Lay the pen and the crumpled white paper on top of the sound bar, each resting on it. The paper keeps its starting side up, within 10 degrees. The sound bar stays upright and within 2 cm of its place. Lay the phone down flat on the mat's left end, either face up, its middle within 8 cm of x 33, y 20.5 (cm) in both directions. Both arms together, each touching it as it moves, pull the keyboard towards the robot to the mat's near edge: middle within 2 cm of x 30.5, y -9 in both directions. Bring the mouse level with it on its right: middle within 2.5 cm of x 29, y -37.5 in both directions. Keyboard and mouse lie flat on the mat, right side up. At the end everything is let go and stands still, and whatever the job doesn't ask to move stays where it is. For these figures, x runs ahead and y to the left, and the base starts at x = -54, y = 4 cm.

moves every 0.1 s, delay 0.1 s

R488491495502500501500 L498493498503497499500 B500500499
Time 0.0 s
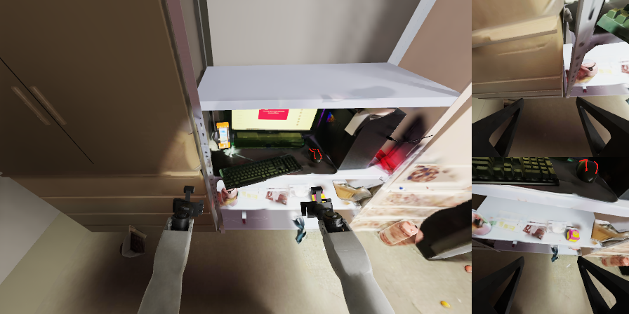C544 R590687363506562578599486503089e584656212 L441685365490561579599516500089e451656213 E500542

R475483491503500502500 L497485497505494499500
R466479488504500503500 L498481495507493498500
R470487490502499503500 L503486496505495498500
R473488489502499503500 L502487496505495498500
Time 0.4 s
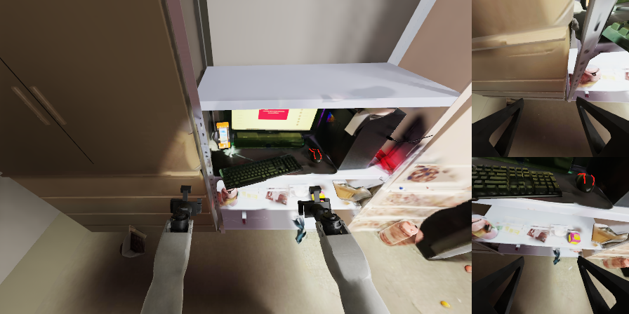C544 R585681361506558581599488502089e581656209 L438681364485557581598516507089e455656211 E500542

R472483489503500502500 L497484496506494498500
R469479487504500502500 L496480495507493498500
R471486490503499503500 L500485496505495498500
R472486490502500503500 L501486497505495498500
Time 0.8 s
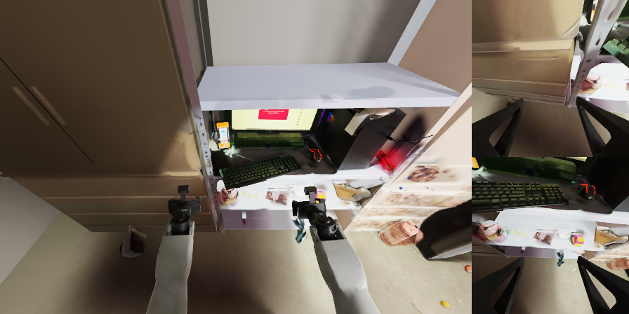C544 R574673357503554584600491502089e575656203 L438675362479551584598513517089e462657209 E500542

R474482489503501502500 L498483496507493498500
R469478488504500502500e488498486 L496480495508492498500
R471485490503499503500e494498490 L501486496505495498500e502500494
R474486490503499503500 L501486496505495498500e498500495
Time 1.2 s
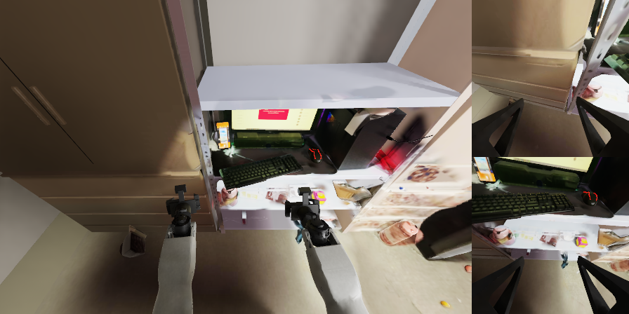C544 R564667353502551586600494502089e570656199 L437669361473544585596509526089e467657207 E500542

R476482490503500502500 L495482496506494500500
R470479488504500503500 L492479495507493500500
R471484490503499503500 L500485496505495498500
R479487492502500502500e500499494 L500488497504495499500
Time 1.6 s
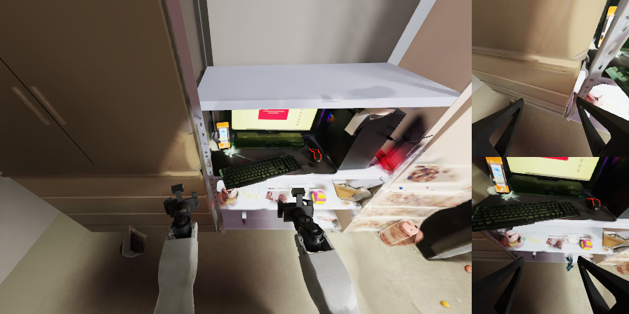C544 R556661350500548588600496502089e567655196 L435664360467539586594506533089e468657206 E500542

R483489493502500501500e506499496 L499488497504496499500e494500497
R485489494 L498488497504496499500e488500496
R486491495502500502500 L497489498503498500500
R487493495 L495491498503497501500
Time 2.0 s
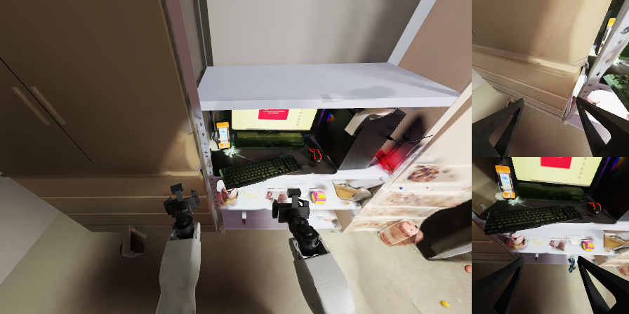C544 R549656347500544590600498501089e567655193 L435660358463536586592502539089e468656205 E500542

R488494495e505500499 L499493499503498500500
R490495496e510500500 L500494498e493500498
R491495498501499500500 L500494498502498500500e489500498
R494494499 L499493499
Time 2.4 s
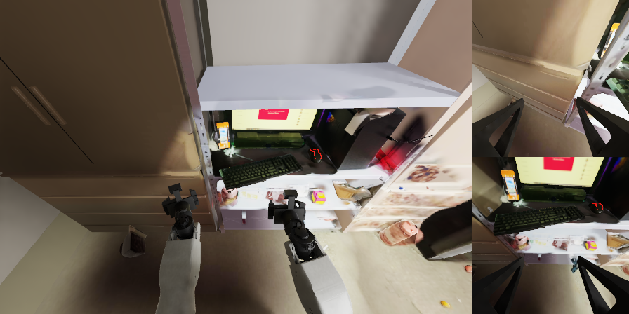C544 R545654345499544590600499501089e567655192 L434659358460534585591501542089e468656204 E500542

R492493498501500501500 L498493499502498500500
R491495498 L500494499
R493497499e506500502 L501495499e496500499
R496499500e508501502 L501496500e494500499
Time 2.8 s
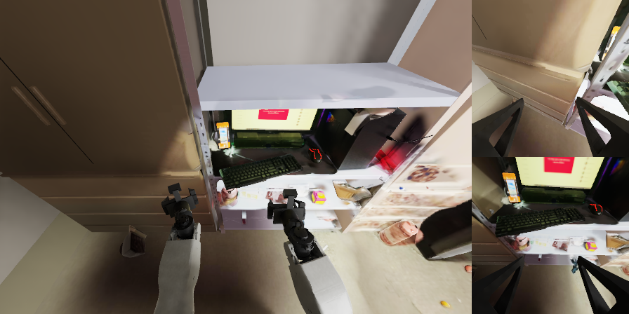C544 R544652344500543590600500501089e567655192 L434657358459533585590500544089e466656204 E500542

R497499501 L500496500
R499498502 L500497500
R498498501 L501497500
R498499501 L501498500
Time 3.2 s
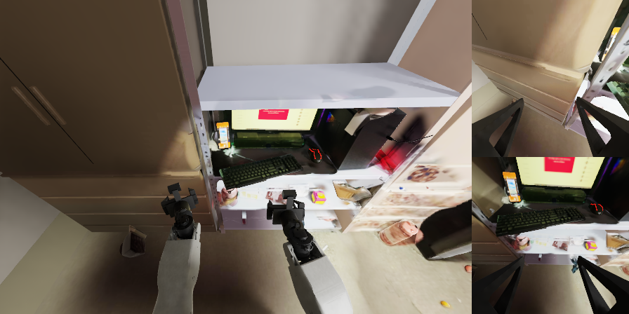C544 R544653344499543590600500501089e569655192 L434657358459532585590500544089e464656204 E500542

R498499500
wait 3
B503496499
B505491499
B508487499
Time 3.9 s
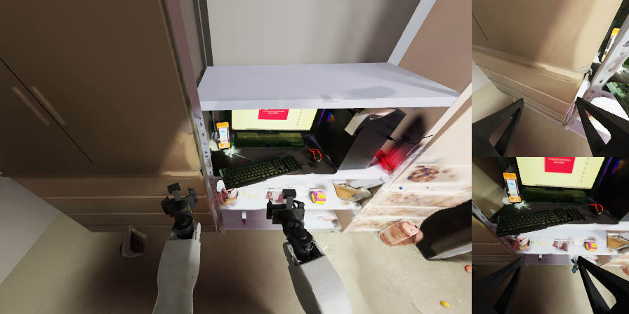C544 R542647342500543590600500500089e567650190 L432652356459532586590500543089e462652202 E500542

B510484500
B511483500
B512483500
B512483500
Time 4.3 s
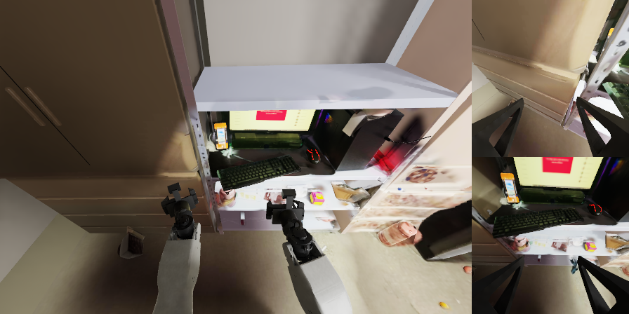C544 R538651341500543590600500500089e562654189 L429656355459532586590500543089e458655201 E500542

B512483499
B512483499
B511483500
B511483500
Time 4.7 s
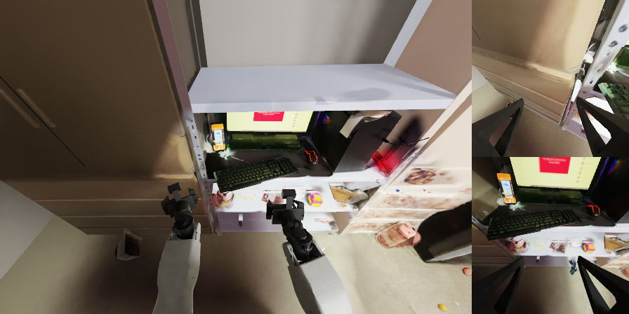C544 R543650339500543590600500500089e568652187 L434654354459532586590500543089e463654200 E500542

B511483500
B512483500
B512483499
B512483499
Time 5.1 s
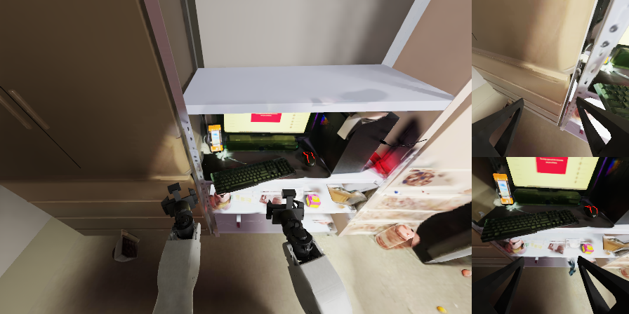C543 R542650339500543590600500500089e567653187 L432654353459532585590500543089e462654199 E500542

B512483499
B511483499
B511483500
B511483500
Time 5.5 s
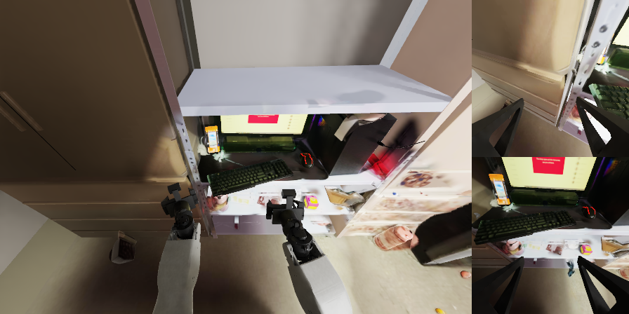C544 R542654340502543590600500498089e563656187 L433658356461532586591500541089e459658202 E500542

B511482500
B512482500
B512482499
B512483499
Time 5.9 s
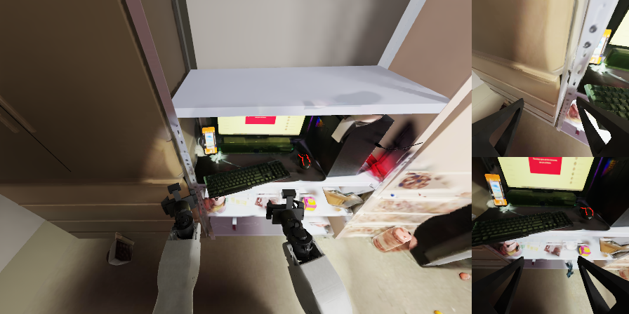C544 R542651341501543590600500499089e565654189 L433656357460532586591500542089e461656202 E500542

B512483499
B511483499
B511483500
B511483500
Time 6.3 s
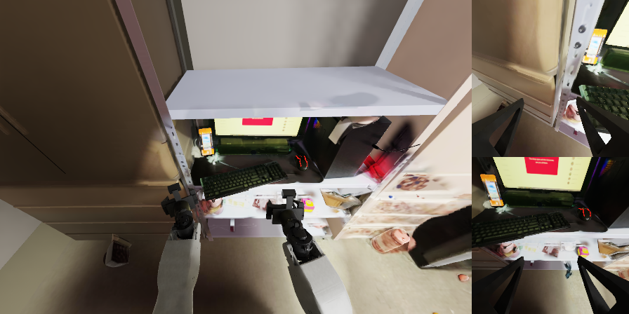C544 R543651342500543590600500500089e567654190 L434656356459532586590500543089e463656202 E500542

B512483500
B512483499
B512483500
B512483500
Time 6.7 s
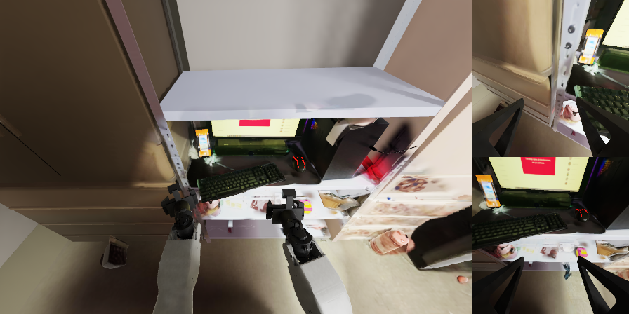C545 R543651341500543590600500500089e567653189 L434655356460532586590500543089e462655202 E500542

B511483499
B511483499
B511483500
B511483500
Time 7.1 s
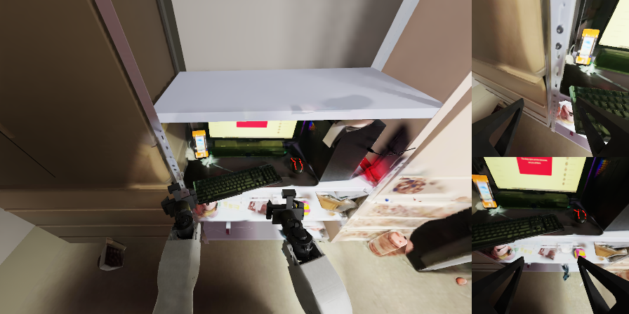C544 R543652342499543590600500501089e569654191 L434656356459532585590500543089e464656202 E500542

B512483499
B512483499
B512482500
B512482500
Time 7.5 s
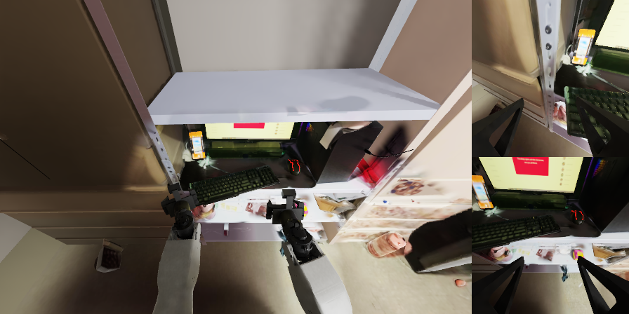C543 R542651343500543590600500500089e567653191 L433655357459532586590500543089e462655203 E500542

B511482500
B511483499
B511483499
B512483500
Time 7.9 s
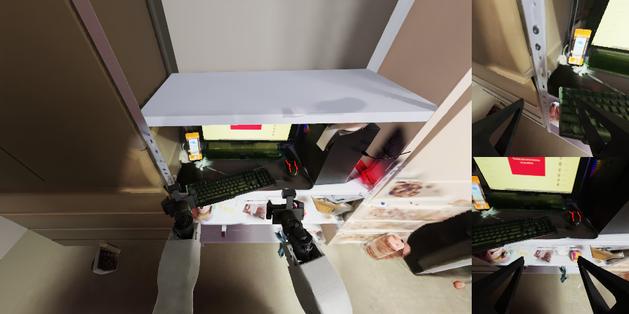C543 R542649344500543590600500500089e567652192 L433654359459532586590500543089e462653205 E500542

B512483500
B512483499
B512483499
B511483500
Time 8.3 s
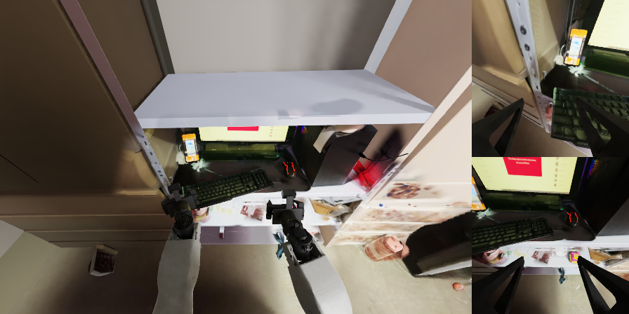C544 R545653342500543590600500500089e569656190 L435658356459532586590500543089e464657202 E500542

B511483500
B511483499
B511483500
B512483500
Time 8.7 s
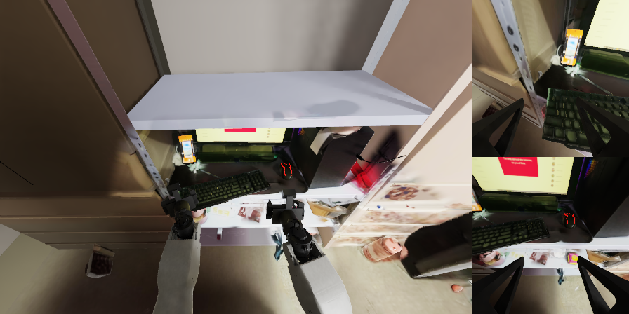C544 R542652342500543590600500501089e567654190 L433656356459532585590500543089e463656202 E500542

B512483499
B512483499
B512483500
B511483500
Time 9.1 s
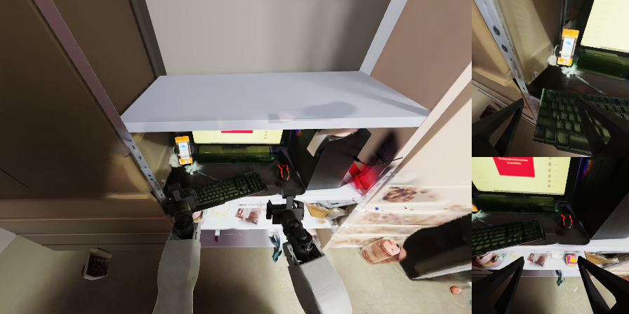C544 R542655341501543590600500499089e564657189 L433659357460532586591500542089e460659203 E500542

B511483500
B511482499
B512482499
B512482499
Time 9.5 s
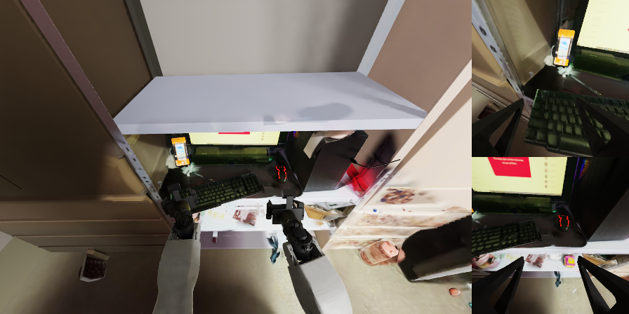C543 R541651343500543590600500500089e566653191 L432655357459532585590500543089e462655203 E500542

B512483500
B512483500
B511483500
B511483500
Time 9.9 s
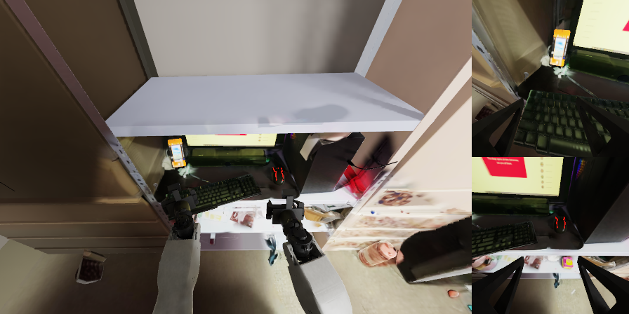C543 R547652344499543590600500501089e573654192 L438656357459532585590500544089e468656204 E500542

B511483499
B512483499
B512483500
B512483500
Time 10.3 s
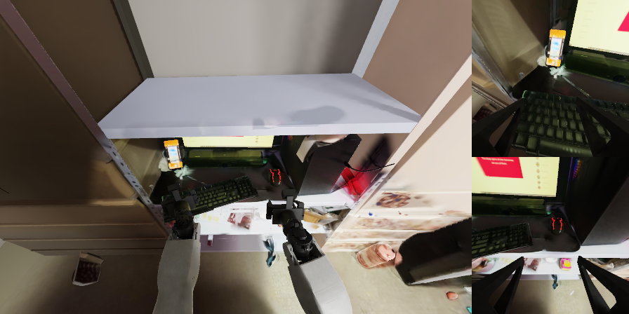C544 R543653345501543590600500499089e565656193 L434658361461532586591500542089e461658207 E500542

B512483499
B511483499
B511483500
B511483500
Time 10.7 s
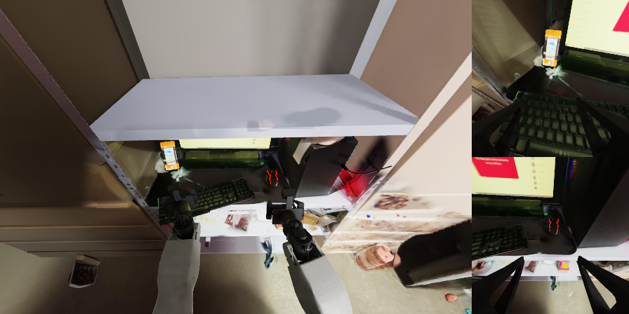C544 R541650343500543590600500500089e565652191 L431654357459532586590500543089e461654203 E500542

B511483500
B512483499
B509487499
B507491500
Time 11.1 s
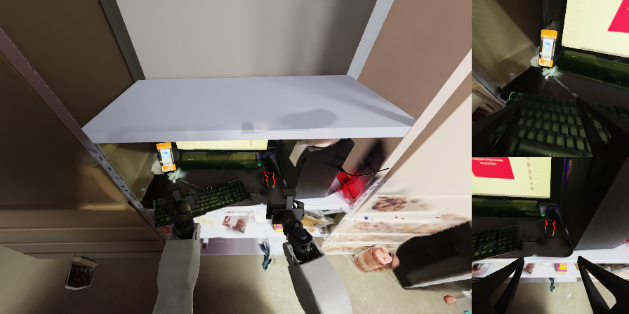C543 R545650344500543590600500500089e569653192 L436655359459532586590500543089e465655205 E500542

B504495500
hold
hold
hold
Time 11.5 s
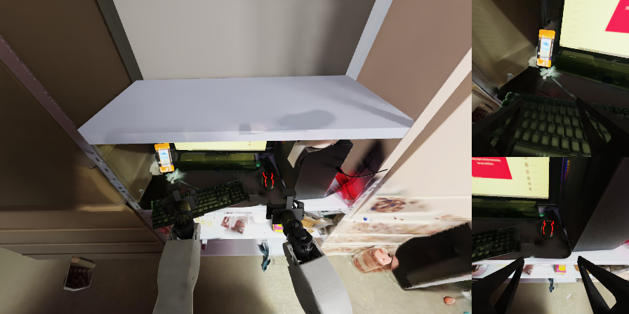C543 R544650344500543590600500500089e569653192 L435655358459532586590500543089e465655206 E500542

hold
L496506513497495498489
L492511526495489495489
L496508526496490495494
L500503530497491495489e511498542
L495509530495488495488e509496546
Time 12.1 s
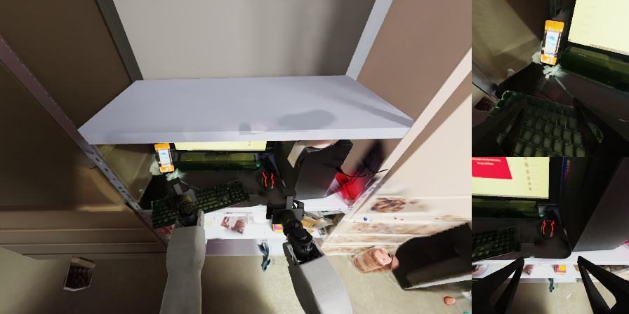C543 R544650344500543590600500500089e569653192 L433658366451538578584498554076e471655217 E500542

L493513524494491496493
L495505528496491495489
L495506531496488494489
L497513524495491495493
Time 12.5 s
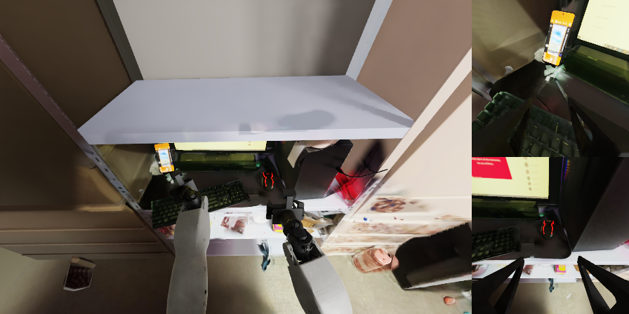C544 R544653336500543590600500500089e568655185 L428665367442546567575499566057e474655224 E500542

L502505527497493495489
L497505525496491496489
L495513522495490495494
L502502518498495497500
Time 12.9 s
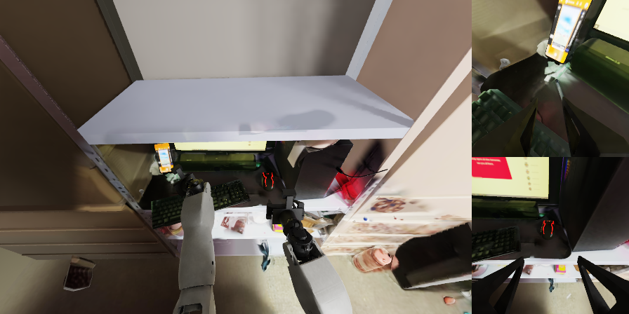C544 R544653336500543590600500500089e568655185 L426670376437554555566500575042e480650239 E500542

L502500515499496498488
L498504512498495498488
L497508511497495497493
L499503510498496498500
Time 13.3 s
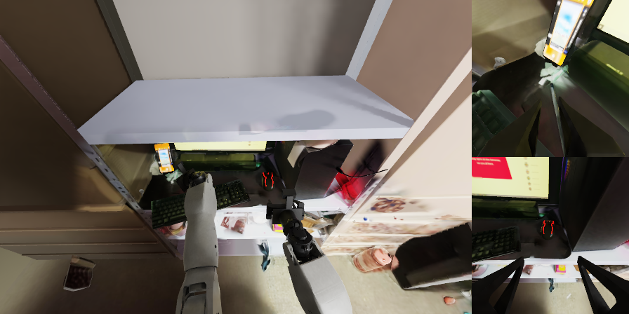C544 R544653336500543590600500500089e568655185 L426670381435557551561499579029e482647247 E500542

L500500510499497498500
L500501509499497498500
L499503508499497498500
L499504507499497499500
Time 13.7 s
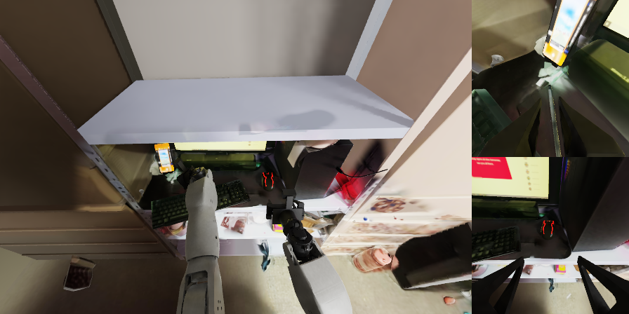C544 R544653336500543590600500500089e568655185 L425672385434560545556500583029e483644253 E500542

L500502506
L501501503
Le506497503
Le506497503
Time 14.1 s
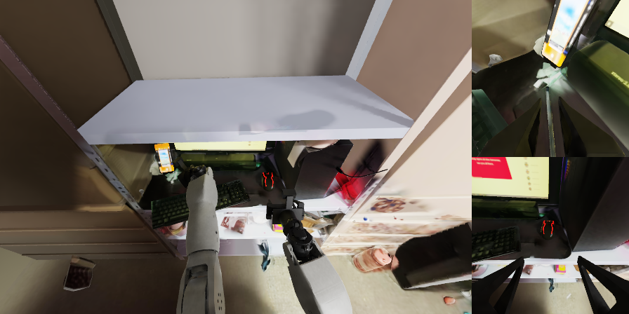C544 R544653336500543590600500500089e568655185 L424672386433560544555500584029e483642256 E500542

L502501501
L502500502
hold
hold
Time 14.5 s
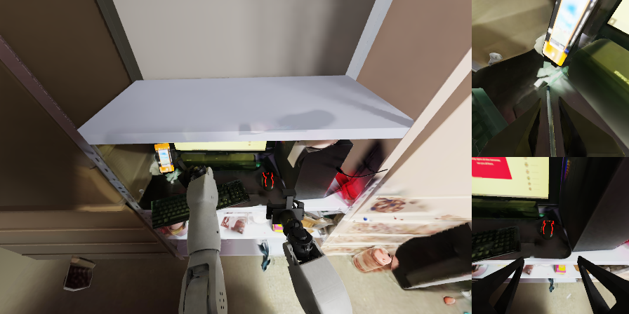C544 R544653336500543590600500500089e568655185 L425673386433561543554500584029e484642257 E500542

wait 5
L497508502
L495514504
L493516504
L491512503
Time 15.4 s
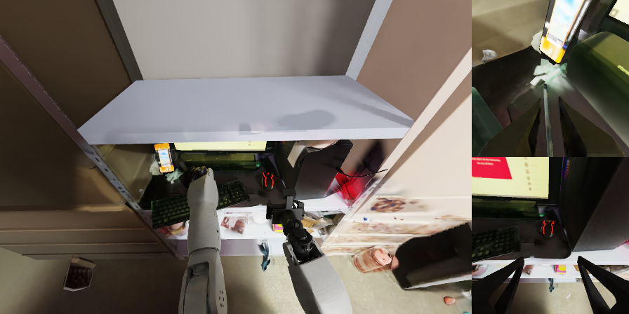C544 R544653336500543590600500500089e568655185 L425677388434561544555500584029e484641258 E500542

L493509503
L495506503
L496506503
L496503502
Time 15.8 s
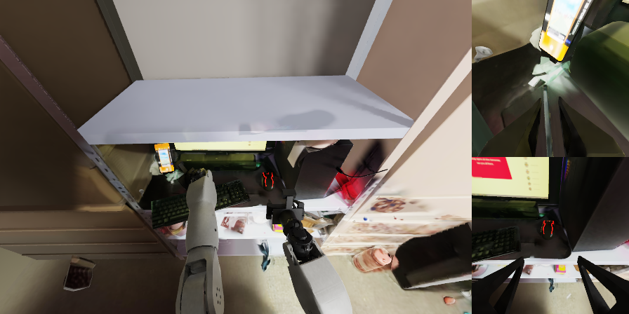C544 R544653336500543590600500500089e568655185 L423680389434561543555500584029e482641259 E500542

L496504501
L496505501
L496505501
L497503500500499500471
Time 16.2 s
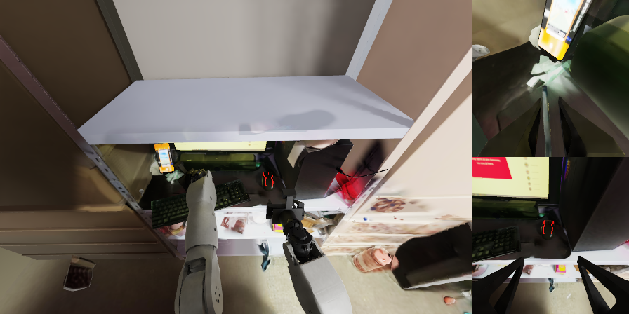C544 R544653336500543590600500500089e568655185 L422682389433561543555500584029e481641259 E500542

L496503499499500500471
L498502500500500499484
L499502500500500499493
L499501499500500499493
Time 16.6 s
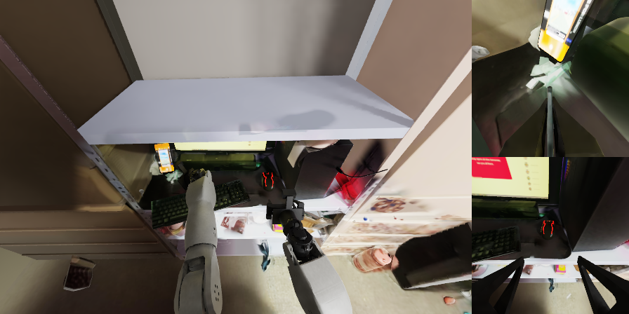C544 R544653336500543590600500500089e568655185 L422682390433560543555500584008e481640260 E500542

L499502499500500500493
L499501499
hold
hold
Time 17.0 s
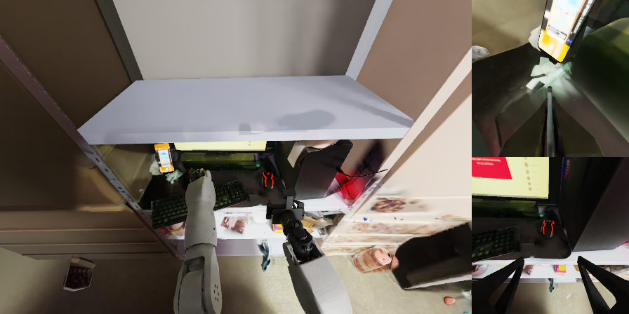C544 R544653336500543590600500500089e568655185 L421682390433561543555500584008e480640260 E500542

hold
L500479507
L500457515
L496440519
L492428523
L493435523
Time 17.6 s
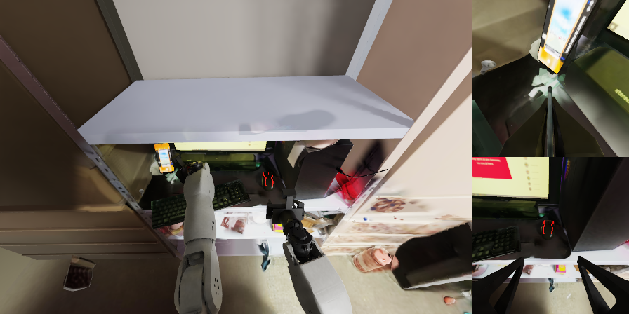C544 R544653336500543590600500500089e568655185 L420669393434561543555502583008e481637264 E500542

L494448522e506478527
L500471530e504473531
L507489536
L513499537
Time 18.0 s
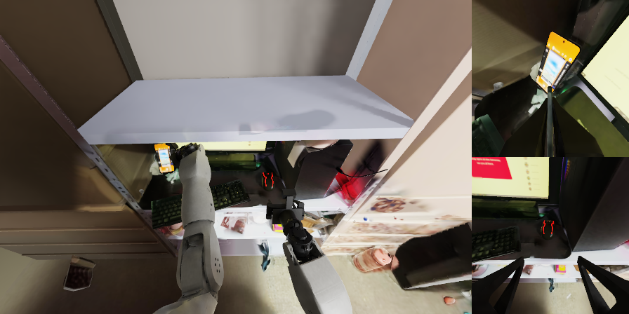C544 R544653336500543590600500500089e568655185 L416653401432560542553501585008e481631273 E500542

L506496524
L500501516
L499507512
L501512511
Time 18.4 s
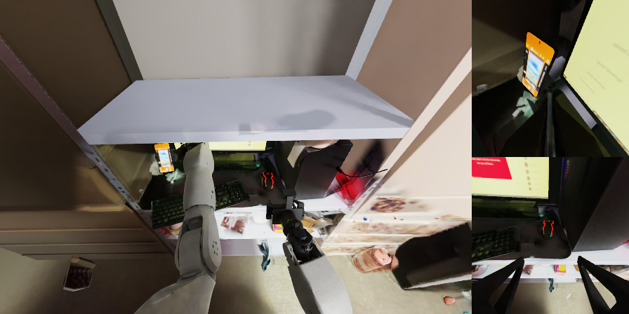C544 R544653336500543590600500500089e568655185 L421654412433561543554500584008e480623282 E500542

L502509509
L501505508
L500501508e501490509
L500500508e501490508
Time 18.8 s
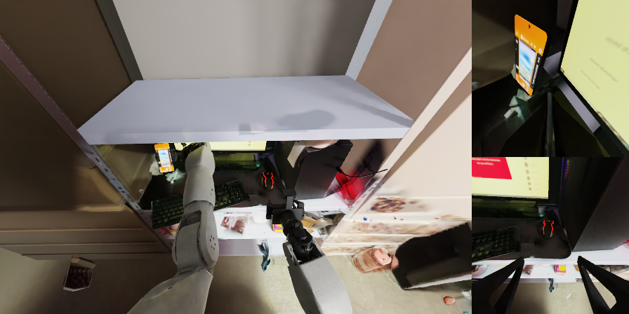C544 R544653336500543590600500500089e568655185 L421660414434561543555501584008e478620284 E500542

L501502506
L503504506
L502502505
L503502504500501499519
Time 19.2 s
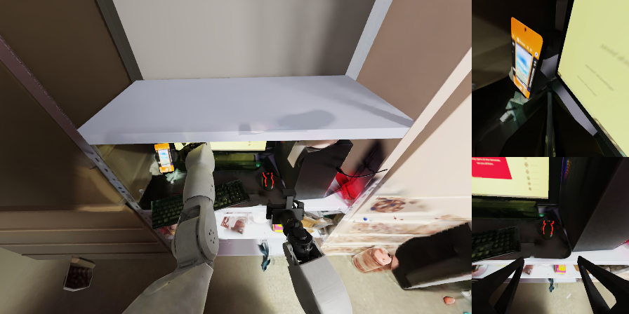C544 R544653336500543590600500500089e568655185 L421660417433560543554500584008e478617287 E500542

L502503502500500499519
L503503501500500499516
L500502498
L500502498
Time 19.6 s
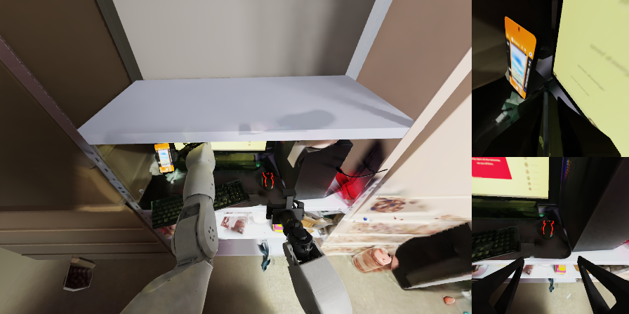C544 R544653336500543590600500500089e568655185 L422660418434560544555499584025e478616288 E500542

L500502498
L500502498
L500502498
L500502498
L499501498
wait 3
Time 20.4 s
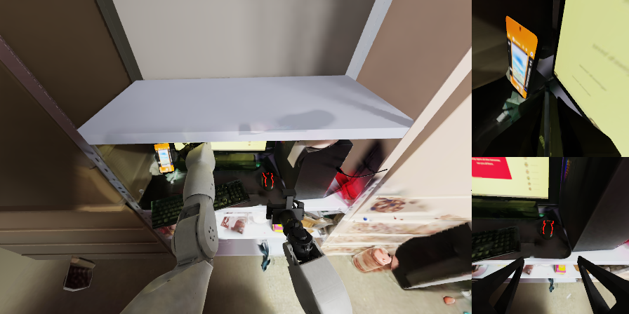C544 R544653336500543590600500500089e568655185 L422660418434561544554499584025e478617287 E500542

hold
L500486496
L500470493
L492474485502500502500
L487485479503500502500
L480495473502500502500
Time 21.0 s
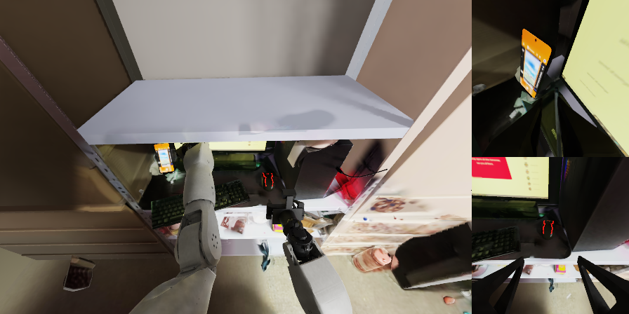C544 R544653336500543590600500500089e568655185 L419654412433561542553500584025e480621283 E500542

L478506470501500502500
L477506471502499503500
L477503473503499503500
L477504475503499503506
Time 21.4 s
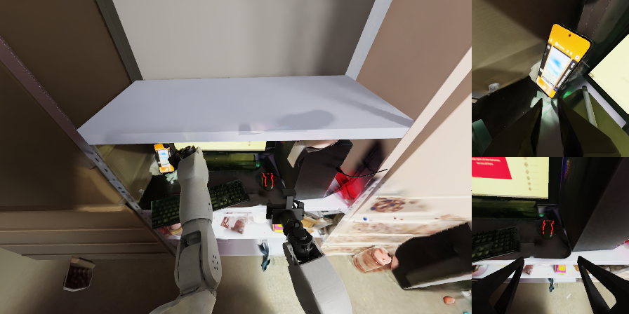C544 R544653336500543590600500500089e568655185 L412658400431560542552501585026e479631273 E500542

L476506476502500503506
L476507476502500503500
L475508476502499503505e497514480
L475509475502499503500e497513480
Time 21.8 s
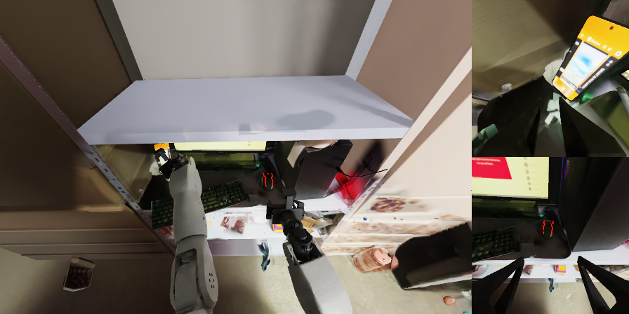C544 R544653336500543590600500500089e568655185 L404661391430558542552501586031e477637266 E500542

L478509477503499502500
L480507478503500502500
L478508478503500503500
L477506478503499503500
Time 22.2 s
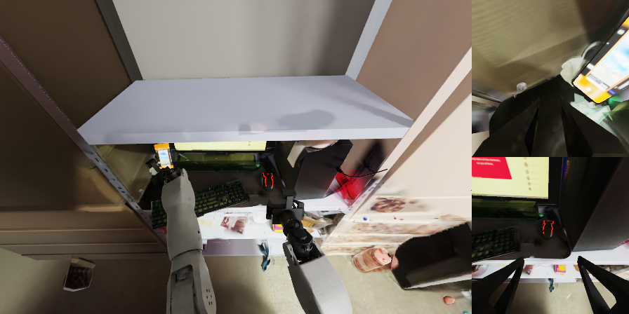C544 R544653336500543590600500500089e568655185 L394668379428555541550501587035e476643257 E500542

L484502486502500502500
L489500491502500502507
L491498495503501502507
L491497495503501502505
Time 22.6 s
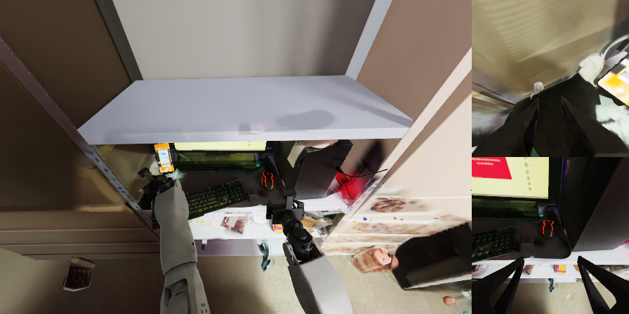C544 R544653336500543590600500500089e568655185 L387673371426554540549502587039e473647250 E500542

L491497495
L492498495
L494496498
L496495501
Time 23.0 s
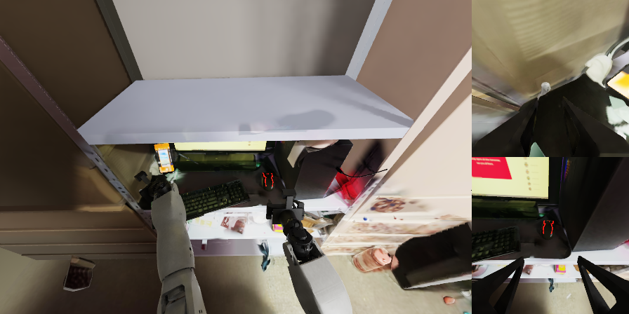C544 R544653336500543590600500500089e568655185 L384675368425553541549502587041e471648247 E500542

L496495501502500501500e492502496
L496494500e492502496
L494494499
L497494502
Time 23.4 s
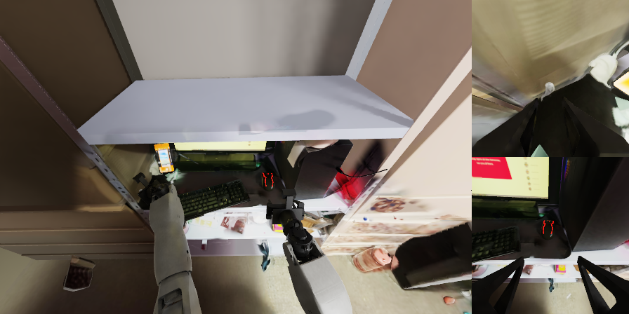C544 R544653336500543590600500500089e568655185 L382675366425553540548502588041e469649246 E500542

L500493504
L501492506503501501500
L502492506503501501500
L502492506
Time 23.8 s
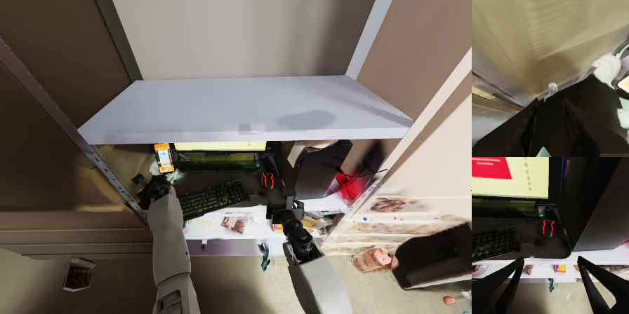C544 R544653336500543590600500500089e568655185 L381676365425552540548502588041e469649245 E500542

L502493506
L500494505
L500496503
L501497502
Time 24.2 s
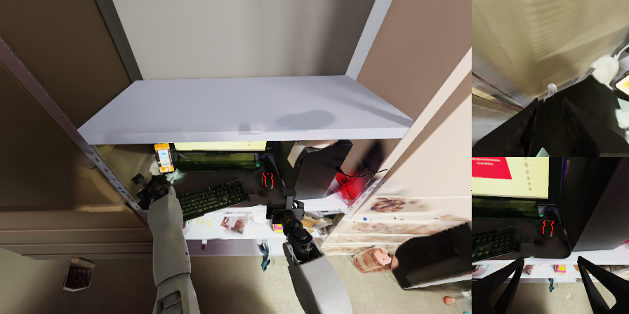C544 R544653336500543590600500500089e568655185 L381675365425552541548501588041e469649245 E500542

L501498502
L501499501
hold
hold
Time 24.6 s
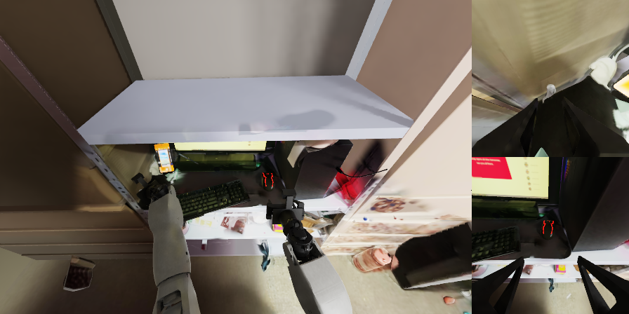C544 R544653336500543590600500500089e568655185 L382675366425551542549500587041e469649245 E500542

hold
L493506504
L488511507
L485512508
L486509505
L489507504
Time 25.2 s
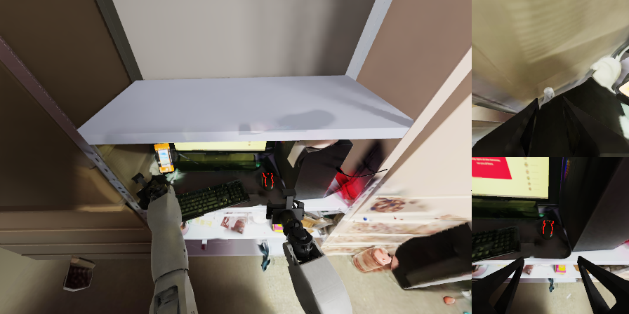C544 R544653336500543590600500500089e568655185 L379678369425551542549500587041e466649247 E500542

L492507503
L493507502
L493505501
L493505501
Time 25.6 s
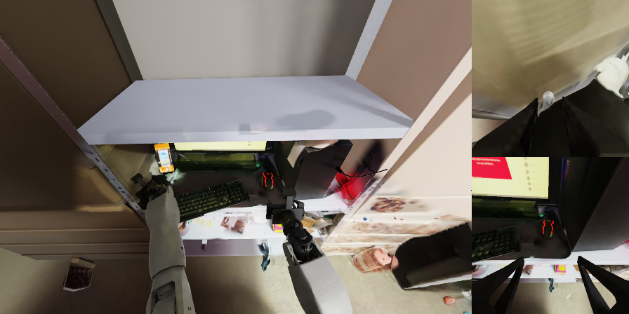C544 R544653336500543590600500500089e568655185 L376680370425551542549500587041e464648249 E500542

L493505502
L494504502
L495503500500499500495
L495502499500499500495
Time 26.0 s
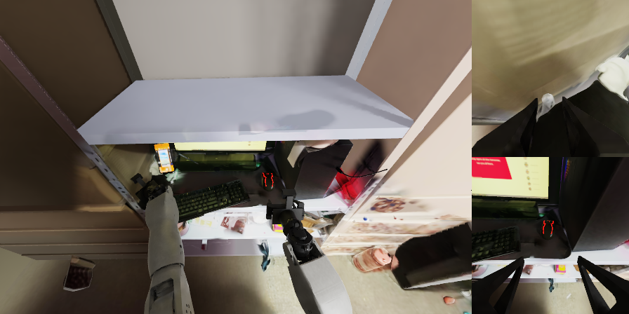C544 R544653336500543590600500500089e568655185 L375681371425551542549500587041e463647250 E500542

L496502498500500500492
L496501498500500500492
L496501498499499500492
L498501499499499499492
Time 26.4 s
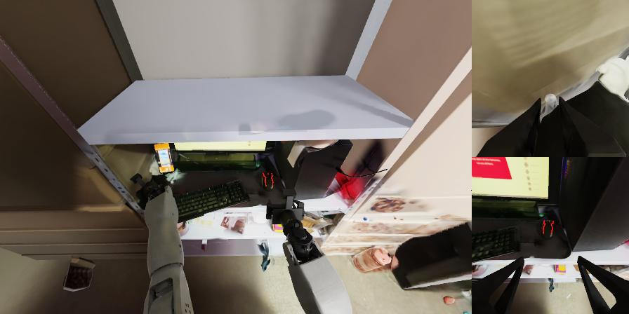C544 R544653336500543590600500500089e568655185 L374681371425550542549500587029e462647251 E500542

L499502499500500499492
L499501499500500500492
L499500499500500500495
L499500499500500500495
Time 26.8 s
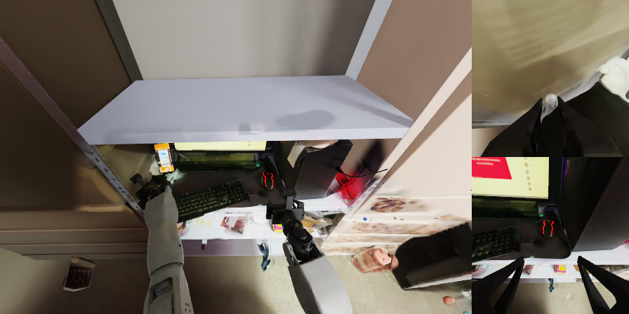C544 R544653336500543590600500500089e568655185 L374681371425551542549500587026e463647251 E500542

L509480497500501500506
L519460495
L528460506501505500500
L535475518501509500500
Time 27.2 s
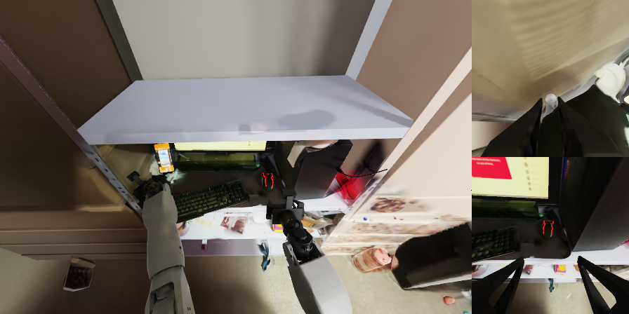C544 R544653336500543590600500500089e568655185 L376673369425551542549500587026e464648249 E500542

L534484523500510500500
L520489513500505500500
L519488515500506500500
L524485519500508500500
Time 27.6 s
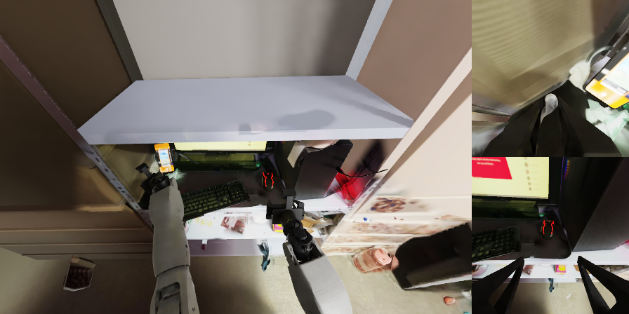C544 R544653336500543590600500500089e568655185 L387667376430552550558500581026e467648249 E500542

L530482524500510501500
L521485518500506501500
L521487517500506500500
L524486519500508500500e491499503
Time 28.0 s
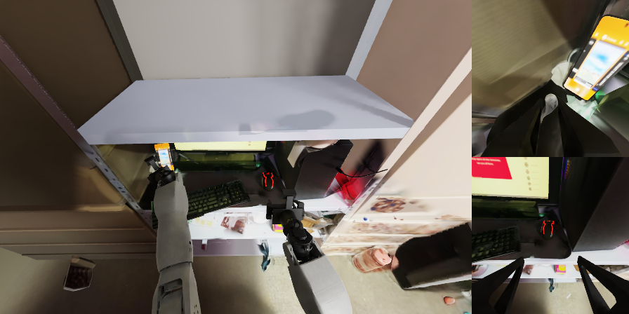C544 R544653336500543590600500500089e568655185 L396663383436551557566500575026e468647250 E500542

L531484523500510501500e489498504
L520487516501507501500
L517488512500505501500
L527490513500507500500
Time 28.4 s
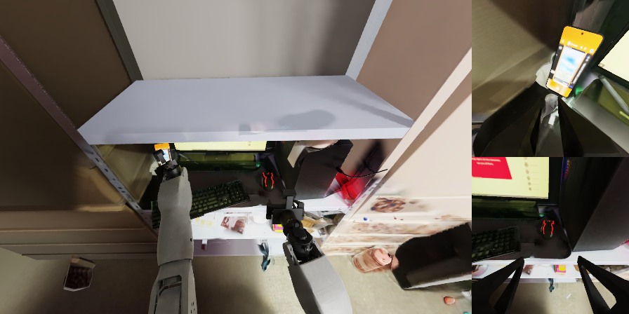C544 R544653336500543590600500500089e568655185 L405658390442551563574499568026e465646252 E500542

L537489517500510500500
L528492512500507500500e494500500
L527493510500506500500e492500499
L528493509500508501500
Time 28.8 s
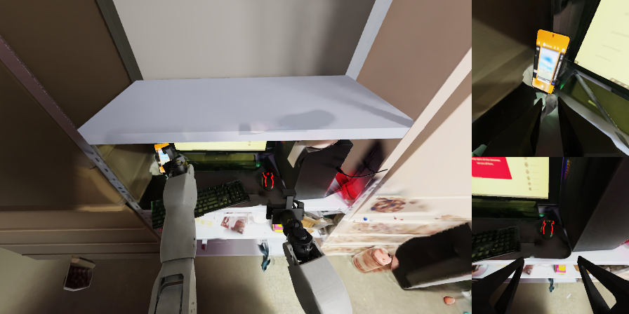C544 R544653336500543590600500500089e568655185 L417655395449552569580499560026e465646253 E500542

L532493510500509501500
L527495507500507500500
L529497507500506500500
L534495509500508500500
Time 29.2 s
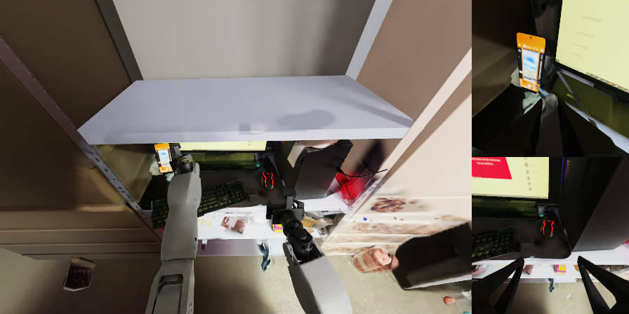C544 R544653336500543590600500500089e568655185 L426654398455551573585500552026e463646252 E500542

L541494512500510500500e496499502
L531494509500507500500e494499502
L526495509501506500500
L524496511500507501500
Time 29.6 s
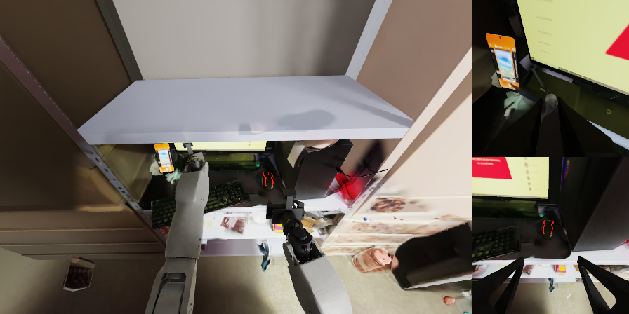C544 R544653336500543590600500500089e568655185 L440652402464552578591499542026e463646253 E500542

L535497514500509501500
L528498510500507500500
L527500511500506500500
L530503515500508501500e495494510
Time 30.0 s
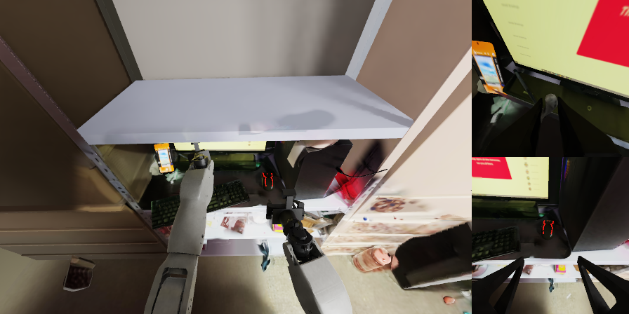C544 R544653336500543590600500500089e568655185 L449651406471551581594499534026e463645256 E500542

L534504518500509501500e494493513
L524500514501507500500
L512505510
L509512506
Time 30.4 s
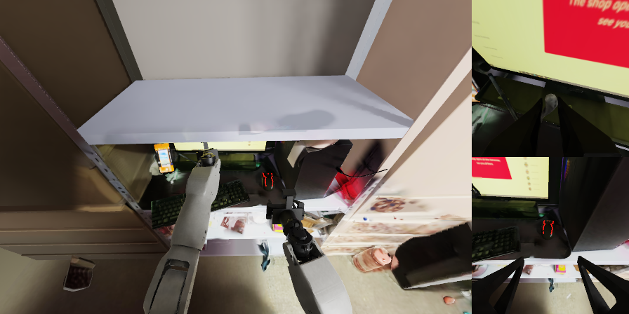C544 R544653336500543590600500500089e568655185 L460653412479551584597499525026e462643259 E500542

L512516504
L513514503
L513510503
L510507503
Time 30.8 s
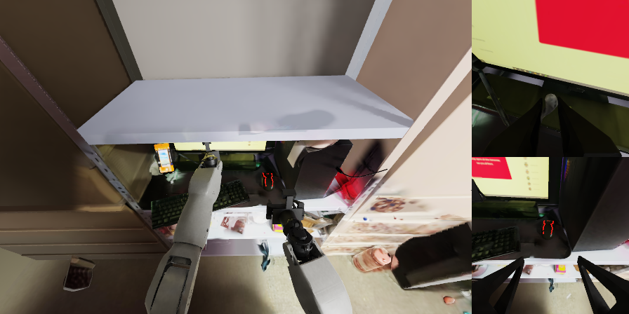C544 R544653336500543590600500500089e568655185 L461658413479551583597499525026e463642260 E500542

L508504503
L508504503
L509505503
L509505502
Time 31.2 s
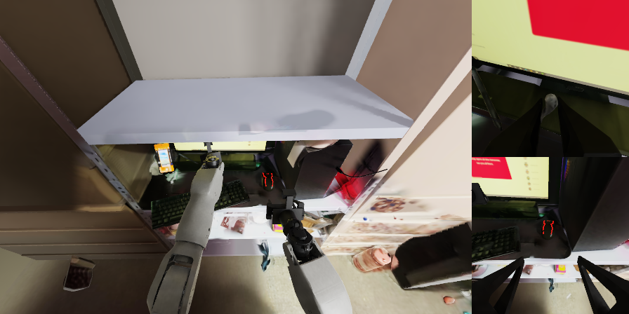C544 R544653336500543590600500500089e568655185 L463660414479551583597499525026e464642261 E500542

L508504501499501500517e497499502
L507504500499501500517e495499501
L505502500500501500512
hold
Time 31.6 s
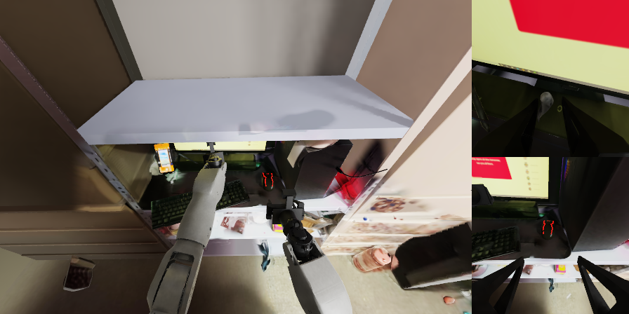C544 R544653336500543590600500500089e568655185 L466661415480551584597499524041e463641262 E500542

hold
hold
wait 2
L503488491
L504476483
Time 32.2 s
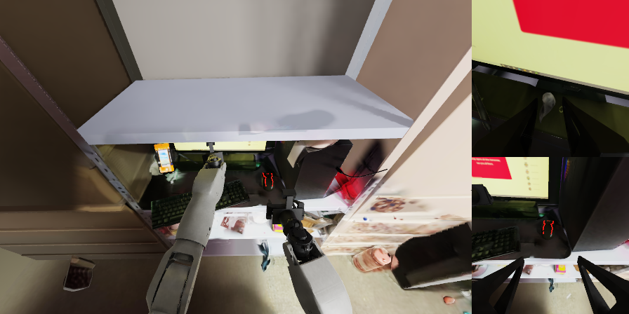C544 R544653336500543590600500500089e568655185 L465661415479551584597500524042e463642261 E500542

L506469479
R496502506499498500489e509502510 L489482481499501500500
R492503511497496499489e510503518 L474495482498502500500
R491502515496495498494 L463501483497502500500
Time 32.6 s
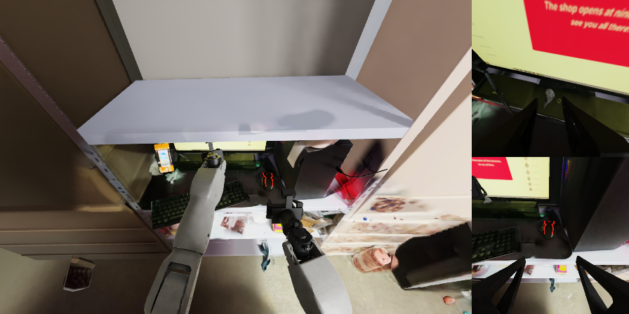C544 R543652337499543590600501500085e568655185 L466651409480551584597499523042e463644257 E500542

R495502511498497499500 L468503487
R493502511498497500489 L473501487498501501500
R491504511496496499489 L476500485498503500500e470502488
R489506514495496499494 L469498483498503499500e464502486
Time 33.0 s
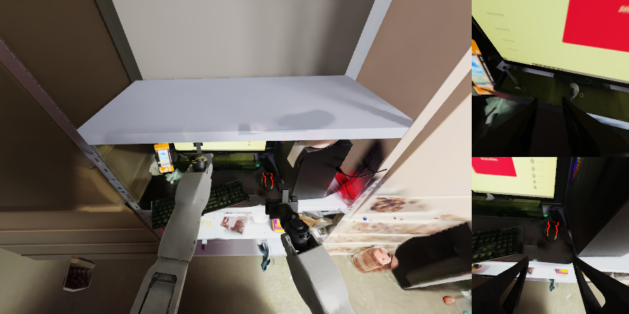C544 R540653342495547588600499506070e570657193 L453653403482554582598500521042e453646252 E500542

R492500511498497500500e508502519 L470499488
R492501511497497499489e510501519 L471502484498500502496
R491504512496496498489 L479504478497503500500
R492504516496496498493 L478505473497504500500e466502476
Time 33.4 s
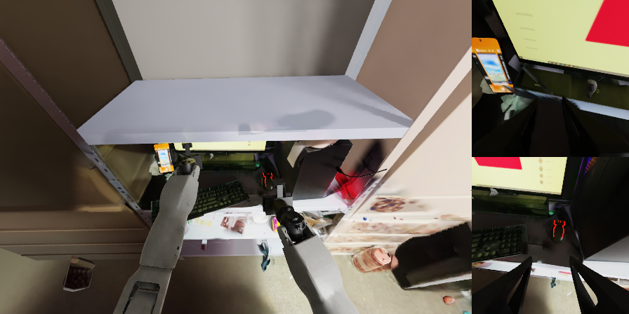C544 R536655346491552585599499511059e572657200 L443652397484556581598500519039e442646247 E500542

R494500511498497500500 L479505481e470499484
R492501509497497500489 L475503480498501502494
R491504511496496499489 L480503475498502500494
R489507513495495499494e510499525 L482504470497503499500
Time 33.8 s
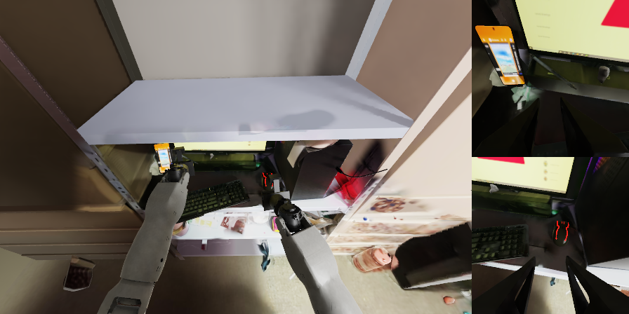C544 R534655350489555583599498515050e573657206 L435654390485559580598501517036e433647241 E500542

R493500512498497499500e512499521 L484509477497502501500e472496479
R496501512498497498489 L484509477497502501493e467493478
R495503512497497498489 L481505474498502501493
R490506513495496499494 L474502469498502501500
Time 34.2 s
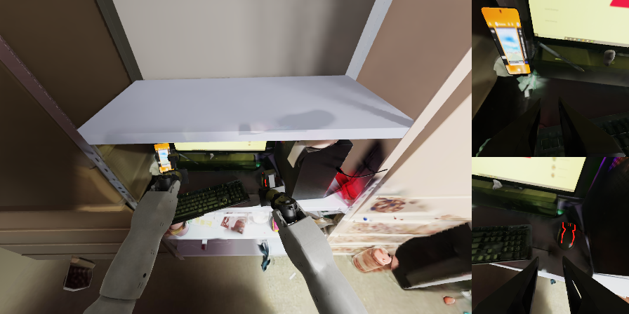C544 R530656354485558580598498520039e575657214 L430657380489562578599500514029e424646232 E500542

R492501510497497500500 L483506477e471491478
R497501513498496498491 L487509476497502500494e467487478
R500504516497498497490 L483506474498503500494
R491509515495495498494 L474501470498503501500
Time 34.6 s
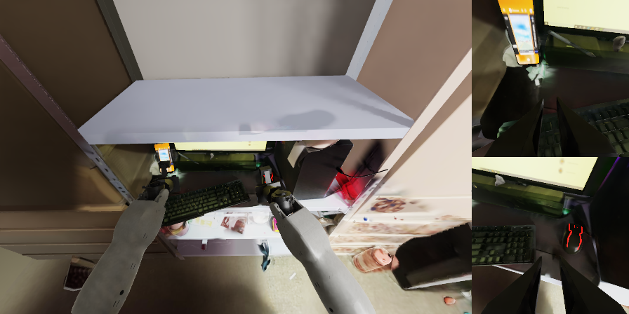C544 R526658358481563575597499525026e582655224 L423659370492564576599499511020e412643222 E500542

R499501514498497498500 L481504478
R500501514499498498492 L486509476497502500494e470482479
R494507513497497498492e513490525 L487509473497503499494e465477475
R488513513495495499495e514488530 L478505468498503501500e460471470
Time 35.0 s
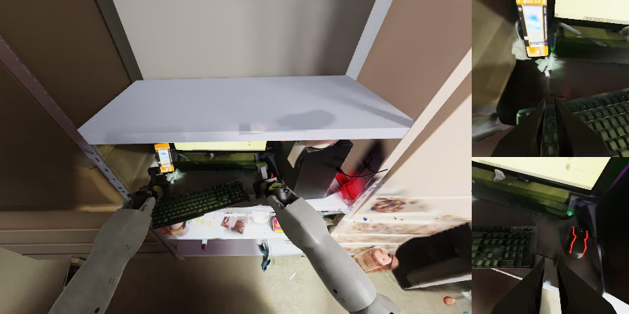C544 R523660363479567571595499530017e589652234 L416660361494566575600498509014e403638213 E500542

R496505513498497499500 L477505476498501503500
R503502518499499498494 L483509477497502501500
R494509515497497498494e510487526 L488512475497503499500
R489514513495496499500e512485530 L483513471497503500500e472472475
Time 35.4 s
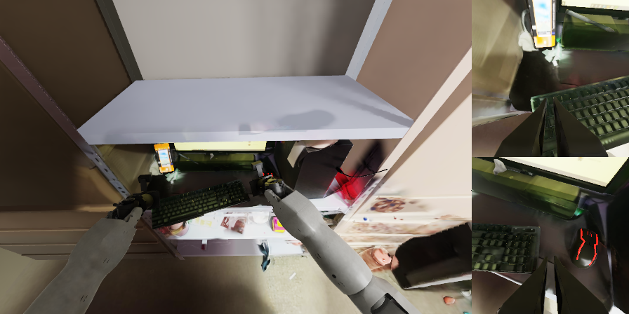C544 R520664367476570567594499535009e592648242 L408662352496568573600500506012e392630204 E500542

R496505513498497499500 L484512477498502501500e474473482
R505500517500500498493 L487509481498502501488
R499505511499499499493 L490509483498502500488
R495508507498498499500e513485521 L492508486
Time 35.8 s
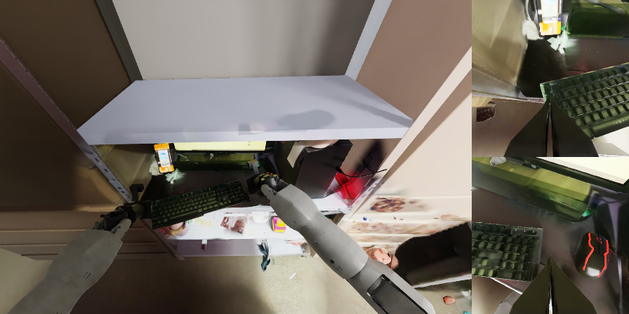C544 R517667371474573563592500538000e595644251 L401667343497570572600500504001e384622197 E500542

R493506505498498499500e516483523 L494508487e488484492
R501501509499498499500 L495506489499501500500e488484495
R510496515 L495504492
R504501508 L497504493498501501500
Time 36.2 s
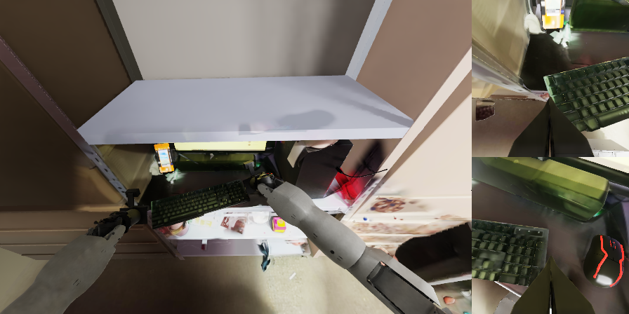C544 R514669373472575560591501542000e598640257 L399669339498570571600500504000e381617194 E500542

R499504504499499499500e512486515 L498503494
R496505502e514483518 L497503494
R500499506 L497503494500502500500
R509492514 L498502496e494492498
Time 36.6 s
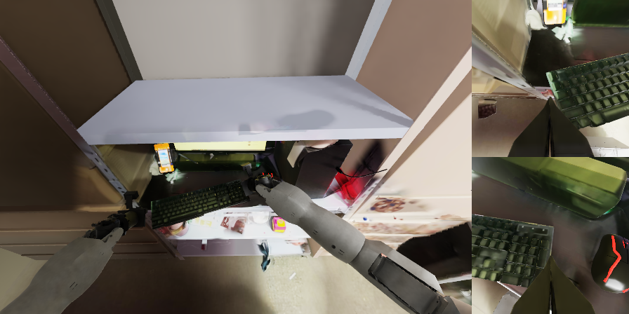C544 R511672372471576557590502544000e601636261 L397670337498571570600500503000e380616193 E500542

R505498506e508491509 L499501497
R501502500e507493506
R502503499
R504498504
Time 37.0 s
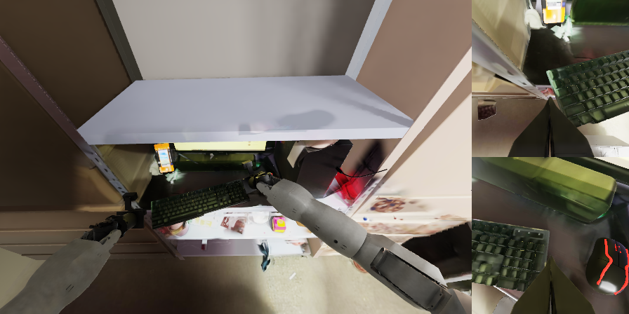C544 R512671373471576558590501543000e603634264 L397671336499571570600500501000e378614192 E500542

R503499503
hold
hold
hold
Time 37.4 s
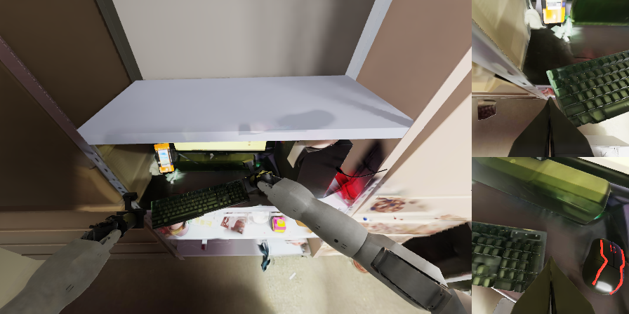C544 R513670374472576559591501542000e603633264 L397671336499571570600500501000e378614192 E500542

R501512500 L501511500
R501523500 L501522500
R500525499 L501524499
R498519499e504494506 L500518500
R496512498e505492508 L501510502
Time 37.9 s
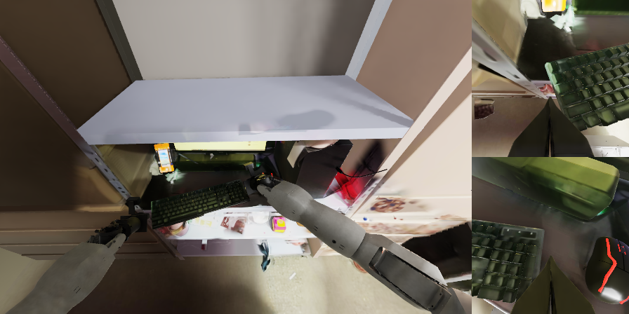C544 R514677375473575560591500542000e603633264 L398678335499572570600500502000e380616192 E500542

R495507498 L502506503
R496499504 L505504503
R494501501 L508504503
R490503497e498496506 L510502504
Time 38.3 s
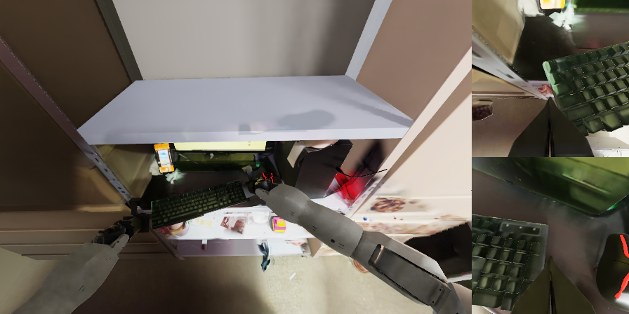C544 R512681374472576559591500542000e604632266 L399680336499571570600500502000e381617193 E500542

R486501496e498495508 L510500504
R489499496 L516498507
R490497496499500502500 L523499509
R493499495499502502500 L529499513500504498500
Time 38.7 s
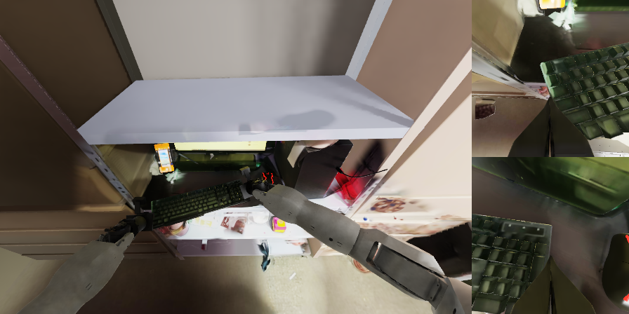C544 R510682374474576560591499542000e604631268 L400681338496571570600502503000e382620195 E500542

R494500493498502502500 L534499515500507496500
R491500491498500503500e502498502 L529499510500506495500
R500500500500500500500 L500500500500500500500 B500500500
R500500500500500500500 L500500500500500500500
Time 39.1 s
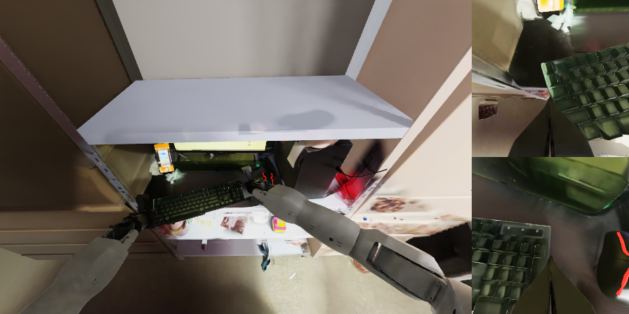C544 R512681374477576561593498537000e604631267 L401680340493571570600505505000e384621197 E500542

R499498500 L507504497
R497499498 L503503497
R497500498 L501501498
R497501498e497504497
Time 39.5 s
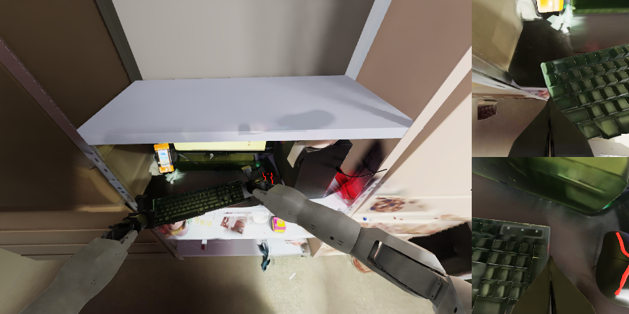C544 R512681375477576561593498537000e604630268 L401680340494571570600505504000e383621197 E500542

R497501498e497504497
R497501498
R499502497
R500501498
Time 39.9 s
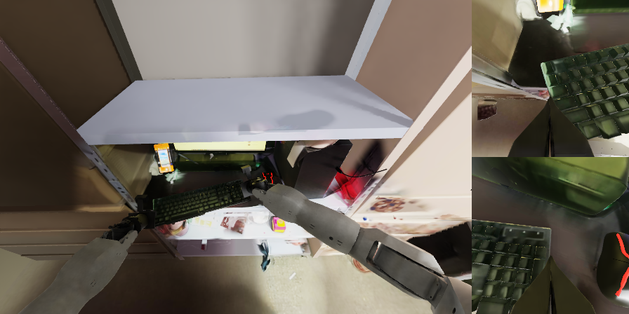C544 R511680375477575562593499537000e603631268 L401680340494571570600504504000e383621196 E500542

hold
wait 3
R497501498 L503500501
R494501498 L506501503
R491501497 L510500504
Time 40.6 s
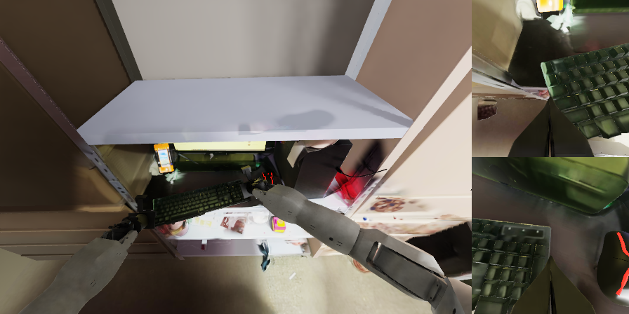C544 R511681374477576561593498537000e603631267 L401680340494571570600505504000e383621196 E500542

R489501497 L514501504
R489501496499499502500e499496505 L519501506500502497500
R489501494497499503500e501495506 L523501507500504494500
R491501493496499504500 L527501509500506492500
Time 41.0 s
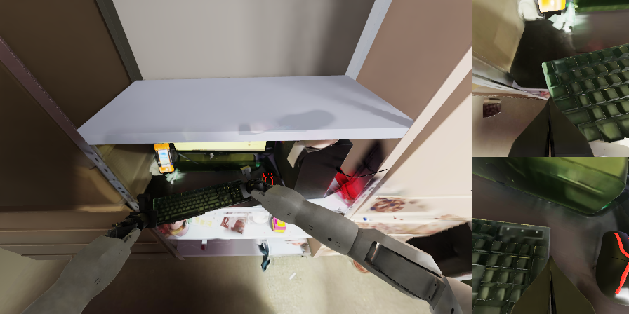C544 R512681375480575563593495535000e603631268 L401680341490571569600508506000e384622198 E500542

R491501492497499504500 L530501510500507492500
R492501491498500504500 L532500512501508492500
R493500490498502504500 L535500513501509493500
R500500500500500500500 L500500500500500500500
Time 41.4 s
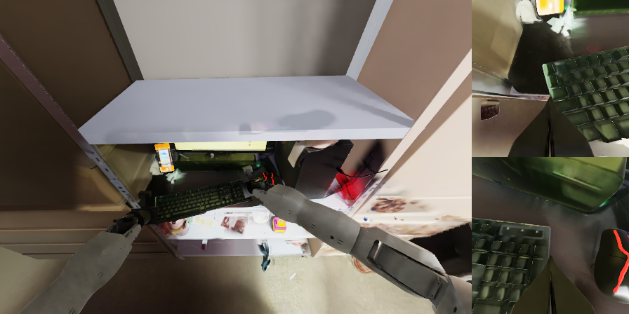C544 R514681374480576562594498533000e604630268 L402680344492572569600507503000e385623201 E500542

R500500500500500500500 L500500500500500500500
L513507498500503497500
R498499499 L511504499500502498500
L502498500
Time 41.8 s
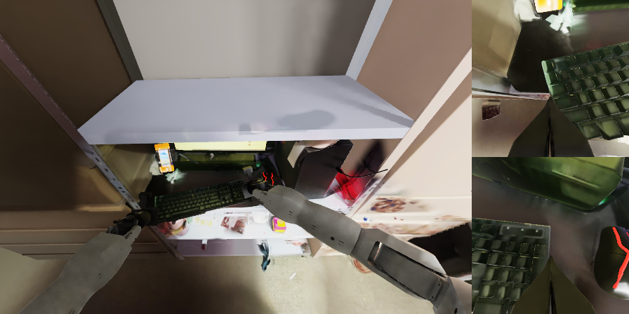C544 R514681374481576562594498533000e604630268 L402681343493572569600508503000e384622200 E500542

L501498501
L501498501
hold
R495499499499500502500 L505498502502499495500
R492499498499499503500 L509497504504498491500
R491499498 L513498505505500493500
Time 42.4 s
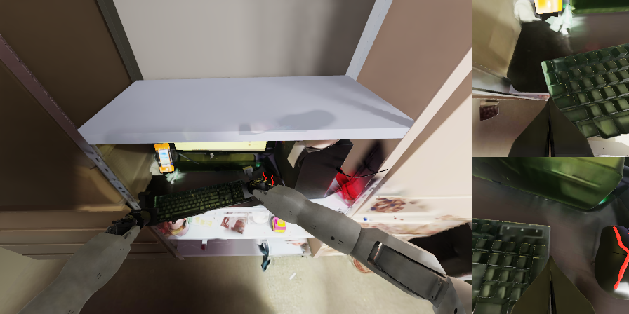C544 R514681374480576561595499532000e604630268 L402680343494571570600505503000e384622200 E500542

R490499497 L515500503504503496500
R489500497 L519501503504506497500
R487499496 L522501503504507497500
R487499495499500502500 L524500504503507496500
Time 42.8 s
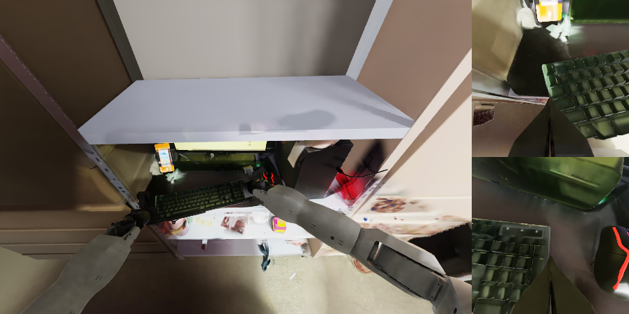C544 R514681374481576561595498532000e604630268 L403679344495568573600503504000e385623199 E500542

R488499494 L526500505503508495500
R489499493499500503500e500498502 L528500506503508495500
R488499492499499504500e502498502 L529499506503508495500
R489499491499499503500 L531499506502508494500
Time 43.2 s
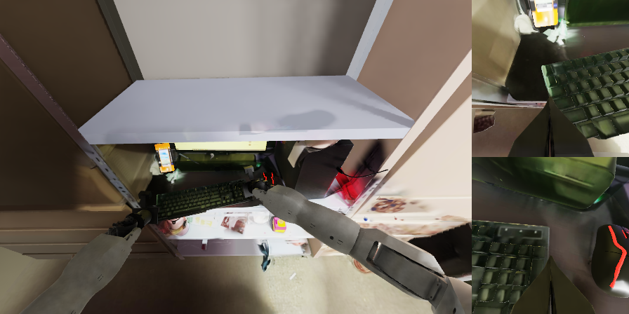C544 R515682375484576563596497528000e604631268 L404679347497565576600506500000e384622200 E500542

R489499491499499503500 L531500506502509494500
R488499490499499503500 L531499506502509494500
R487499489498499504500 L531499506502509494500
R487499489498499504500 L531500505502509493500
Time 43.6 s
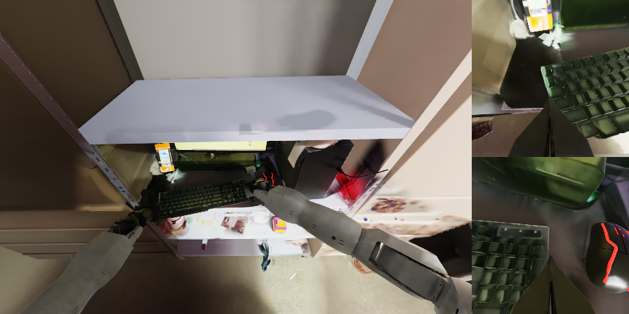C544 R518682375487576563597496525000e605630267 L405679349500563578600506496000e384623202 E500542

R486499489498499505500 L531499506501508493500
R485499488499499505500 L530499505500508494500
R486499489499499504500 L531500505500508495500
R485499488499499504500 L530500505500508494500
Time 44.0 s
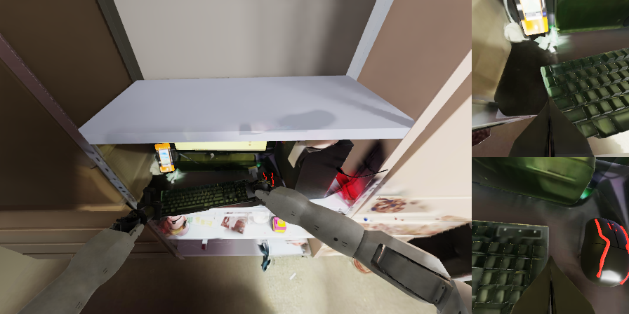C544 R520682374489576564598496522000e606631266 L407679352503563578600505492000e385623205 E500542

R485499488498499504500 L530500506500508494500
R485499488498499505500 L531500505500508494500
R485499489498498505500 L531500505500508494500
R485499489499498505500 L532500505500508494500
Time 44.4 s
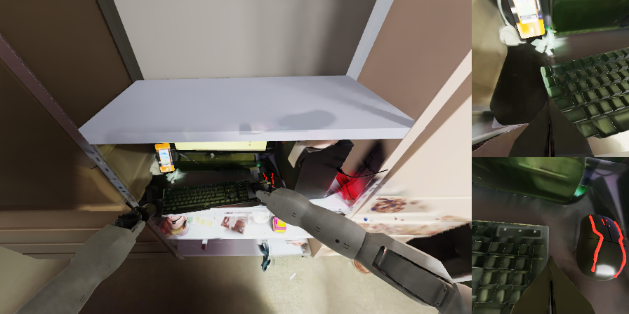C544 R522682373491576564598496519000e606632265 L408678355505563578599506489000e385623207 E500542

R485499489499499504500 L532500505500508494500
R485499489498499504500 L532500505500508494500
R485499489498499505500 L532500504500508494500
R485499490498499505500e493509491 L532501504500508494500
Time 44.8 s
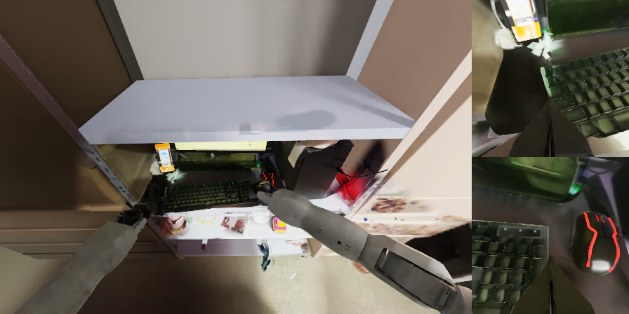C544 R524682373493576565599496516000e607632263 L410678357507563577599506486000e385623210 E500542

R485499489499499504500e493510490 L533501504500508493500
R485500489499499504500 L532500505500508493500
R483500489499499504500 L531501504500508494500
R500500500500500500500 L500500500500500500500
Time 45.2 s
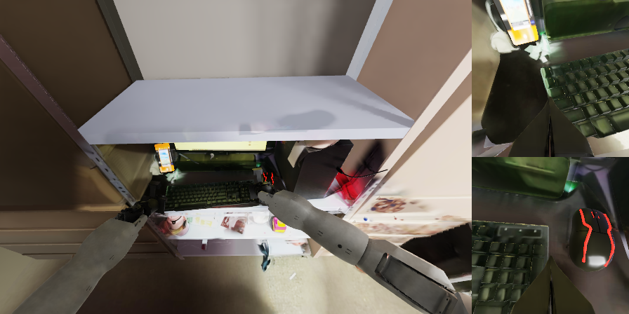C544 R525681372494576565599497513000e606634261 L411678359509563577599505484000e385623212 E500542

R500500500500500500500 L500500500500500500500
R496499499 L503502496
R497500499 L503504498
R497500499 L502504498
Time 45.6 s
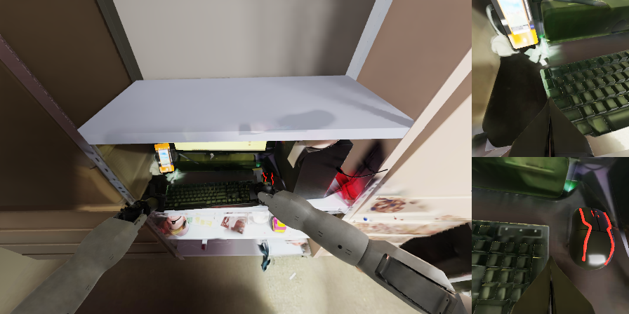C544 R525681371494576565599498513000e606635261 L411676360510562578598505483000e385623212 E500542

R497500499 L502504499
R496500499 L495505499
R494500498 L489507499
R494500499 L489511498
R495500499 L490513498
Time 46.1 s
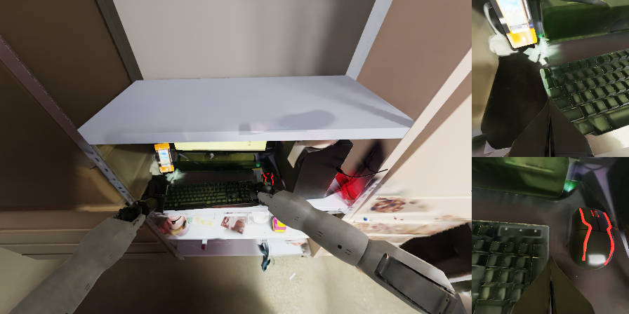C544 R525681371494576565599497512000e606635261 L410678360512562578598504481000e385622212 E500542

R495500499 L496510500
R495500499e495505495 L498508501
R495500499e494506495 L503505501
R494501497 L505503501
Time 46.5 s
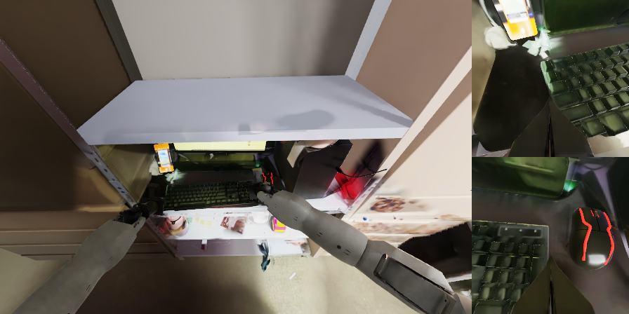C544 R524681371494576565599497512000e605635261 L409682359512563577598504482000e385623212 E500542

R494500498 L508501501
R494500498 L511501501
R492500498 L515502500496501499500
R491500498499499502500 L519502500491501497500
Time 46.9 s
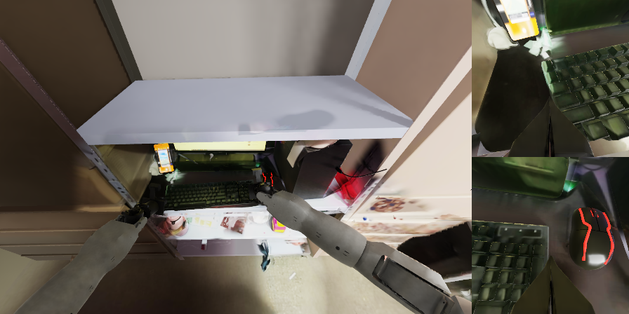C544 R524681371495576565599497512000e604636260 L409682359509563577598506484000e386624212 E500542

R489500498499499503500 L523502500489501496500
R488500498499499504500e491507494 L527501501490502495500
R490500497499499504500e492508492 L530502502494503495500
R492501495499499503500 L533501502498505494500
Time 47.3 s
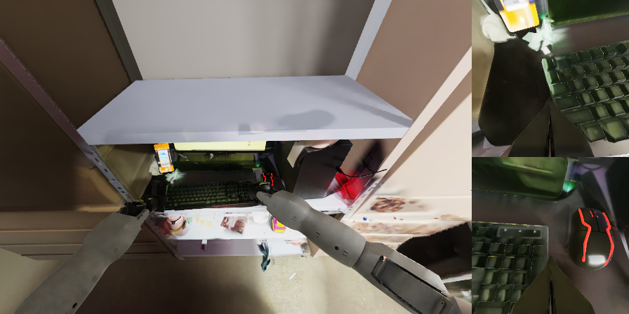C544 R525681372495576565599497511000e604637259 L409682360505573568599507486000e387624217 E500542

R493501493499499503500 L536502502500506493500
R495500493499499503500 L538502501500506493500
R495501493499499503500 L540502501500507492500
R495501494499499503500 L541502500499507492500
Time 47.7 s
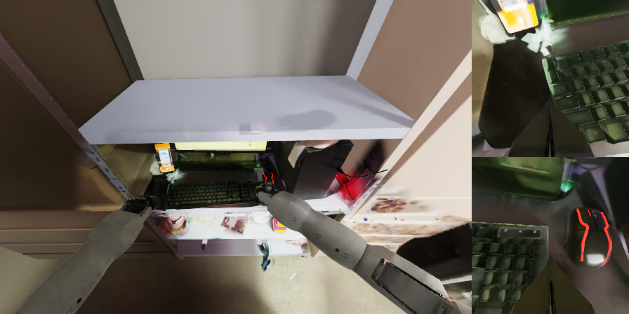C544 R526681372496576565600498509000e603638258 L410682362504573568599508485000e387625219 E500542

R493500494499499503500 L540502499499507492500
R494500494499499502500e495506492 L542502499499507491500e502501506
R494500493499499502500e494507491 L543502499500507491500e502501506
R492501493499498503500 L541501498499507491500
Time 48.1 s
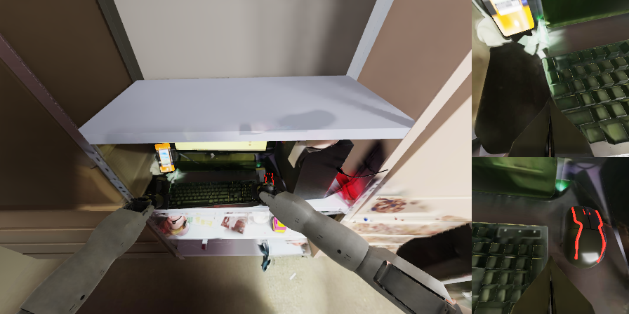C544 R529681372497576565600498507000e604638257 L413682363505573568598509484000e388624221 E500542

R487500493498498503500 L537500498499506491500
R486501493498497503500 L536501497499506491500
R486500494498497503500 L536502496499506491500
R486500494499497504500 L535502496499506491500
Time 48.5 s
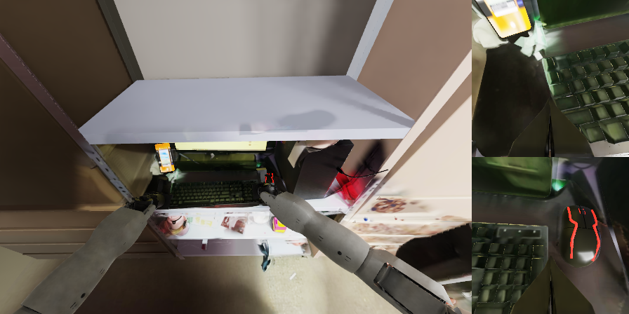C544 R530681371498576565600497507000e604639256 L414682363505574567598508483000e387624222 E500542

R485500494499497504500 L535502496500506491500
R485500494499497504500 L535502496500506491500
R486500494499497503500 L535502496499506491500
R486500494499497503500 L536502496499506491500
R485501494498497503500 L535502495499506492500
R493499495499497504500 L521501495499506491500
R500497497499497504500 L506499494499505491500
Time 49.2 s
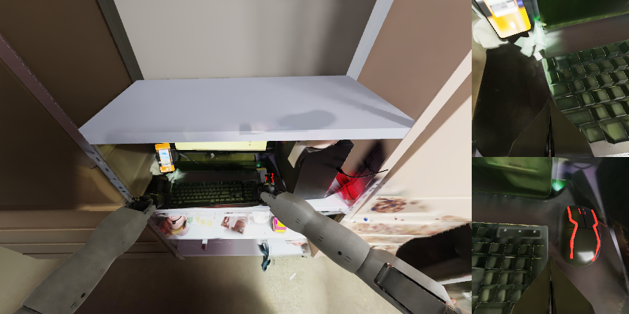C544 R530681371498576565600497507000e604639255 L414682364506574567598508483000e387624222 E500542

R506495498499497503500 L492497494499504492500
R511476501500498501514 L489476501502501496514
R515458505501500500505 L486456509503499499507
R517462510505502500506e509497498 L486459522508495501518
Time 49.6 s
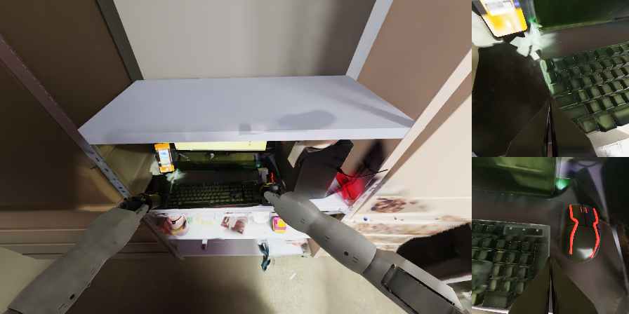C544 R529678369491577563599502512003e607638255 L413678362516573566598498478005e384621221 E500542

R518477513509503499500 L485470534513492502512
R516492509507503498500 L491487528511492501509
R518501505506503497505 L498495526509493500519
R519498508508504498505 L493492531512491501518
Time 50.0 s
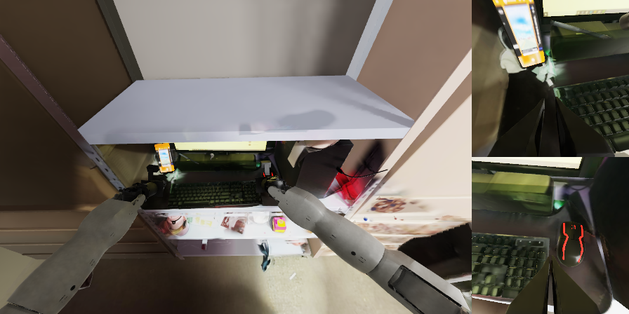C544 R530668372489572569599504511003e609637255 L409666372510563577599502486019e385621223 E500542

R518497508507503498500 L490489530511491501511
R518497508507503498505e500506488 L493486531512492500520
R518496509509504498505e497508487 L491486534513491501519
R516499506507504498500 L489488530511491502511
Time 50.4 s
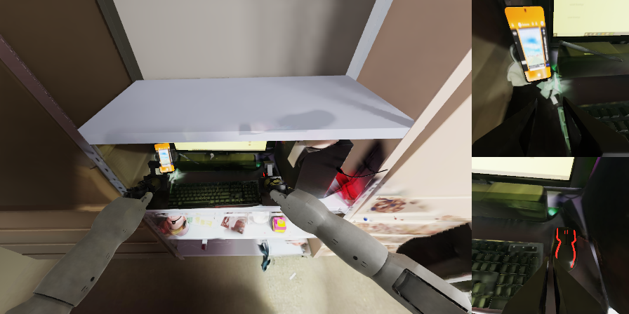C544 R535667375492564577600503509009e611638252 L407663384500550587600504497049e393627229 E500542

R512501504506503498505 L494488530511492500519
R515497507507504498505 L493488530512492500518
R517496508507504498500e498506490 L490491528510491501511
R515498505504503498500e495507489 L496494517506495501500
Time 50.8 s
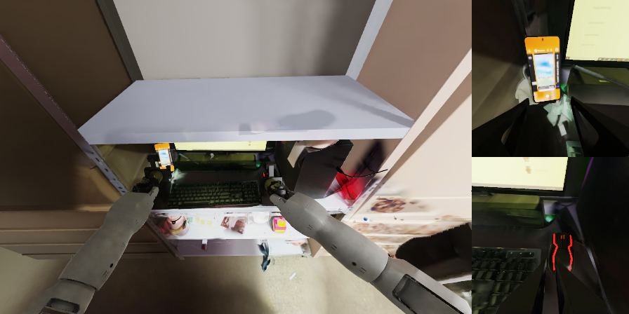C544 R535666376493556582600503507014e610639249 L403659395490536593599504509071e400631236 E500542

R515501504503503498505 L497494514505496500519e515506511
R511500503504502498505 L494494514505495501518e515506511
R512498505504503498500 L493496514505495500511
R514498505503503498500e496505493 L498497512504497500500
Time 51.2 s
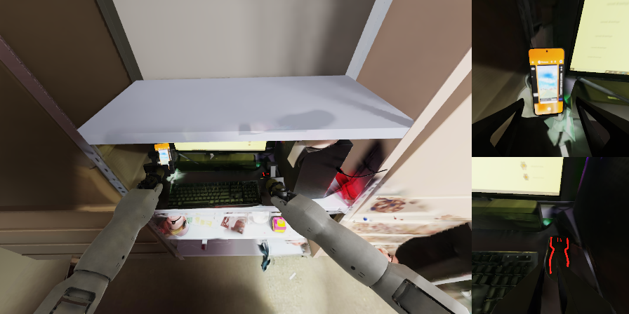C544 R537665377494552585600503506019e609641247 L402657401484529594599504515089e406633241 E500542

R513499505503502498500e494506492 L497496509504497501500
R512501503502502498500 L495496508503497501500
R510502502501502498500 L495497507503497501500
R511499503502503498500 L496497508503497500500
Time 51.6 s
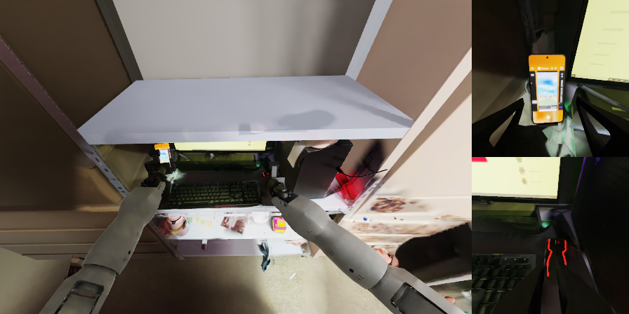C544 R538665378494550586600503505019e608642245 L402655404482524595598503518089e409634244 E500542

R512498504503503498500 L496497508503497500500
R512499503502502498500 L497498505502498501500
R512500503501502498500e495504494 L497499502
R512500503501502497500e495504494 L498500500
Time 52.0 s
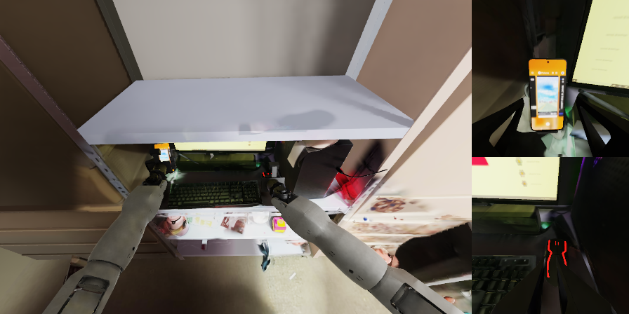C544 R538665378494548587600504505019e608643245 L401655406480521596598503520089e411634246 E500542

R511501502500503498500 L496500500
R508501501500502498500 L496500500
R508500502 L497500500
R506500501 L498499500
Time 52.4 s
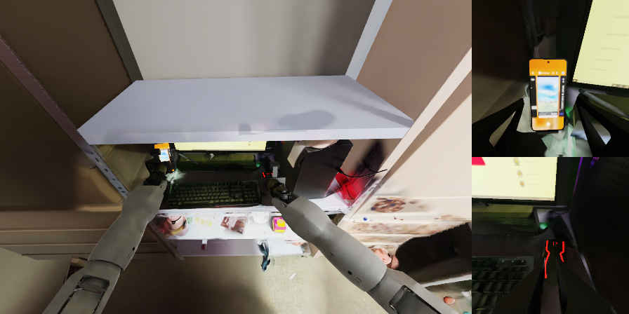C544 R539665379496548588600503504019e607644244 L401655406480521596598503520089e411634246 E500542

R505500501
R502499501
hold
hold
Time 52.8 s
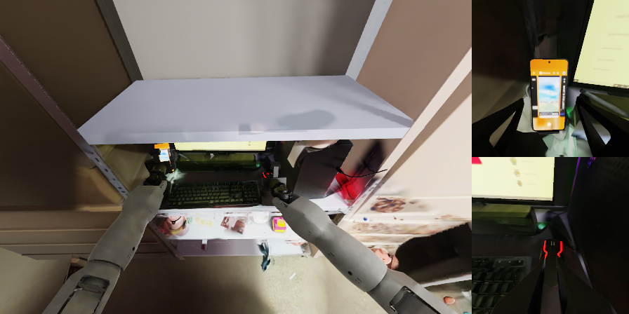C544 R541665379497548588600502503019e606644244 L401655406479521596598503521089e411634246 E500542

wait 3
R501505514 L497499507
R502508525 L495498512
R503507530500501499500 L495497514
R501498527 L498495512
R498496517 L501498507
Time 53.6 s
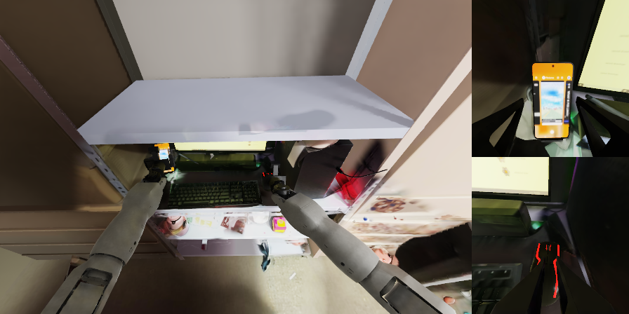C544 R543671385499550587600500502019e604643247 L398654410478521595598504522089e412633249 E500542

R497503507e491502502 L500502508
R497509501e493503497 L499503511
R498514498 L499504511
R498512498 L500500511
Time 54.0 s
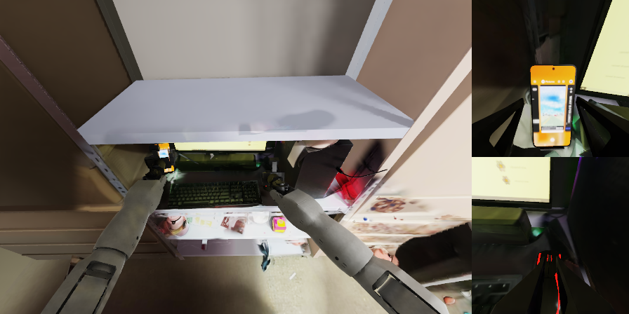C544 R542670390498548588600501502019e601643250 L397655413478521595598504522089e413632253 E500542

R499509500 L500499509
R500505501 L500500507
R498505500 L500501506
R497506500 L500502507
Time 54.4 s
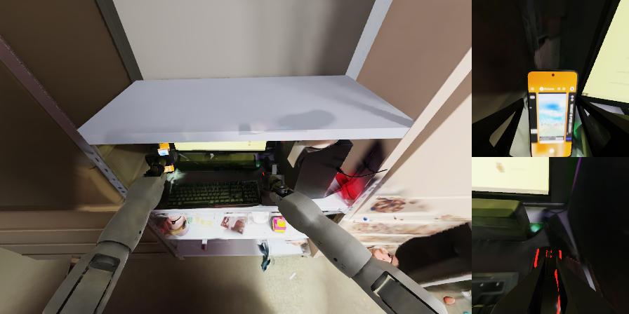C544 R543674390498548588600500501019e600643249 L397654417478520595598503521089e415630257 E500542

R498506500 L500502506
R498506499 L501500504500500499477
R499506498 L501500502500501499477
R499506498 L500501500500500499487
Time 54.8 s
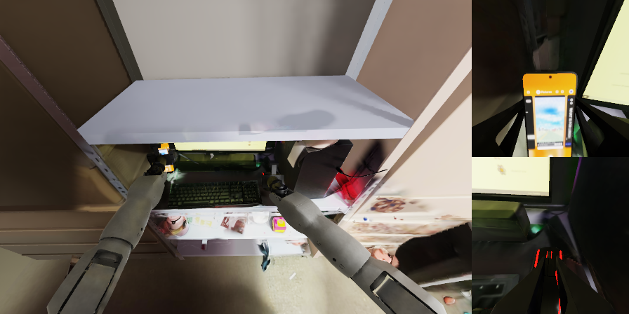C544 R542674390498547588600501501019e600643249 L397654419479520596598503521080e416630259 E500542

R499506498 L499501500500500500487
R499506498 L500502500500500500487
R499505498
R499505497
R499505497
R499505498
R499505498
R500504494 L499492494
R501504490 L499482489
R500505486 L497485480494498498490
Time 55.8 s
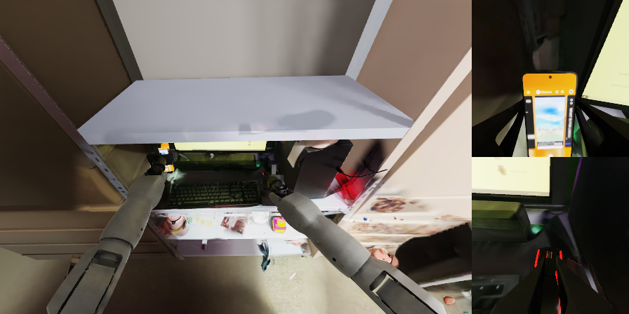C544 R542674390498547588600501502019e600643249 L398653418479521596598503521080e415630258 E500542

R501505485 L490495473490496496490
R502504486 L488504468487495495490
R502504486 L489507467486494494490
R503505486 L490508467485494494490
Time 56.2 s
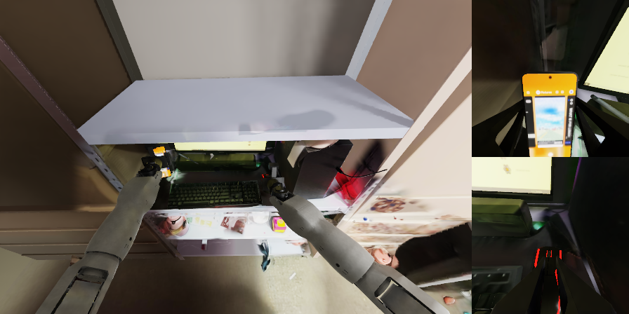C544 R542674386498546589600501502019e602644246 L395654407475538589596501527080e410632250 E500542

R503505486 L492508468485495494490
R504505486 L491507468485495494490
R504505486 L490507468486494494490e501506488
R504505486 L490507468486494494490e502506490
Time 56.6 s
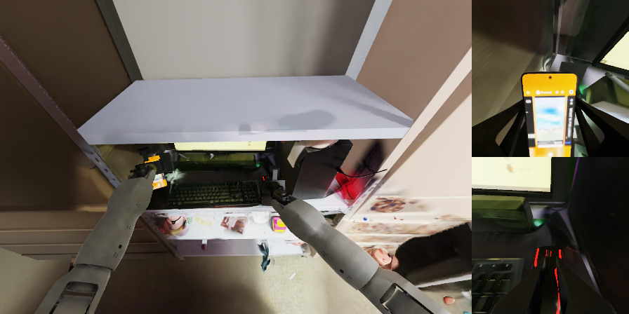C544 R542673382497546589600501502019e604645243 L390659394472559576594500535080e408633244 E500542

R504505486 L493510468486494494490
R503505487 L503518473491497495490
R504505488e500505487 L508524477496499498490e494504482
R503505489e498505488 L509525481e489500482
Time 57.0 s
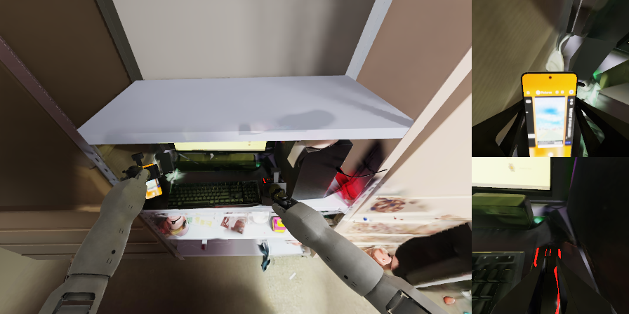C544 R542673379497546589600501502019e605645241 L387662383471572563591500542080e409636241 E500542

R502505485 L502526490
R501505482 L493520500
R502505482 L492522503
R503505488 L495517500e493494502
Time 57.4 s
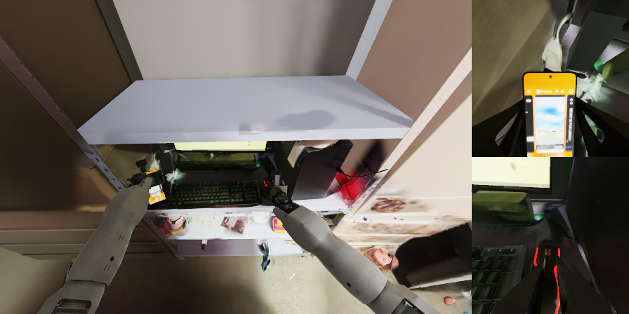C544 R543673375498546589600501502019e605647237 L390670381473572564591498541080e407636237 E500542

R503505490 L497516498e492494502
R503505490 L498512500
R503505489e498504487 L496511501
R503505490e497505488 L498512501
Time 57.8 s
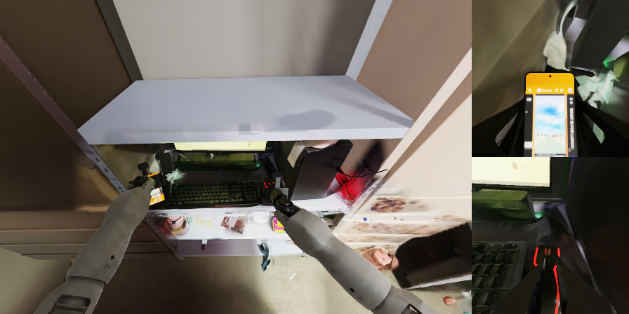C544 R543673371497546589600501502019e606647234 L388676381471572563591500542080e405634238 E500542

R502505490 L500511501
R500505491 L501511501e496496503
R500505491 L500510501e496496503
R501505492 L500509500
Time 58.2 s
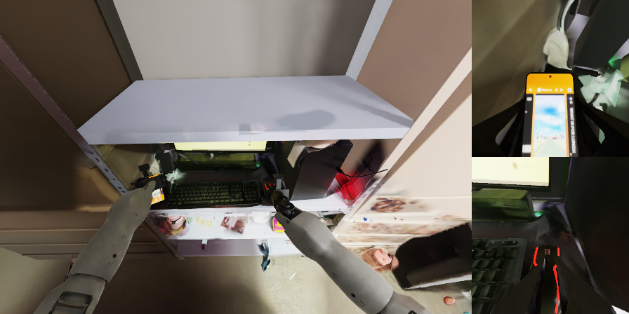C544 R544673370498546589600501502019e606648231 L388679382471572563591500542080e405634239 E500542

R502506494 L497506498499500499514
R502506495 L499505498499500499511
R502506496e496503494 L500504498499500500510
R502506496e496503494 L501502499
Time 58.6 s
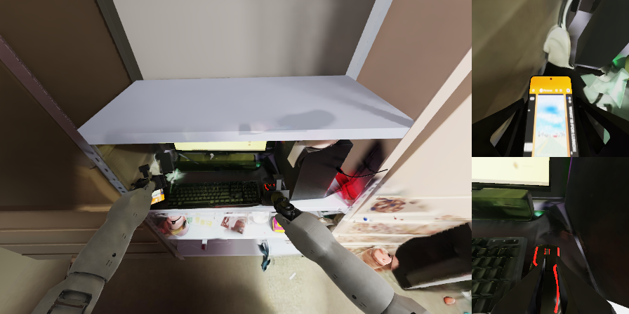C544 R543673369497546589600501502019e606648231 L387681382471572563591500542089e405633239 E500542

R502506496 L501502499
R502506496 L501501499
R502506496 L501501499
R502506496
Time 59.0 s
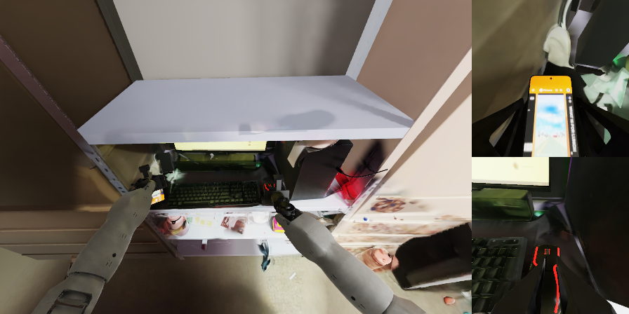C544 R544673369498546589600501502019e605649230 L387681382471572563591500542089e405633239 E500542

R502506496
R502506496
R502506496
R502506496
R502506496
R501486498 L500481501
R501467499 L500462500
R500459495500500500515 L503455498
R501456494503500501515e496503492 L502459496
R502462490503501501525e493505487 L505469491
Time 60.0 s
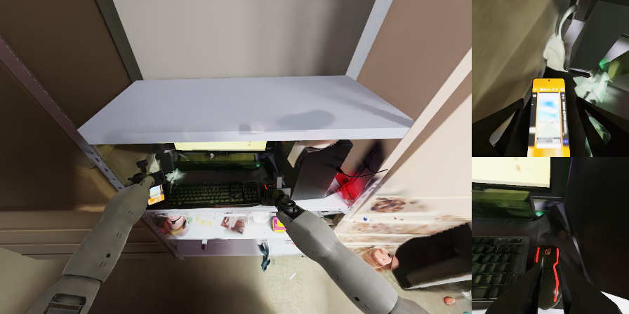C544 R544667366498550587600500503029e605649229 L389670381472573562591500542089e403632238 E500542

R501468487502501501517 L508475489e488494491
R495480490501499501510 L506487492e490494494
R499485498 L500492498
R502490503e496501499 L495496500
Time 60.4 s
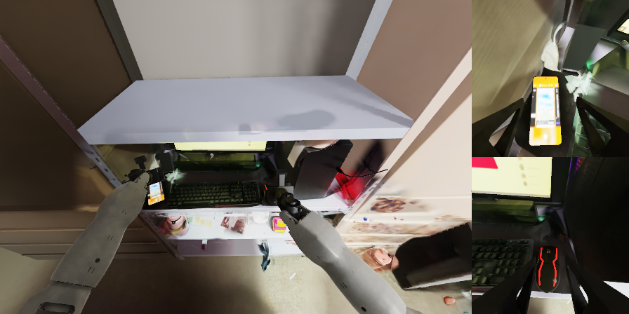C544 R543658361497550587600500503049e604650226 L393663378474574562591499540089e400631235 E500542

R503491503e496501500 L497498501
R502491503 L498498501
R501492502 L498498500
R502494502
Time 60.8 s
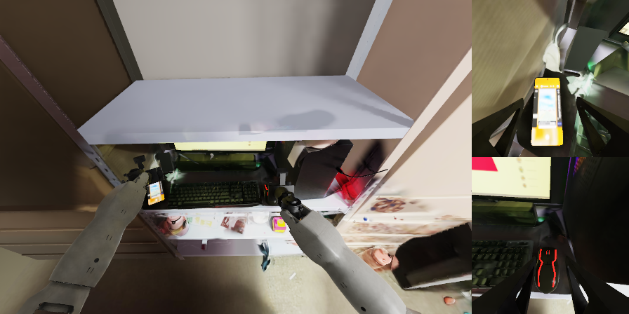C544 R544657362497549587600500503049e604650225 L392662378473573562591499541089e400631235 E500542

R502495502
R501497502
R501498501
hold
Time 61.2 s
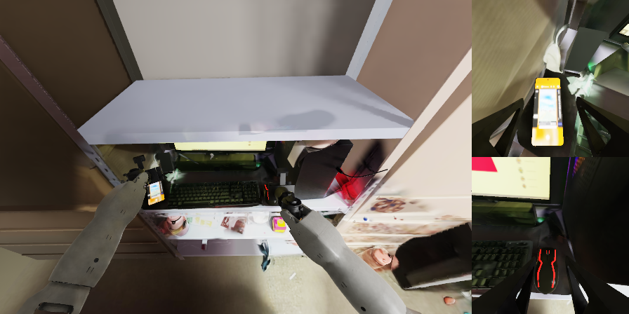C544 R544657362498549587600500503049e604650225 L391662378472573562591499541089e400631235 E500542

hold
hold
hold
hold
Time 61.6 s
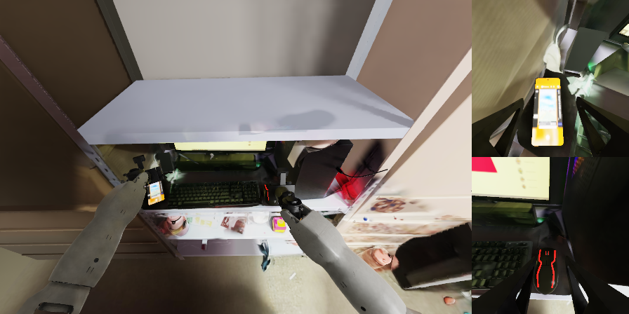C544 R544657362498549587600500502049e604650225 L391662378472573562591499541089e400631235 E500542

hold
hold
hold
hold
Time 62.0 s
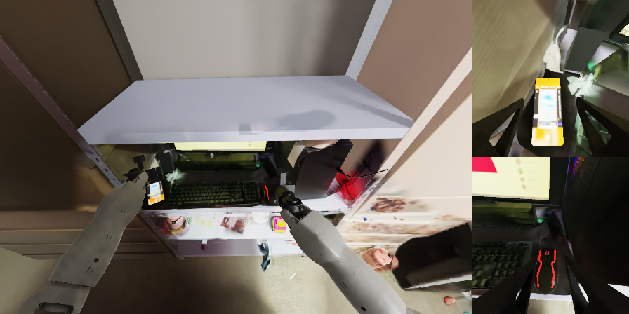C544 R544657362498549587600500502049e604650225 L391662378472573562591499541089e400631235 E500542

hold
hold
hold
hold
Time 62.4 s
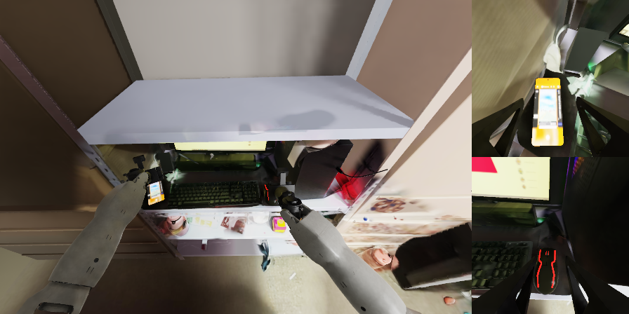C544 R544657362498549587600500502049e604650225 L391662378472573562591499541089e400631235 E500542

done
